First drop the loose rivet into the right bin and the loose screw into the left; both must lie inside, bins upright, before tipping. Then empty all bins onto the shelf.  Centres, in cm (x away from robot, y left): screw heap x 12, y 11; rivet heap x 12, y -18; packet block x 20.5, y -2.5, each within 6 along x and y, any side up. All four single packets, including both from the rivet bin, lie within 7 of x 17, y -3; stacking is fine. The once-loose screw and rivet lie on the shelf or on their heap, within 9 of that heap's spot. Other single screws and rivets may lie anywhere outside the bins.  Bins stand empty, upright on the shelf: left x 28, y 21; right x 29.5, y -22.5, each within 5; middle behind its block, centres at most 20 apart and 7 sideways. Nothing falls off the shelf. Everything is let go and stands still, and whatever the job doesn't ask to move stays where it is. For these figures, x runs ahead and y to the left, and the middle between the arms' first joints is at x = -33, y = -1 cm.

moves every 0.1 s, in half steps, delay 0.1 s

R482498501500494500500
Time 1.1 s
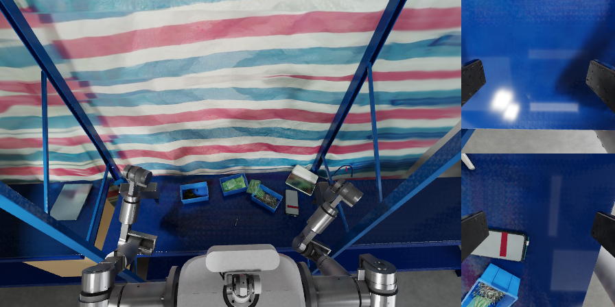C555 R610820382500600503505503400094e580795334 L398818392499600503600501505094e394792336

R461496499500490500500 L503502496
R426494497498478501494 L503502496
R398492497498468501494
R377504496498458501487
R364514497498450501489e460506460
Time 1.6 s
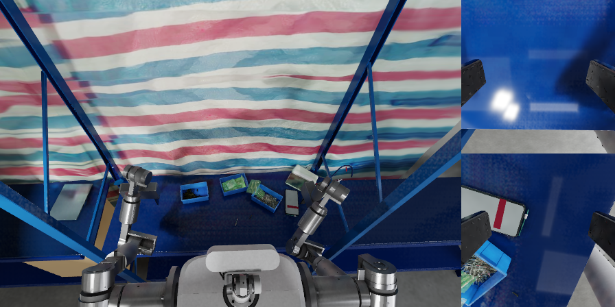C555 R593819382500600503525503403085e572794331 L398818392499600503600501505094e394792336

R354522496498444501486e469510460
R355528493498442501489
R353528494498440501486
R351528495498440501489e474498482
R353528494498442501489e484496495
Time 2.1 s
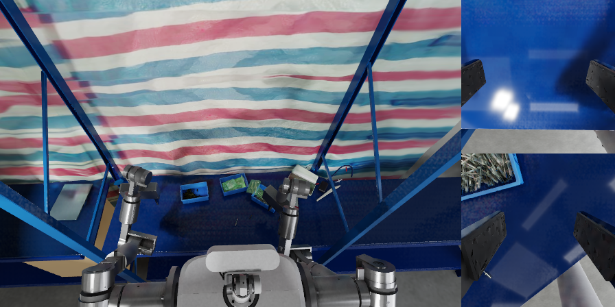C555 R554825381500600502572501431060e560794322 L398818392499600503600501505094e394792336

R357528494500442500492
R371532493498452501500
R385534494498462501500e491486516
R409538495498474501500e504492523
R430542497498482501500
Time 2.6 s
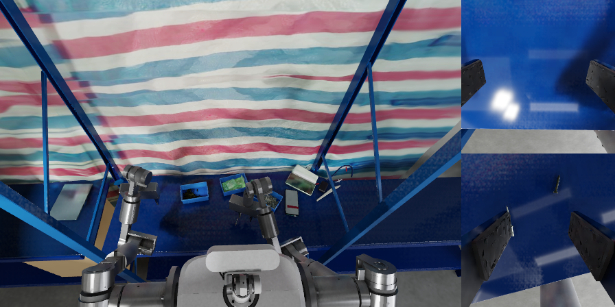C555 R520834380500600501595500470051e556791322 L398818392499600503600501505094e394792336

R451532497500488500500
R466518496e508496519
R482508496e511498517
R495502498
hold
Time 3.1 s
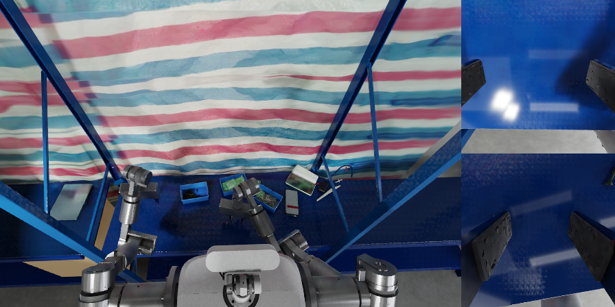C555 R511840380500600501597500477051e557790325 L398818392499600503600501505094e394792336

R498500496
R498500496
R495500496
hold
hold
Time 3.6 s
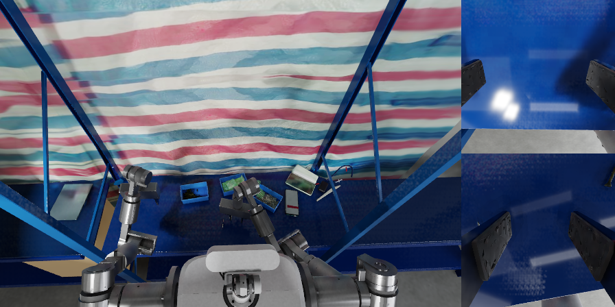C555 R511840380500600501597500477051e557790326 L398818392499600503600501505094e394792336

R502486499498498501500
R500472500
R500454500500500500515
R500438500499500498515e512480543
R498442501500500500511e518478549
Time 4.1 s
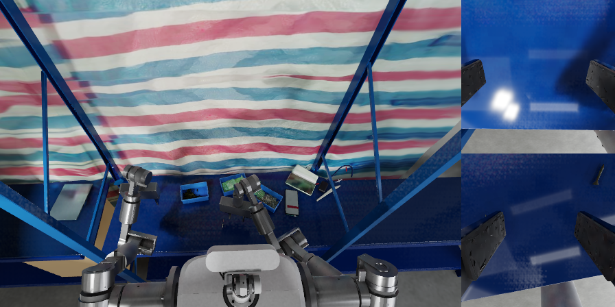C555 R511833380500600500597500477064e556788328 L398818392499600503600501505094e394792336

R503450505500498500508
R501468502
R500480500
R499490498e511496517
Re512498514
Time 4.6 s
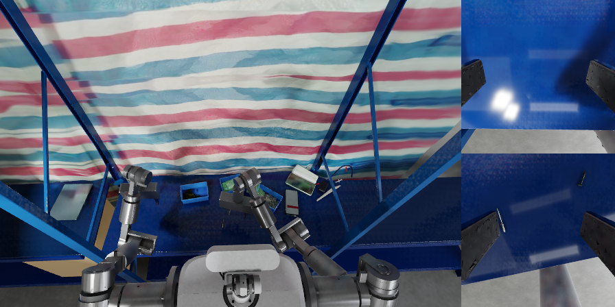C555 R511823380500600499597500477073e558784335 L398818392499600503600501505094e394792336

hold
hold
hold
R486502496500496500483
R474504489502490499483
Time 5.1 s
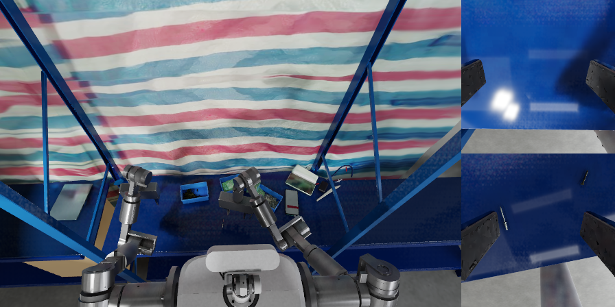C555 R510823380500600499598500478068e559784336 L398818392499600503600501505094e394792336

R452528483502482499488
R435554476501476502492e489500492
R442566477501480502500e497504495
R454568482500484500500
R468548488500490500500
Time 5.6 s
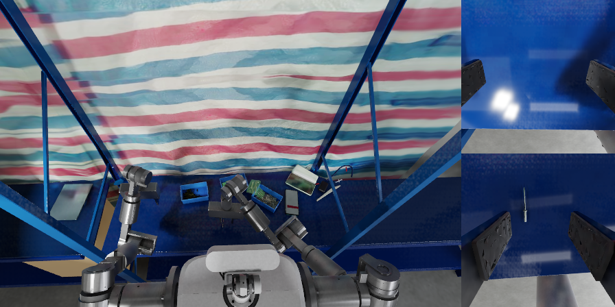C555 R497835375500600501600500495051e556784334 L398818392499600503600501505094e394792336

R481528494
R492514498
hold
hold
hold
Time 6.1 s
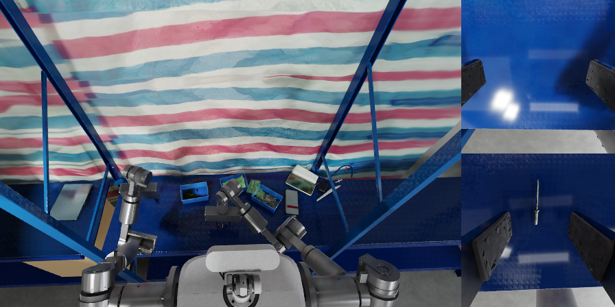C555 R494841374500600500600500498051e556784334 L398818392499600503600501505094e394792336

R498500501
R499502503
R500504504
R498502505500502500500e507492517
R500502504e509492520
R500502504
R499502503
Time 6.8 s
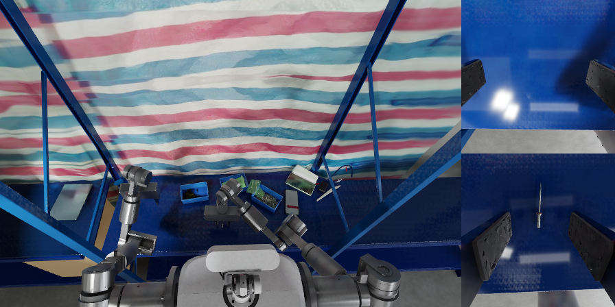C555 R493841375500600501600500497051e557783337 L398818392499600503600501505094e394792336

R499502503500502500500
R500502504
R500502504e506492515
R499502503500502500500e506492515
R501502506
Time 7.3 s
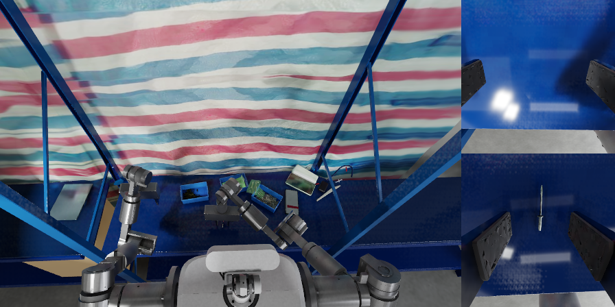C555 R493842375500600500600500496051e558782338 L398818392499600503600501505094e394792336

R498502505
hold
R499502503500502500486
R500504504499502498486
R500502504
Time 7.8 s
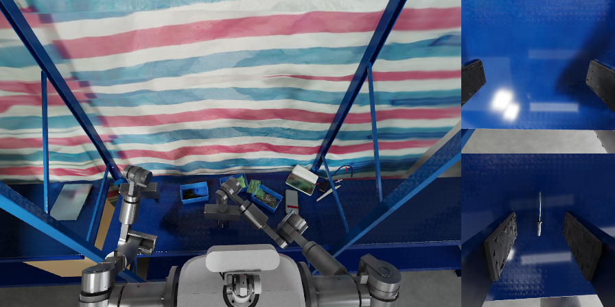C555 R493843377500600500600500494040e558782339 L398818392499600503600501505094e394792336

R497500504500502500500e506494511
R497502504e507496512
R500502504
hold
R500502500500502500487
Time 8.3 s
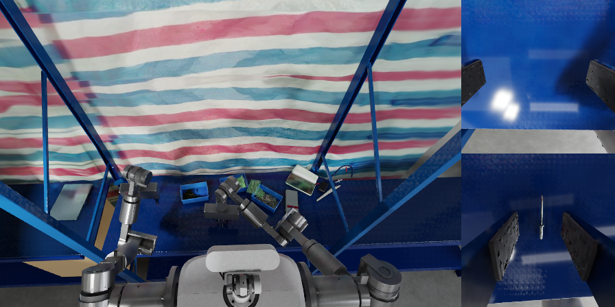C555 R493843377500600500600500493038e558780341 L398818392499600503600501505094e394792336

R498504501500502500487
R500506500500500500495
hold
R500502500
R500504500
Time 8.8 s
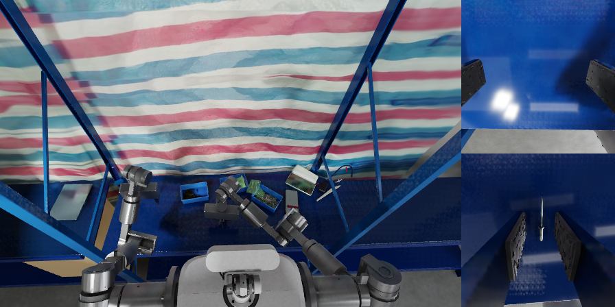C555 R493843378500600500600500493024e558781341 L398818392499600503600501505094e394792336

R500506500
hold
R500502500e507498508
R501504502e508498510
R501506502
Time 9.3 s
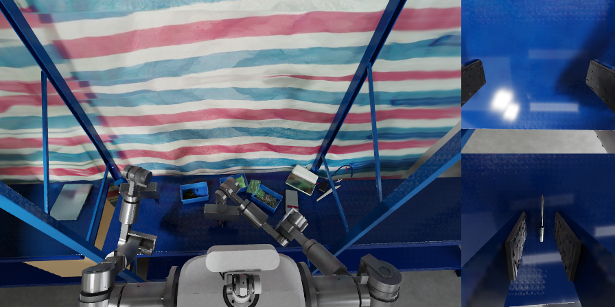C555 R493845377500600500600500493024e559781341 L398818392499600503600501505094e394792336

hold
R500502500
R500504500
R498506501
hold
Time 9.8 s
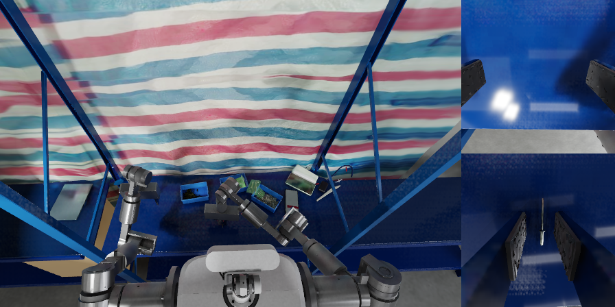C555 R493845378500600500600500493024e559781341 L398818392499600503600501505094e394792336

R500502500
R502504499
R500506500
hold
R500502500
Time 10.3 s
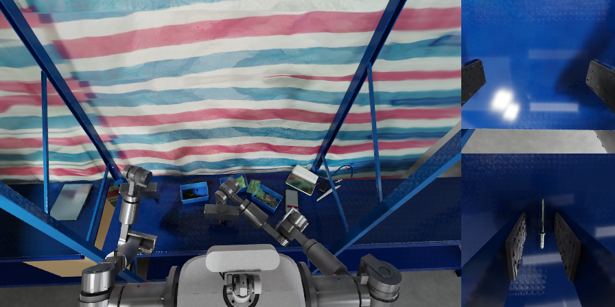C555 R493846378500600500600500493024e559781341 L398818392499600503600501505094e394792336

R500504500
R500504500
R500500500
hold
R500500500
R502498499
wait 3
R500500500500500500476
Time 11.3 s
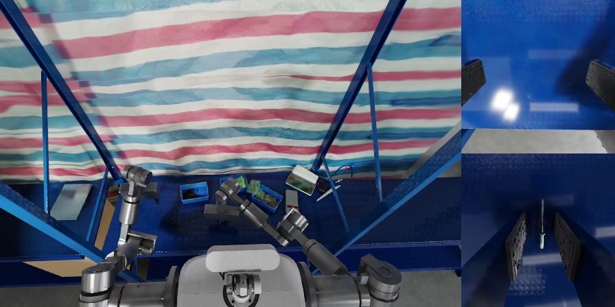C555 R493847378500600500600500493024e559781341 L398818392499600503600501505094e394792336

R500500500500500500476
hold
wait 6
R510490506
R522480511500502500496
R544464522502508499496
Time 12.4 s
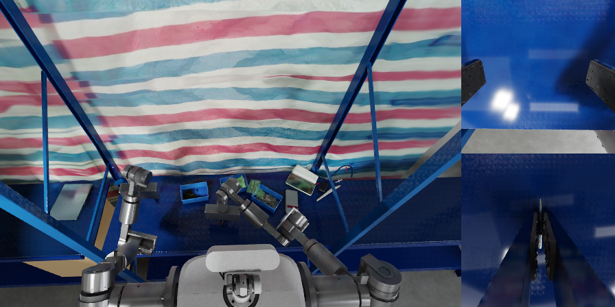C555 R494845378500600500600500492004e561781342 L398818392499600503600501505094e394792336

R560448531502510499496
R572444536504510498496
R578442539504512500496
R590456544504514500496
R601472552504518498496
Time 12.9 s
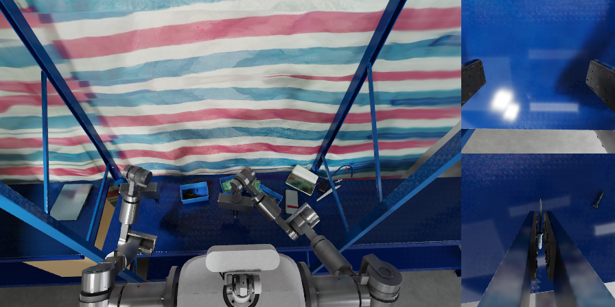C555 R512832387501600503599499483004e573782348 L398818392499600503600501505094e394792336

R613488557504522498496
R620498557506522499496e573522504
R623502558506522499496e567522498
R622504556505522497496
R598514546505520497496
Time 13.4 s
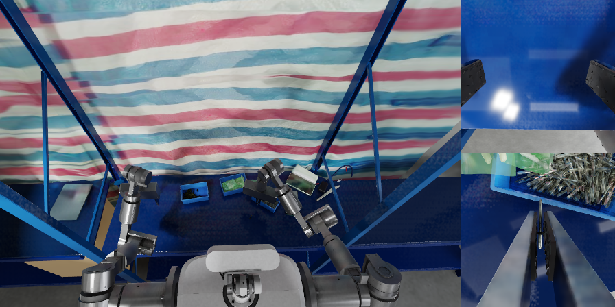C555 R543829402503600507593500464004e591786352 L398818392499600503600501505094e394792336

R575526537504516500496
R543528520502510499496
R517526507e499514485
R503514501e491512487
hold
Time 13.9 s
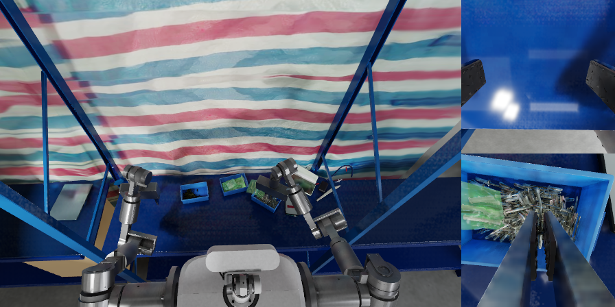C555 R557835408506599509589499454004e600789351 L398818392499600503600501505094e394792336

hold
hold
hold
R500500500501500502514
R500500500501500502512
hold
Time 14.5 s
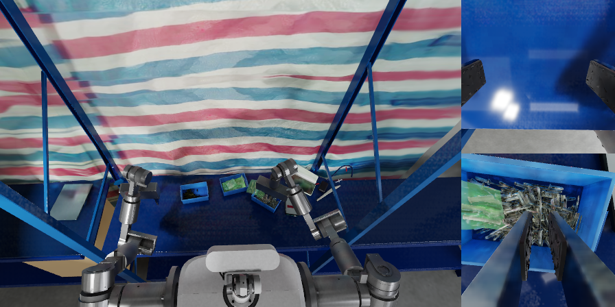C555 R557835408505599510589500454015e599789350 L398818392499600503600501505094e394792336

hold
hold
hold
R488488491
R477476483498502501500
R445474457495508503516
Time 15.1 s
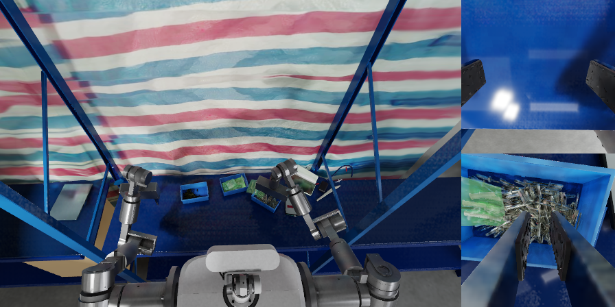C555 R556833407505599509589500454016e597789349 L398818392499600503600501505094e394792336

R417472436491510505516
R408492427492508507505
R407514426492510507500e426516456
R431540444493508504500e448522455
R454558466495504503500
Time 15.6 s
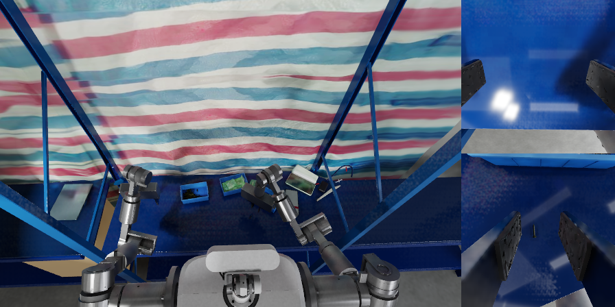C555 R534832391501600502584501446033e583791344 L398818392499600503600501505094e394792336

R476548481
R487534489
R494516494
R499504498
hold
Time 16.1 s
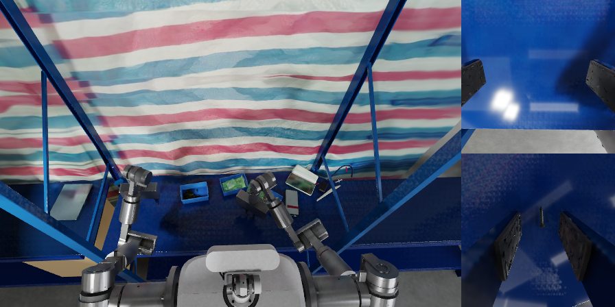C555 R529842386500600500584500445033e580794338 L398818392499600503600501505094e394792336

hold
R503508501500496500491
R503514501500492500491
R503516501500490500500
R503518501500490500500
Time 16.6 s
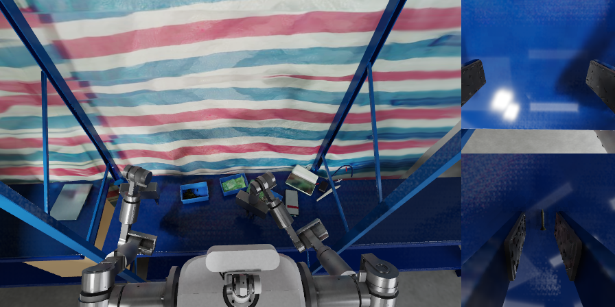C555 R530843387500600501586500448025e580794338 L398818392499600503600501505094e394792336

R503514501
R502510499
R500508500
R500506500e513500507
R500502500500500500475e512498509
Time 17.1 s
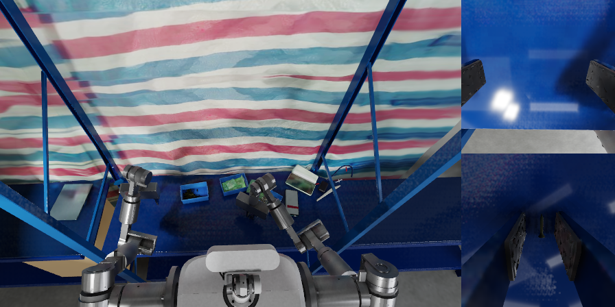C555 R530846387500600500587500451025e582795338 L398818392499600503600501505094e394792336

R501500502500500500475
R500500500500500500495
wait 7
R488488507504496500496
R477478512507490501496
R455456522513482502496
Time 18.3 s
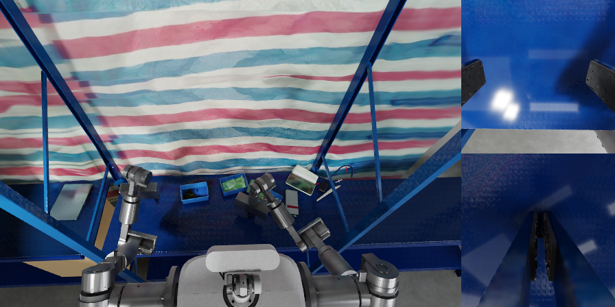C555 R529845388500600502588501453005e582794340 L398818392499600503600501505094e394792336

R438438532517476502496
R425432539521472500496
R417432541522468502496
R402450547529458503496
R390466553536450503496
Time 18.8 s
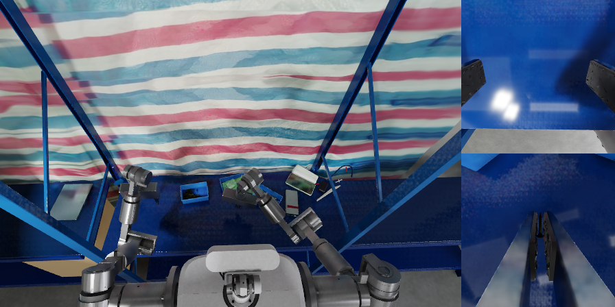C555 R510829398496598520598509480005e573785345 L398818392499600503600501505094e394792336

R380482559540444503496
R371494564543440504496
R372498561543438504496
R373500560543440504496
R402516547536452503496e486504487
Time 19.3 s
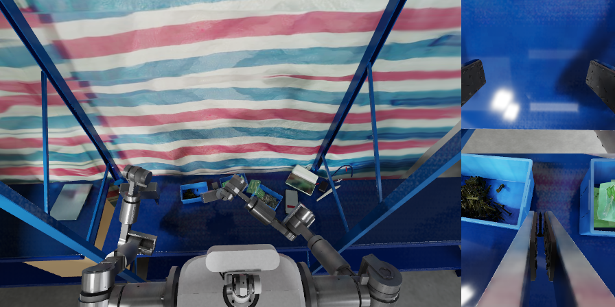C555 R476827414473583548592508539005e567781347 L398818392499600503600501505094e394792336

R429532532526462502496e492514481
R462536514514478501496
R490530503507490501496
R500518500
R500506500
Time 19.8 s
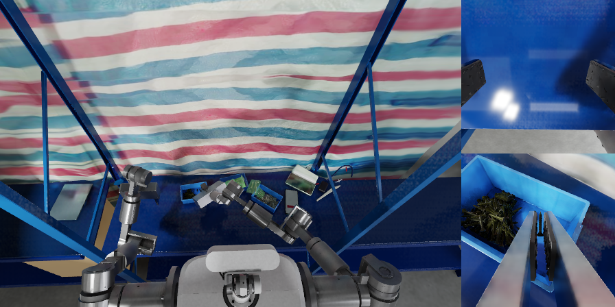C555 R463833420459574553579500561005e566783344 L398818392499600503600501505094e394792336

hold
hold
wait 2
R500500500500500500514
R500500500500500500512
hold
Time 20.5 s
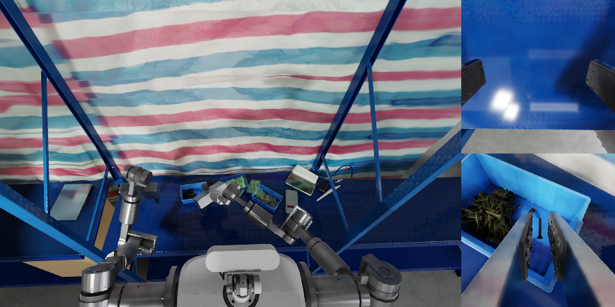C555 R463834420459574553579499561015e567783344 L398818392499600503600501505094e394792336

hold
hold
hold
R502482499
R503466501
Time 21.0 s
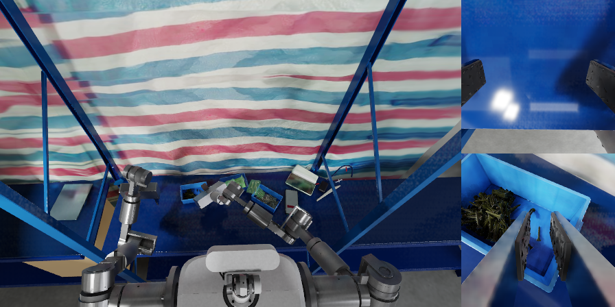C555 R463833420459574553579499562017e567783344 L398818392499600503600501505094e394792336

R530456500498514501516
R557452496496528500516
R596468493495546498518
R628488489492560498514
R641496487492564498518e508532468
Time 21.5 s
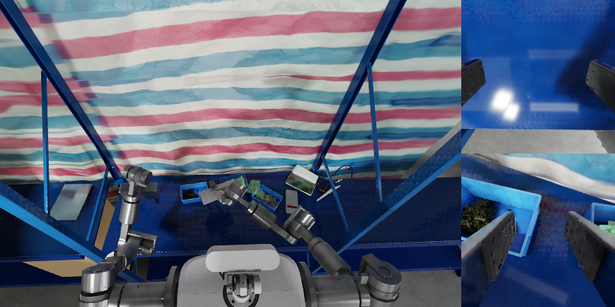C555 R479823418474576560592501538045e569785344 L398818392499600503600501505094e394792336

R645500487492566498515e505526472
R641504482490564499509
R637502484493562499506
R617506489495550498500
R597514490495536498500
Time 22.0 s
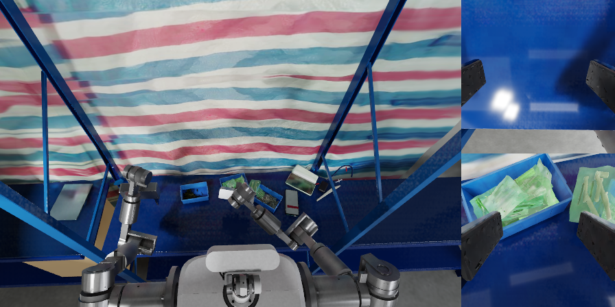C555 R517823415511581558598501479067e572790339 L398818392499600503600501505094e394792336

R562514493497522499500
R537512496497510499500
R517506498e516500509
R504502500e510498510
hold
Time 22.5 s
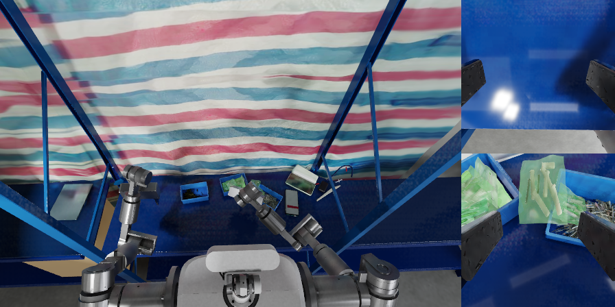C555 R529826413520582553594500465067e576792340 L398818392499600503600501505094e394792336

hold
hold
R500502500488500507500
R503504501474500512500
R504504503470500512500
R501504502470498512500
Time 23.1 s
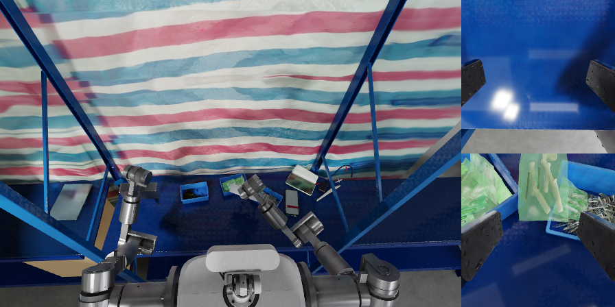C555 R530827413516589543594501465067e576790342 L398818392499600503600501505094e394792336

R502508504483498507500
R503514505
R503530510
R505540513
R506532511
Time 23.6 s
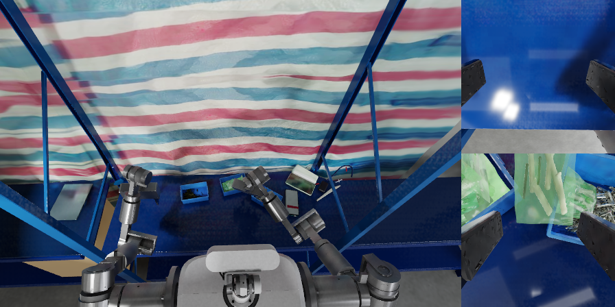C555 R530831416512594533594501465067e577787345 L398818392499600503600501505094e394792336

R504522507
R502510504
R500502500e507496508
R500500500500500500460
R500500500500500500460
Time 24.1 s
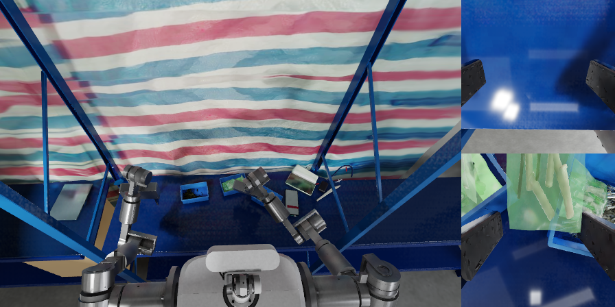C555 R531836416511594533594501466062e578788345 L398818392499600503600501505094e394792336

R500500500500500500460
R500500500500500500460
R500500500500500500460
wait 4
R500488500
R500476500
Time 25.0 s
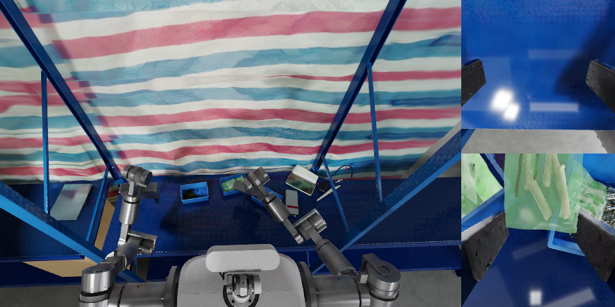C555 R531835417512594533594500466057e578788345 L398818392499600503600501505094e394792336

R488466482500494500490
R475462463500490500490
R457476434500482500490
R445490412499474498490
R444508410499474498490
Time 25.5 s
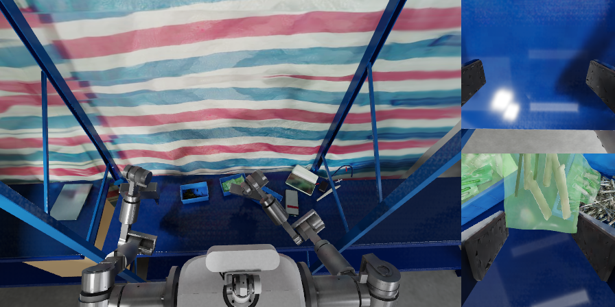C555 R525827406508594534597500475057e576789344 L398818392499600503600501505094e394792336

R448520417500478500490
R462538434498484501490
R471552452498490501490e507524471
R476556461500494500490e510522476
R479556466500494500490
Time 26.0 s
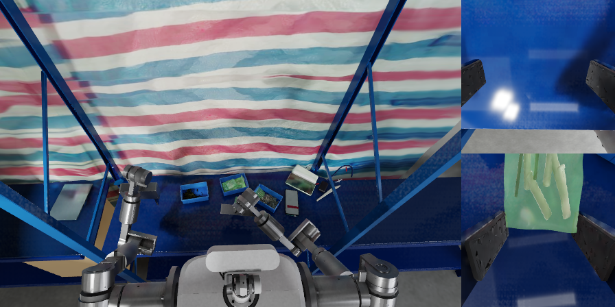C555 R513836388503594535600500492057e574795334 L398818392499600503600501505094e394792336

R486542474
R490526482
R495512491
hold
hold
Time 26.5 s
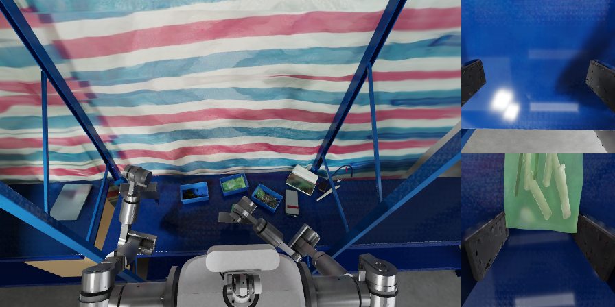C555 R510844383502594534600500494057e575799330 L398818392499600503600501505094e394792336

hold
R500500500500498500516
R500500500500498500516
R500500500500500500509
hold
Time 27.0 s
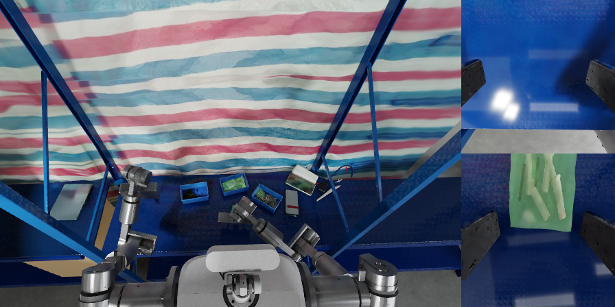C555 R510844383502594534600500494073e575799330 L398818392499600503600501505094e394792336

hold
hold
R500486500
R500472500
R506448506499496498500
R508430510499492498500
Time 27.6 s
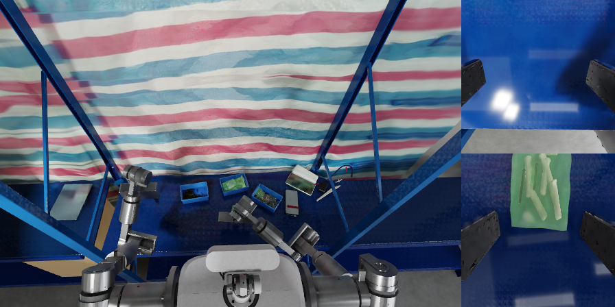C555 R511840383502594534600500494073e576797332 L398818392499600503600501505094e394792336

R527440533496472497490
R548452554494452497490e568470574
R573472574491438496491e599468580
R585486588488424495493
R587490592488426495494
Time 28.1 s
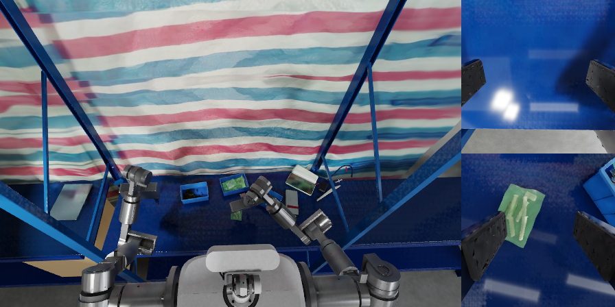C555 R522828395492596526592497538059e588790347 L398818392499600503600501505094e394792336

R586492590488430495500
R576500577490444494500e547464536
R562506564494458497500e523476522
R536510537495476498500
R521508522497490499500
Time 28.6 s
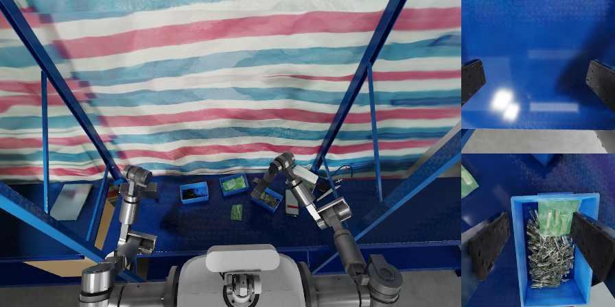C555 R541829415487599511558499581054e605780359 L398818392499600503600501505094e394792336

R508504510
Re493506495
Re493506495
hold
hold
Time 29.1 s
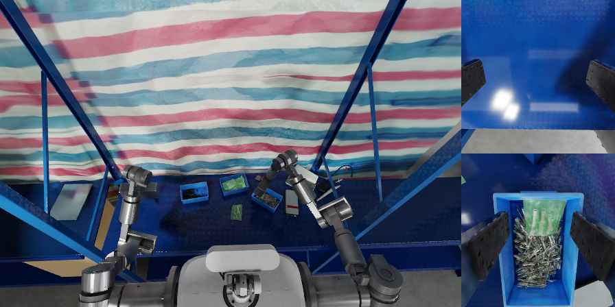C555 R543829418486598510556500583054e605779360 L398818392499600503600501505094e394792336

hold
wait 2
R499504498
R498510496
R499512498
R499512503
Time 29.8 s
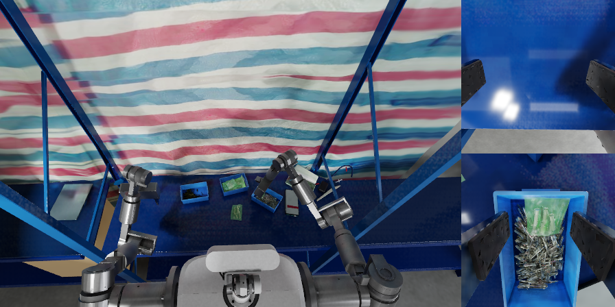C555 R543830417486599510555500583054e605780359 L398818392499600503600501505094e394792336

R497520504e484518484
R497528504e480522479
R495530503
R496530505
R497522504
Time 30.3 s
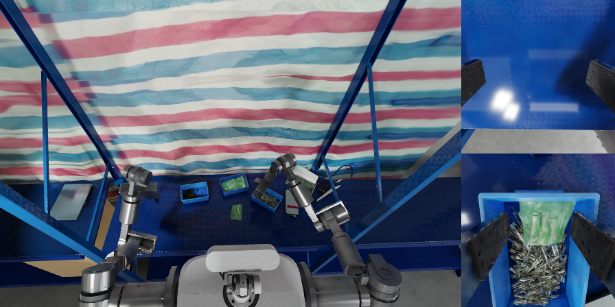C555 R542836418486599510556500583054e602783356 L398818392499600503600501505094e394792336

R499514503
R500508500e492510490
Re492508490
R499500498501500502460
R500500500500500500460
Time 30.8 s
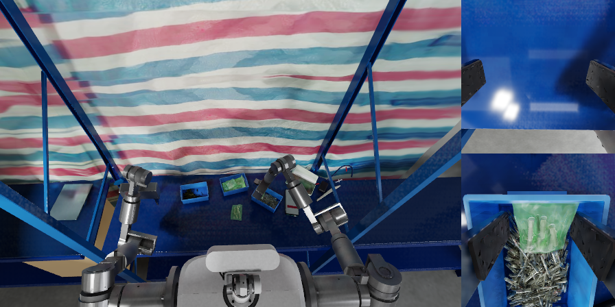C555 R542839419486599510556499583049e601785355 L398818392499600503600501505094e394792336

R500500500500500500460
R500500500500500500460
R500500500500500500460
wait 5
R500492500
R500484500
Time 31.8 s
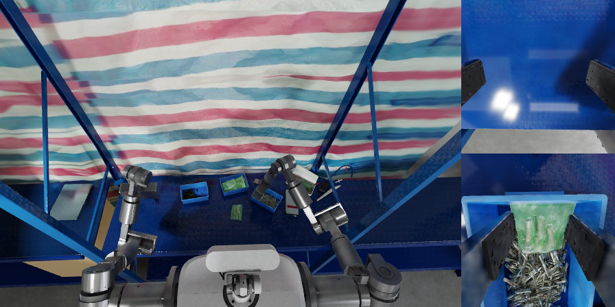C555 R542839419486598510555500583043e601785355 L398818392499600503600501505094e394792336

R500466500
R497450499
R481452485503500501490e476498497
R464460472504500503490e464508488
R436478450503498505490
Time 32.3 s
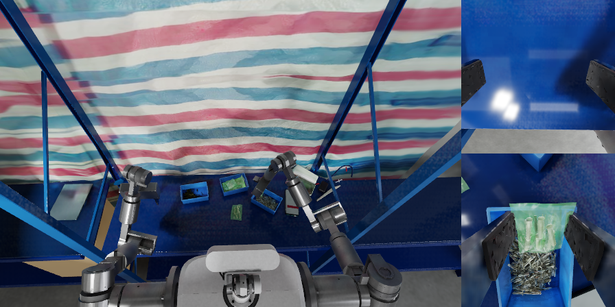C555 R539829417485598511555499583043e598783355 L398818392499600503600501505094e394792336

R417492436504498507490
R415504432503498505490
R422512436503496505490
R435528449
R450542459501500502490e470528457
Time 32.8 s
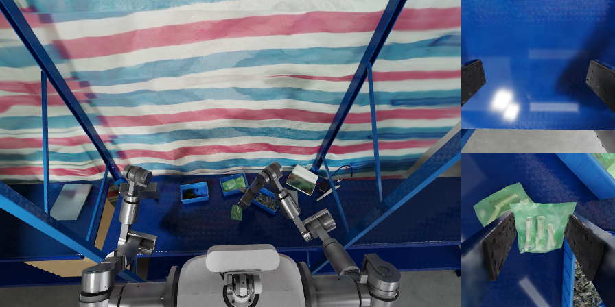C555 R519829401480597514553499585043e588789347 L398818392499600503600501505094e394792336

R458544466e478526460
R463544470499500503490
R475532479
R486522487
R493510495
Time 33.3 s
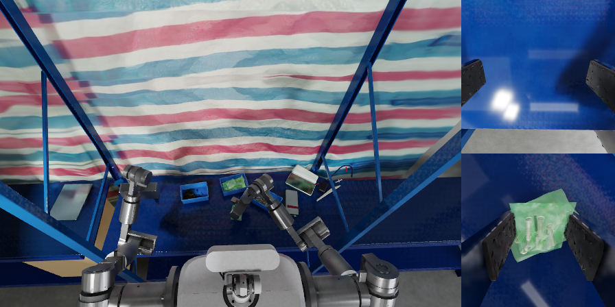C555 R510839393479597514553500585043e583795339 L398818392499600503600501505094e394792336

hold
hold
hold
hold
R500500500501500502516 L515500506504508495500
R500500500501500502516 L527500508510518492500
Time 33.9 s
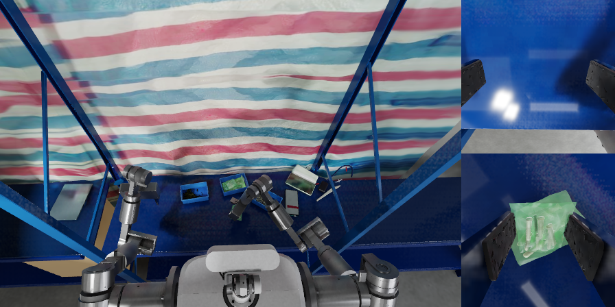C555 R509840393478597514553500585045e582795339 L398818392499600503600501504094e394792335

R499488498 L553502514517536486500
R502478499500500500491 L578504521524550478500
R500464500500500500471 L591506525526558477460
R501454502500500500477e501480527 L597510527527562478460
R498458501502500499487e503482526 L594514526528562476460
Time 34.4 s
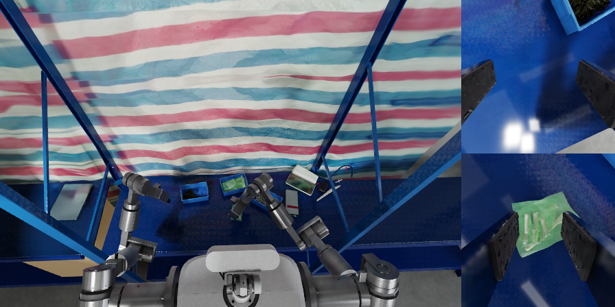C555 R509834393479597514554500584035e582793340 L418819398522596519591487460066e394797329

R498464501502498499491 L590516524530560472465
R501476502 L582518521535554467481
R500486500 L576520518534550463494
R500494500 L569520517533546457500
L564518517533544452500
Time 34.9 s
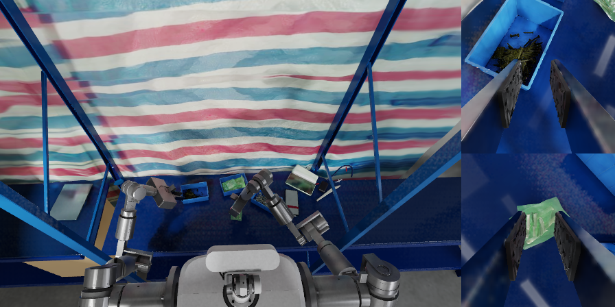C555 R510827393479597515553499585024e581790344 L441823405561575525550488414024e390802319

L555518513530536451500
L551514511529532452500e512500505
L537510509520522466500
L523504508511512478500
L511502503506506490500
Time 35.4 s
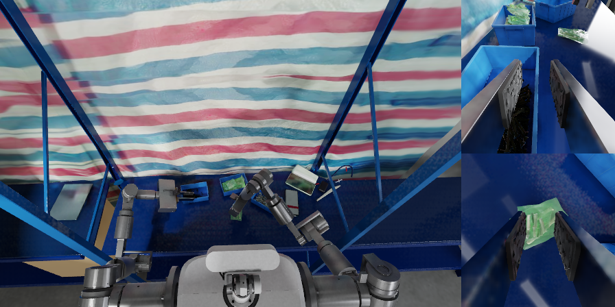C555 R509827393479597515553499585024e581790345 L453828407590540517519499402024e390803317

Re510498506
Re510498506
hold
hold
hold
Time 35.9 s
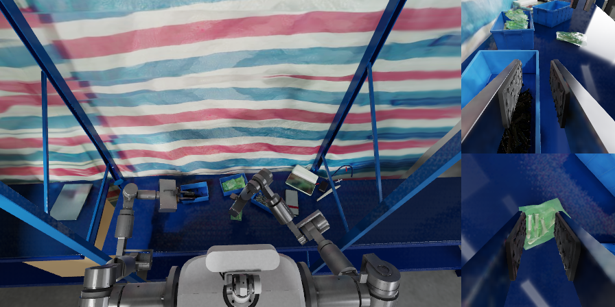C555 R509827393479597514553499585024e582790345 L454828407591538516518500402024e390803318

R498500496499500503500e504504495
R488496491498494513500e505516484
R481492485496490523500e505528468
R481490485498488530500e505538451
R487486489500488537500e507546437
R502484499503492539500e508548427
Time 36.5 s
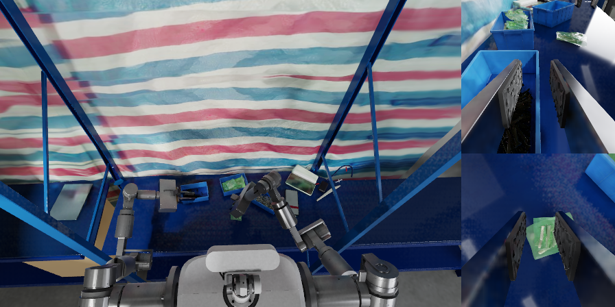C555 R505824391460591511545509589024e583796336 L454828407591538516518500402024e390803318

R524486510509496541500e510548419
R549490519514502538500e514546413
R576500527517510532500e515542410
R598512529520514523500e513536411
R612522525520516516500e514528417
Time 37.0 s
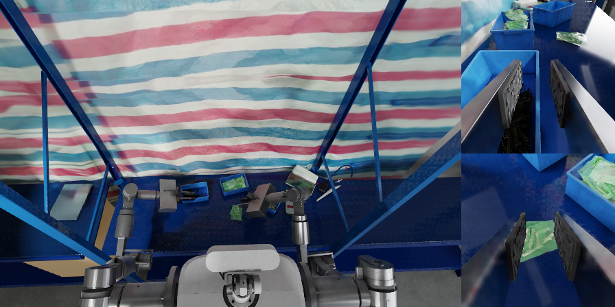C555 R518822396433570522541510591024e586807315 L454828407591538516518500402024e390803318

R617528518516518509500e516522425
R609528511514518504500e514516438
R587524505512514500500e510510451
R550514500506508499500e506506474
R518504499e503502494
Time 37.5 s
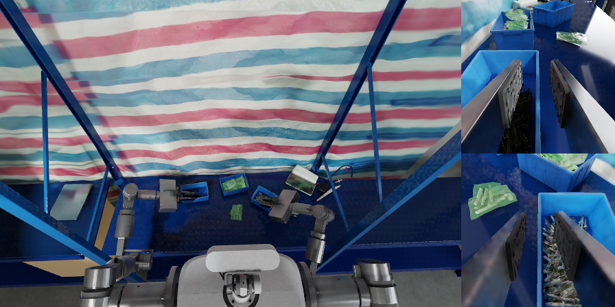C555 R545828400433562541553500585024e589813298 L454828407591538516518500402024e390803318

hold
hold
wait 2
R495504496 L503508501
R496508493500498500500 L504518500
R495512496 L509532500
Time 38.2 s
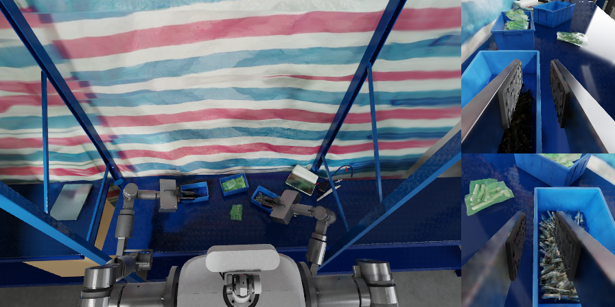C555 R546829400434562542553500585024e589813296 L455829408591537517518500402024e391803318

R494518501 L512544500
R493530504 L510536501
R491538505e512504489 L507524501
R491530505e514504492 L504512500
R495522503
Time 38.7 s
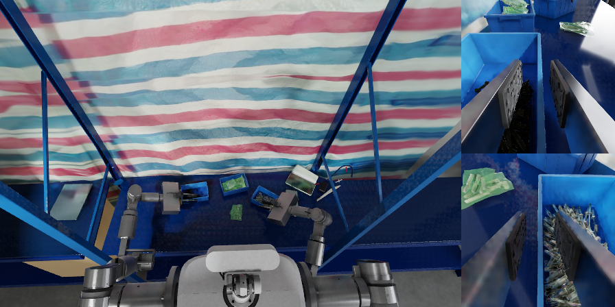C555 R544835400433562542553500585024e590813294 L457836408591537517518500402024e392803318

R498510501
hold
R500500500500500500476 L500500500500498500475
R500500500500500500476 L500500500500498500475
L499502498500500500495
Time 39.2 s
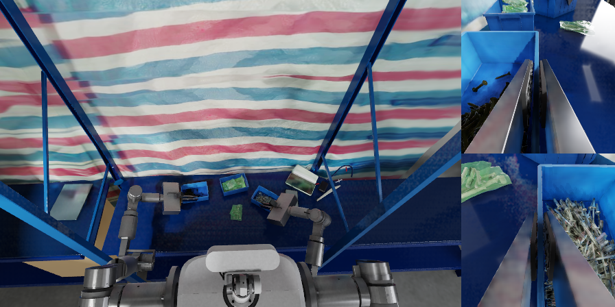C555 R544838400433562542553499585004e591814294 L457837408591537517518501402004e393803318

hold
hold
hold
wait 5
R499492498 L502492499
R497484499499502503497 L503484496
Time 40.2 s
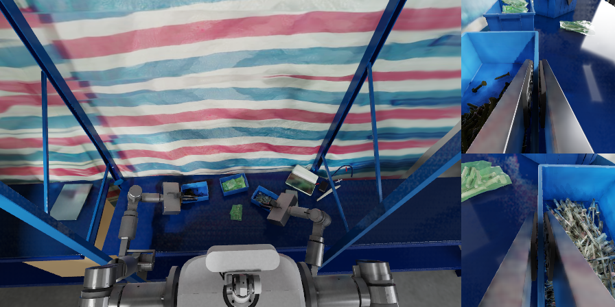C555 R544837400434562542553500585004e589813292 L457837408591537517519500402004e393804317

R475474488493516508497 L511476474495500498496
R454466475489530513497 L521470454490500499496
R427470458485542519497 L531478428487500498496
R410476449481552524497e402468376 L539486405482500496496
R408476448479554528497e410456378 L542488397479500495496
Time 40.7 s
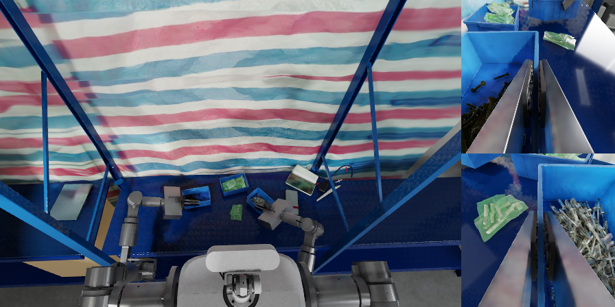C555 R533831394439559553574516566004e574810279 L462831396592538514520488403004e395808308

R418478454480552529497 L543486399482500496496
R445478475480544538497 L543486399482500496496
R473476497481536545497e497490461 L543488399481500494496
R499478514485532547497e518506483 L541488404479500495496
R510480522488528552497 L539486408477500495496e545512432
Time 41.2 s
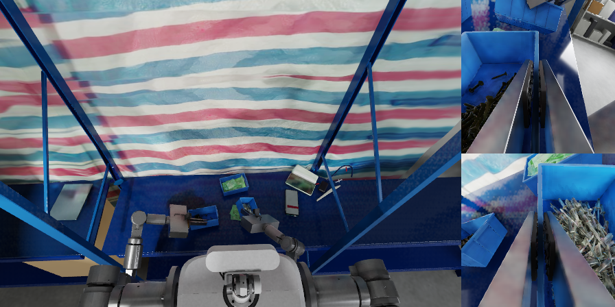C555 R518824387446551567580555524004e560800257 L474827368593536507520468408004e403815288

R519486522490524553497 L530484438470494491496e542506456
R523488517491520555497 L524482469462490489496
R532494512493514554497e580538488 L515480499453488485496
R537500509496512555497e604546486 L508478519447484483496
R541506507497512552497 L502484529447486483496
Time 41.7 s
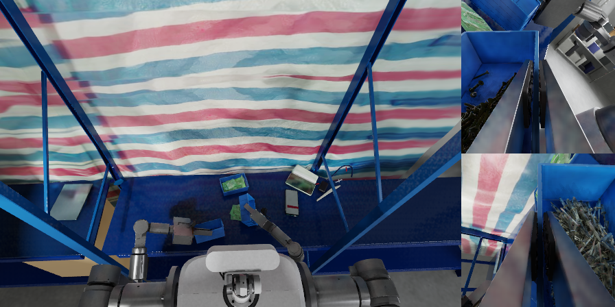C555 R524821392439526575544590504004e569804254 L480823358596528503522433429004e411816280

R539502508495512553497 L500488530449488482496e493496524
R535496510490508549497e539514501 L495494532451490481496e483496527
R534492513486506544497e539516508 L490500535452492479496
R533490514483504536497 L488500536452494479496
R529486516481502536497 L488498536453494480496
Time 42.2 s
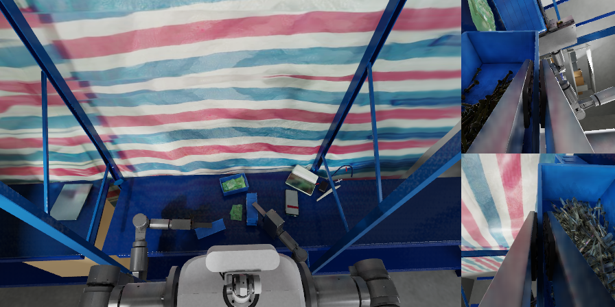C555 R533821395438505579499600492004e581809254 L479821366599511503512404474004e411815287

R526486518480502534497 L491494537457496487496
R521486518479502532497e531512515 L494494535458498491496
R517488518479500532497e536514517 L496492534462498493496
R515490519478500530497 L498490533463498495496e483492527
R510486518475500530497 L498488530462498498496e482494526
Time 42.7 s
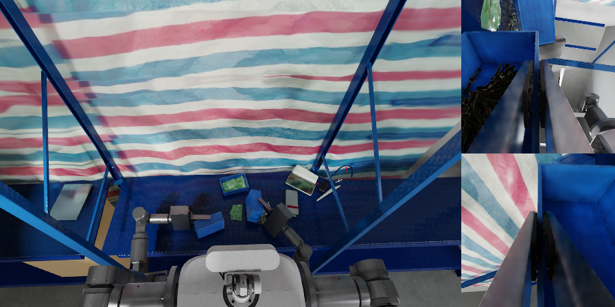C555 R539817400438501579466590472004e586811258 L478820376600502504501401516004e410813296

R502482517477500529497 L499492528462500498496
R500482512485502522497 L502494524464500497496
R497484506490500515497 L503494521462498498496
R497492504495500507497e521506505 L504490516463498500496
Re525506500 L506484511465500499496
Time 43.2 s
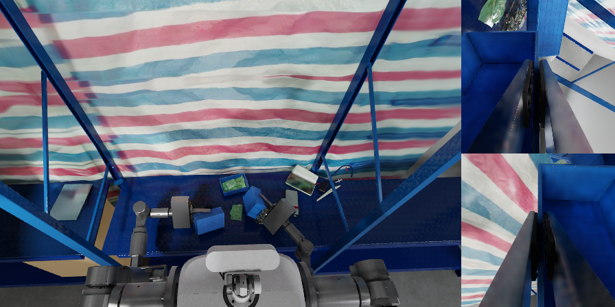C555 R539813403439501579448574458004e586812261 L477818382600502505499415553004e408812302

L505486504474500498496
L503488501484500500496
L503494501493500499496
hold
hold
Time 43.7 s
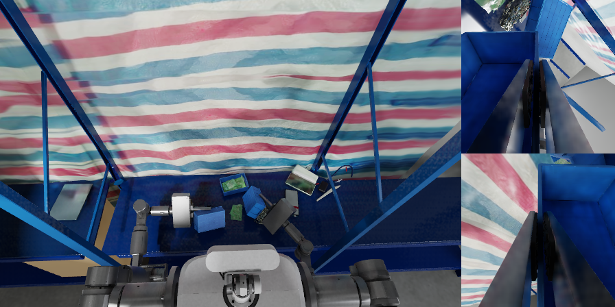C555 R539813403439501579448574458004e589813261 L478815383600502505498426568004e408811303

hold
R500498509507502485497 L490496508516496505496
R501496518516504471497 L481492515530490509496
R501492531528506446497 L464486531554482516496
R502490545538510424497 L449484544578476521496
R497496552532502412497 L453486548584478532496
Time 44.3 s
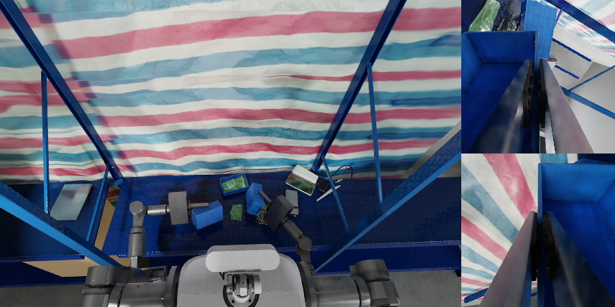C555 R539812408443507582473593474004e589813266 L473812389598507516500408539004e408812300

R491500555522496406497 L461492549583482543496
R490504560512488402497 L472502549582488553496
R483510561501484402497 L481508549578492560496
R493518558504480402497 L478522551575496562496
R500524550507474405497 L472532554575500562496
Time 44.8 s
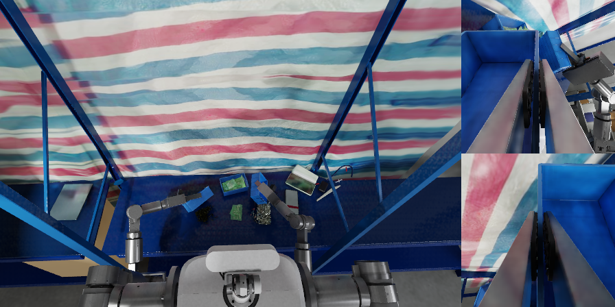C555 R537814423457543579561579490004e585813288 L464812403586528542544417465004e406813296

R517544539512466409497 L464550559575504562496
R531558531516458413497 L457566562572508561496
R536566524515464428497 L461572553557508551496
R533566518513468440497 L467568543548506542496
R519554510508480464497 L481556524530504525496
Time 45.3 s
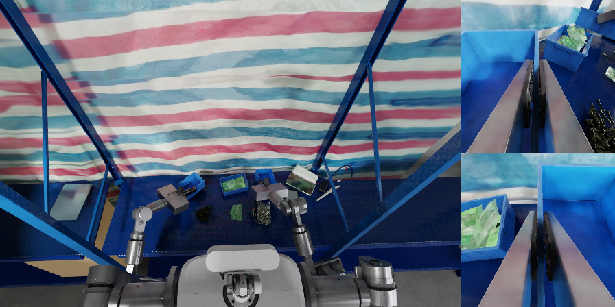C555 R541829431473561575596512525004e596812308 L454827418570537561569488428004e402814293

R509544504504494486497 L493548508509502509496
R503528501 L497528504
R500516500 L498512501
R500508500 L500504500
hold
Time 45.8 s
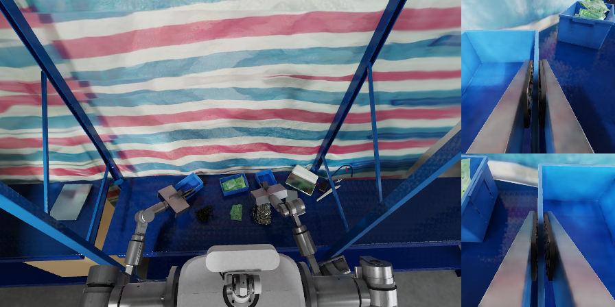C555 R543837432476561575595500530004e602813309 L452836421568537563568500427004e399814292

hold
hold
R500500500500500500515 L500500500500500500514
R500500500500500500515 L500500500500500500514
L500500500500500500505
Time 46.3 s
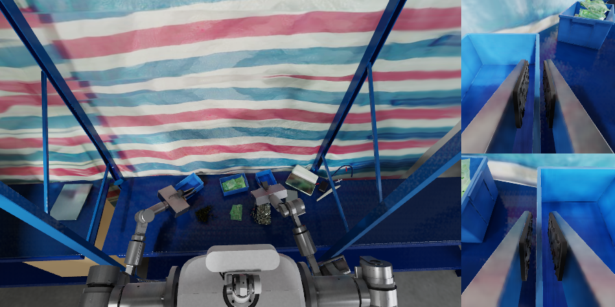C555 R543837432476561575595500530016e602813309 L452836421568537563568500427014e399814292

hold
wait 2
R500482500 L500484500
R500466500 L500470500
R508446498490504499500 L510448506497496504500
R518430495479508495500 L520432512492492507500
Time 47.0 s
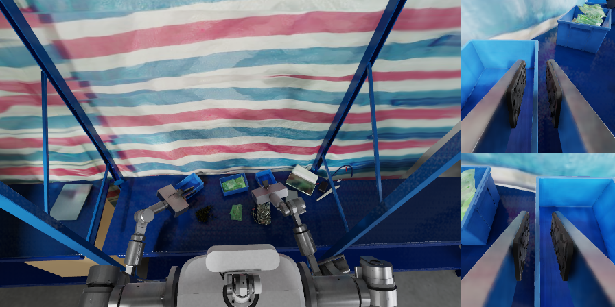C555 R544833432477563574595500530018e600811313 L452832420567538563569500427017e403813294

R537432489458516494500 L553444530476480515488
R555442484438524491500 L581462547462466523488
R558444482432526489500 L602480558458460528493
R559446483432526489500 L611496562453456530500e648414624
R543458490451520493500 L606502556456462528500e574406635
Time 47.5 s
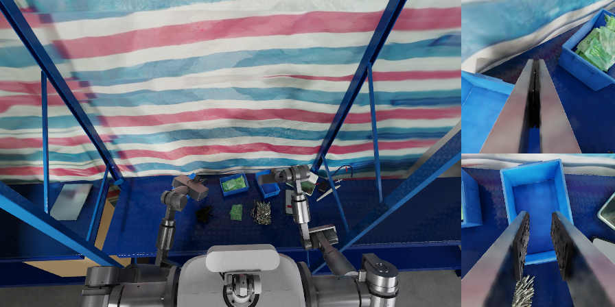C555 R557818427495593536599501510018e589793341 L472824431540569561587493451000e433805312

R527470495470512496500 L588506552463468529500
R512486498485506497500e488470525 L560504538475478521500
R503496501e490492503 L532500526486488512500e494434576
L516500512493494504500e489468538
L501496506
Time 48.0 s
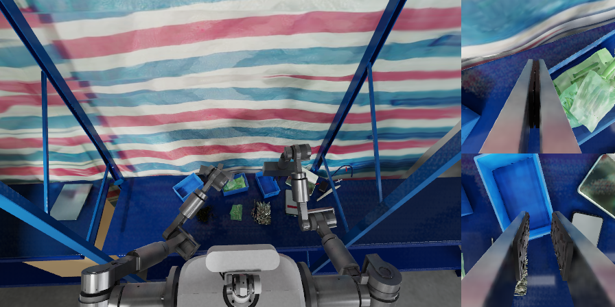C555 R563813427500599517600500501018e586780355 L490826440514588546596499473000e443784340

hold
hold
hold
L490506503
L483510507501498502500
L490514510
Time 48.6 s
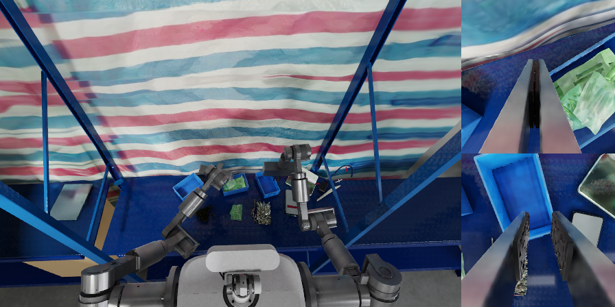C555 R563813427500599517600500501018e586780355 L489827441513588546596500474000e441783342

L501518511e459490525
L505528513e452486533
L500536521
L503532510
L507526496
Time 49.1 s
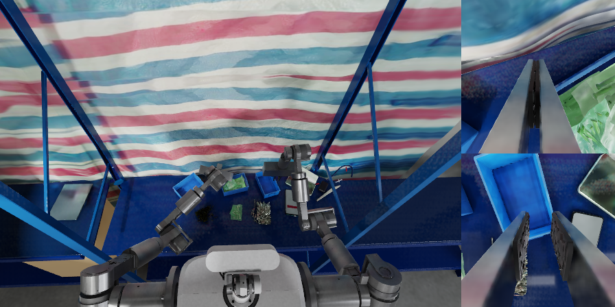C555 R563813427500599517600500501018e586780355 L488834444512588546597501474000e434781346

L506510481e465504508
L499494469e453506510
L493486483
L494484501
L499478503499502498500
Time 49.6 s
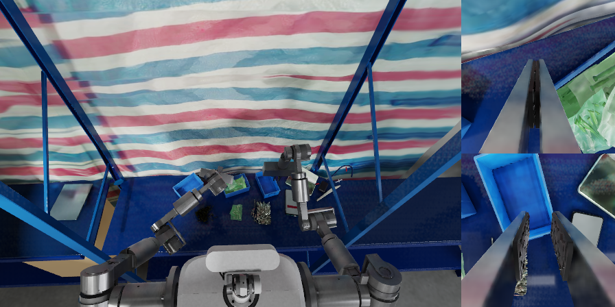C555 R563813427500599517600500501018e586780355 L489834441512588546597500474000e428782347

L503472501501504497500e471482523
L510464501510516492500e443494517
L514458501515530490500
L521470497522544481518
L529482495528554476518
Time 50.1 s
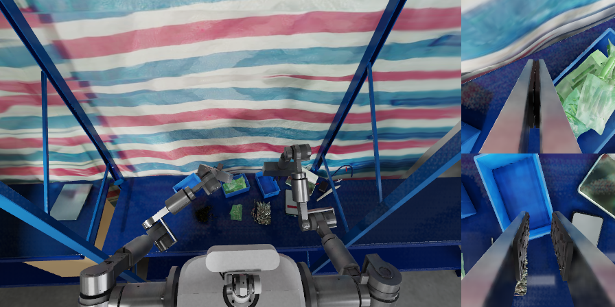C555 R563813427500599517600500501018e586780355 L493824441528582550590496457005e418781349

L527498495527558474507
L528502494527560474500
L527508495525554475500
L523514496523550476500
L516510500517534481500e488484511
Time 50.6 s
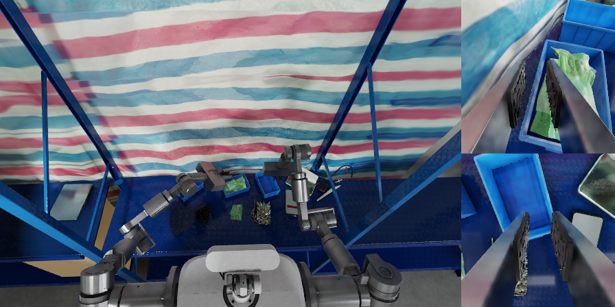C555 R563813427500599517600500501018e586780355 L502824439571558540551497414017e396784346

L510504501508520486500e509496504
L508502498503510494500
hold
hold
hold
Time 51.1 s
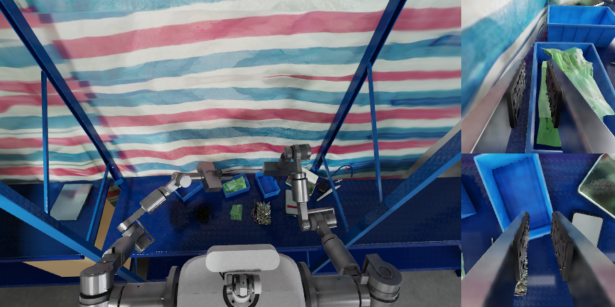C555 R563813427500599517600500501018e586780355 L502827439580550534539500408017e395782347

L500504504500502500500
L502506508500504500500
L502506508
L502506508497504499500
L502510504
L504508503
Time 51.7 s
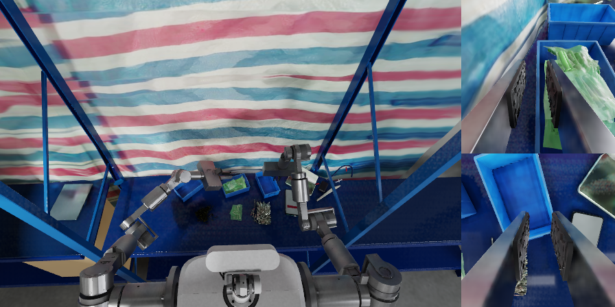C555 R563813427500599517600500501018e586780355 L503828441581550531536500407017e397780349

L503510501
L503512501
L503512501
L504510500
L504510500
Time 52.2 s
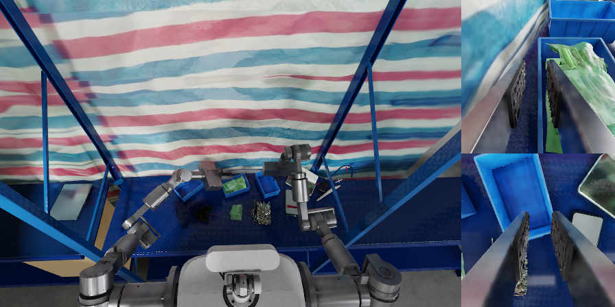C555 R563813427500599517600500501018e586780355 L503830441581550531536500407017e399780350

L503512501
L503512501
L503510501
L503510501
L503512501
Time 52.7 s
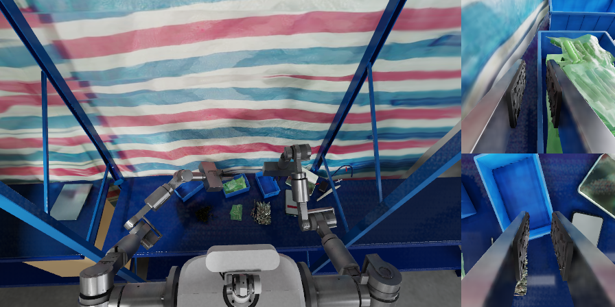C555 R563813427500599517600500501018e586780355 L504833442581550531536500407017e402780350

L504512500
L503510501
L500506500
hold
hold
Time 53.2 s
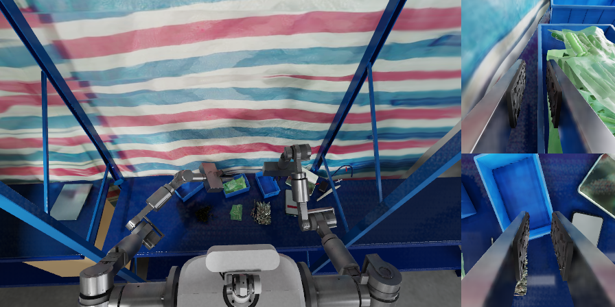C555 R563813427500599517600500501018e586780355 L505836442581550531536500407017e403781349

hold
L502500499502500499482
L502500499503500501482
hold
hold
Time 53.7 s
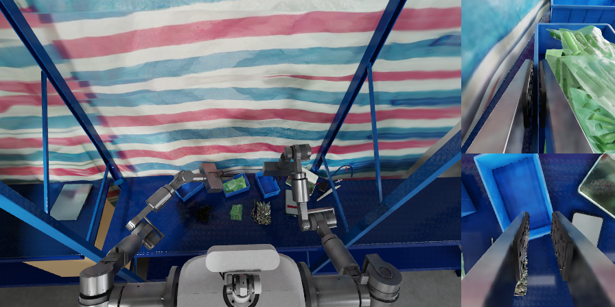C555 R563813427500599517600500501018e586780355 L505836442581550531536500407004e403781349

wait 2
L499492498
L499484498
L479480491503488501496
L462478484504476503496
L437492473507466505496
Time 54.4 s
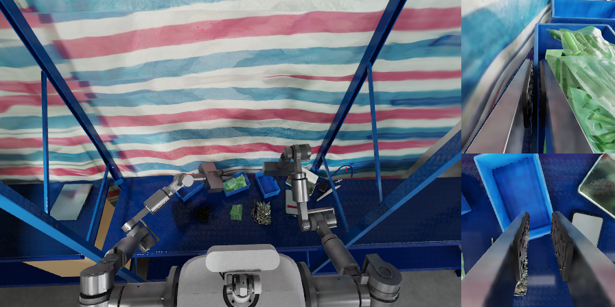C555 R563813427500599517600500501018e586780355 L503831440579549537542501409004e398785344

L421496468511460508496
L412500464512456509496e520614352
L411502467509452509496e560608347
L425500468509458509496
L435498472512464509496
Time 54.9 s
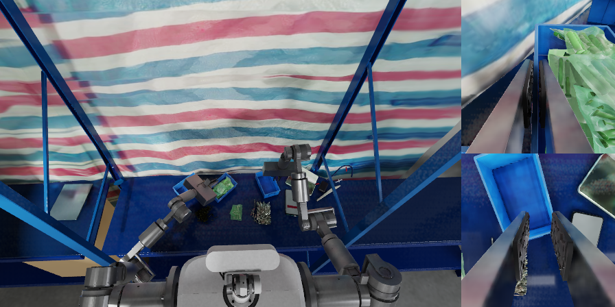C555 R563813427500599517600500501018e586780355 L481831432554550568573512433004e396806315

L463492482518482515496
L487488493521500522496
L502484504523510526496
L510480506525518529496
L514480508525520529496
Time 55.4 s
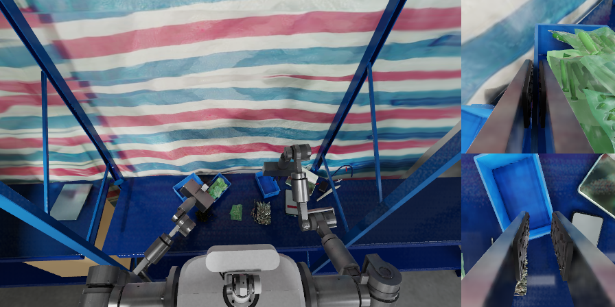C555 R563813427500599517600500501018e586780355 L475827430541544580572538442004e403813301

L514480508525518529496
L521482505529516532496
L527484503533516535496
L536484499536516537496
L541486496539516538496
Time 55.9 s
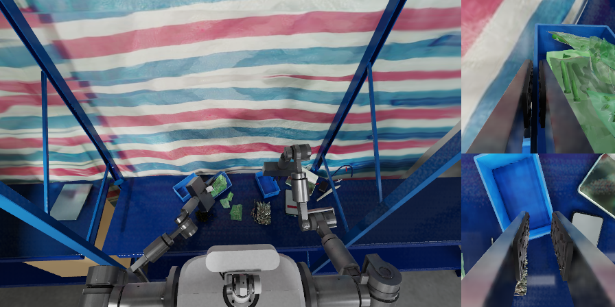C555 R563813427500599517600500501018e586780355 L480822432541534584544574448004e399812304

L545486494541516537496
L543488495542516539496
L542488493537514539496
L541488491534512536496
L537486489528510535496
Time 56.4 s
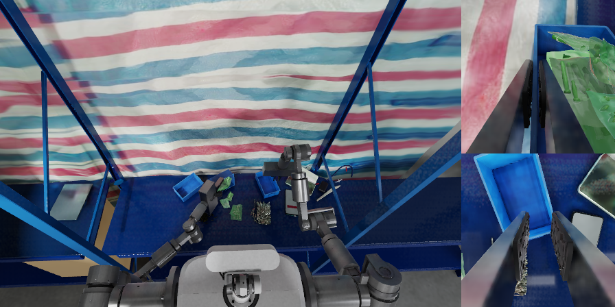C555 R563813427500599517600500501018e586780355 L492820430544518588505597477004e406814300

L534488486522508536496
L529486486519508535496e485492527
L527486487518508533496
L526488488518506533496
L524488489517506532496
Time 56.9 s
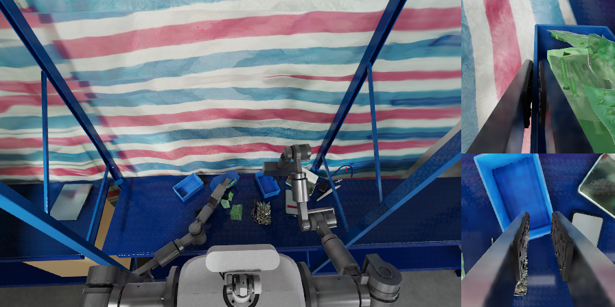C555 R563813427500599517600500501018e586780355 L500817427546516588471596498004e406813303

L521486493517506532496
L518484495517506532496e506496511
L513478500517506532496e508498510
L508474502516504530496
L505476504512504523496
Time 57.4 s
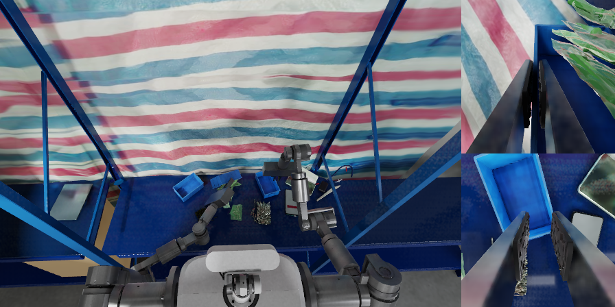C555 R563813427500599517600500501018e586780355 L504813426545516588443581515004e406811308

L503482505509504516496
L501490502504502507496e516506487
Le521512475
hold
hold
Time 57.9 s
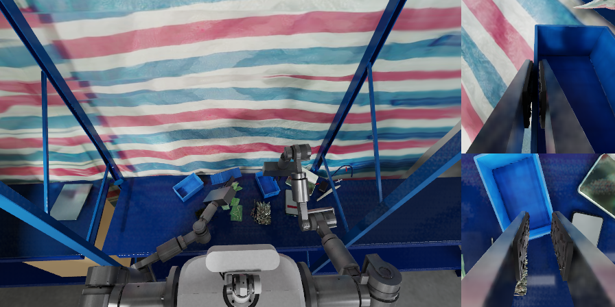C555 R563813427500599517600500501018e586780355 L505810426546516588435573521004e406810310

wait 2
L494500506492498486496
L489502513483498473496
L475502525468496449496
L463502536456492428496e506504485
L460504543446486427496e504496507
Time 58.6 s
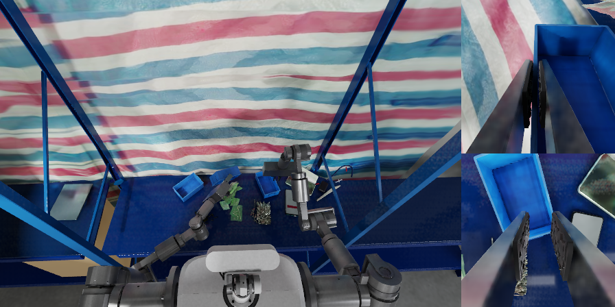C555 R563813427500599517600500501018e586780355 L501810431548517586460592503004e406810310

L462506543437484427496
L463508545433480432496
L462510548427478437496
L468520538429474436496
L471530527433470436496
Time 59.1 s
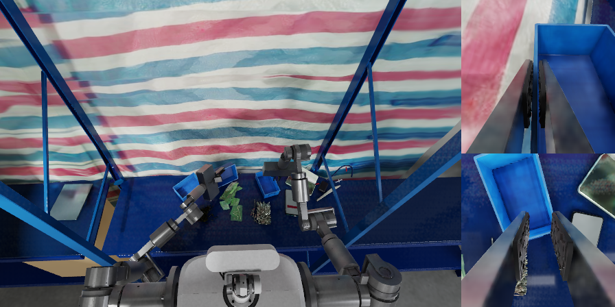C555 R563813427500599517600500501018e586780355 L490812443549537579529578445004e406806319

L477550508438468433496
L477558496441464434496
L483564493451468447496
L485564494460474456496
L493554495477484474496e494504489
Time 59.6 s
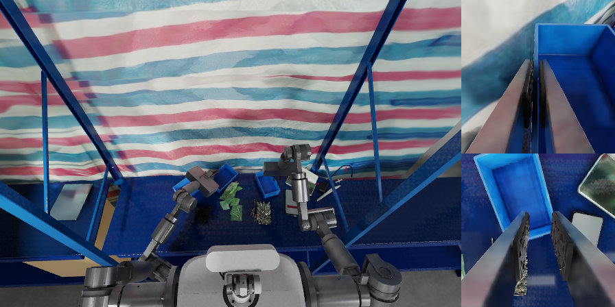C555 R563813427500599517600500501018e586780355 L483827445552549570576512436004e414806317

L499544498492494490496e480502497
L497528499
L497514499
L500504500
hold
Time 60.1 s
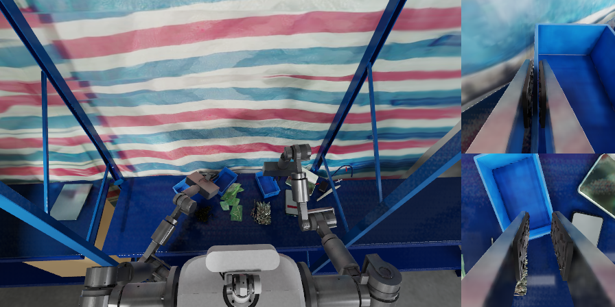C555 R563813427500599517600500501018e586780355 L483836444553549569579500439004e414807316

hold
hold
L500500500500500500514
L500500500500500500514
L502500499500500500505
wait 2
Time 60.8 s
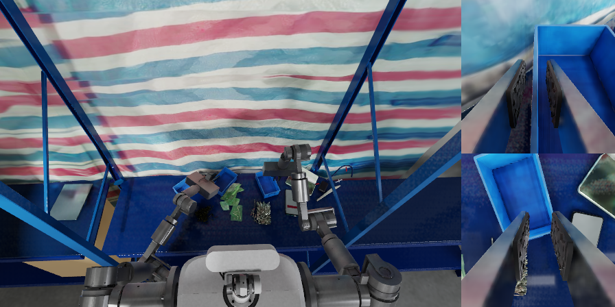C555 R563813427500599517600500501018e586780355 L483835444553549569579500439017e413807316

hold
L500484500
L500468500
L481444490
L460424481
L432432467e434502493
L413442454e416504480
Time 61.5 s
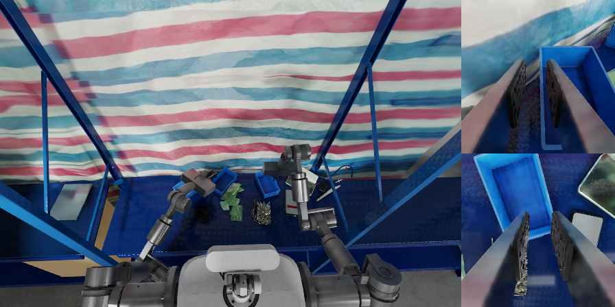C555 R563813427500599517600500501018e586780355 L477822441553549569579500439017e409807316

L432460464
L456478478
L479490491
L495500498
hold
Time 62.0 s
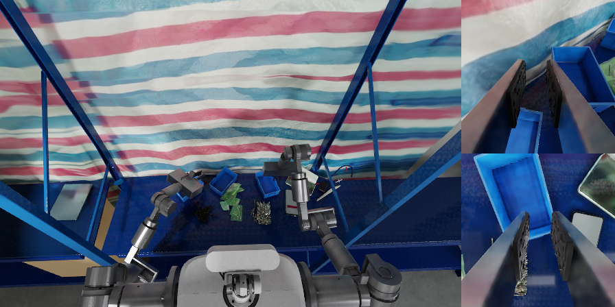C555 R563813427500599517600500501018e586780355 L465813434553549569579500439017e397808313

hold
hold
hold
hold
hold
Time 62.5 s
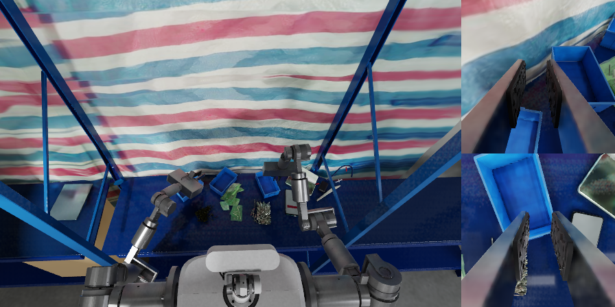C555 R563813427500599517600500501018e586780355 L465813434553549569579500439017e397808313

hold
hold
hold
hold
hold
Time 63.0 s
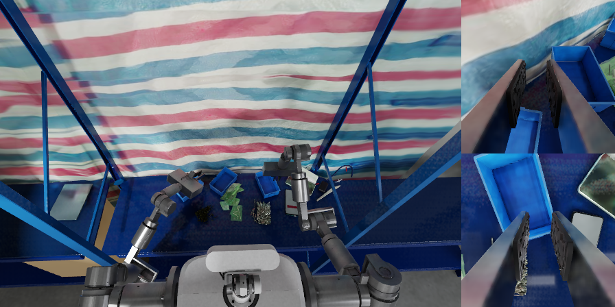C555 R563813427500599517600500501018e586780355 L465813434553549569579500439017e397808313

hold
hold
hold
hold
hold
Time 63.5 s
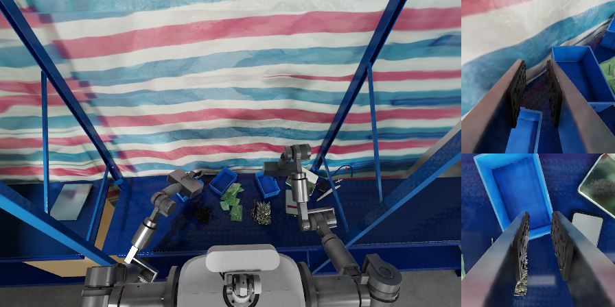C555 R563813427500599517600500501018e586780355 L465813434553549569579500439017e397808313

done
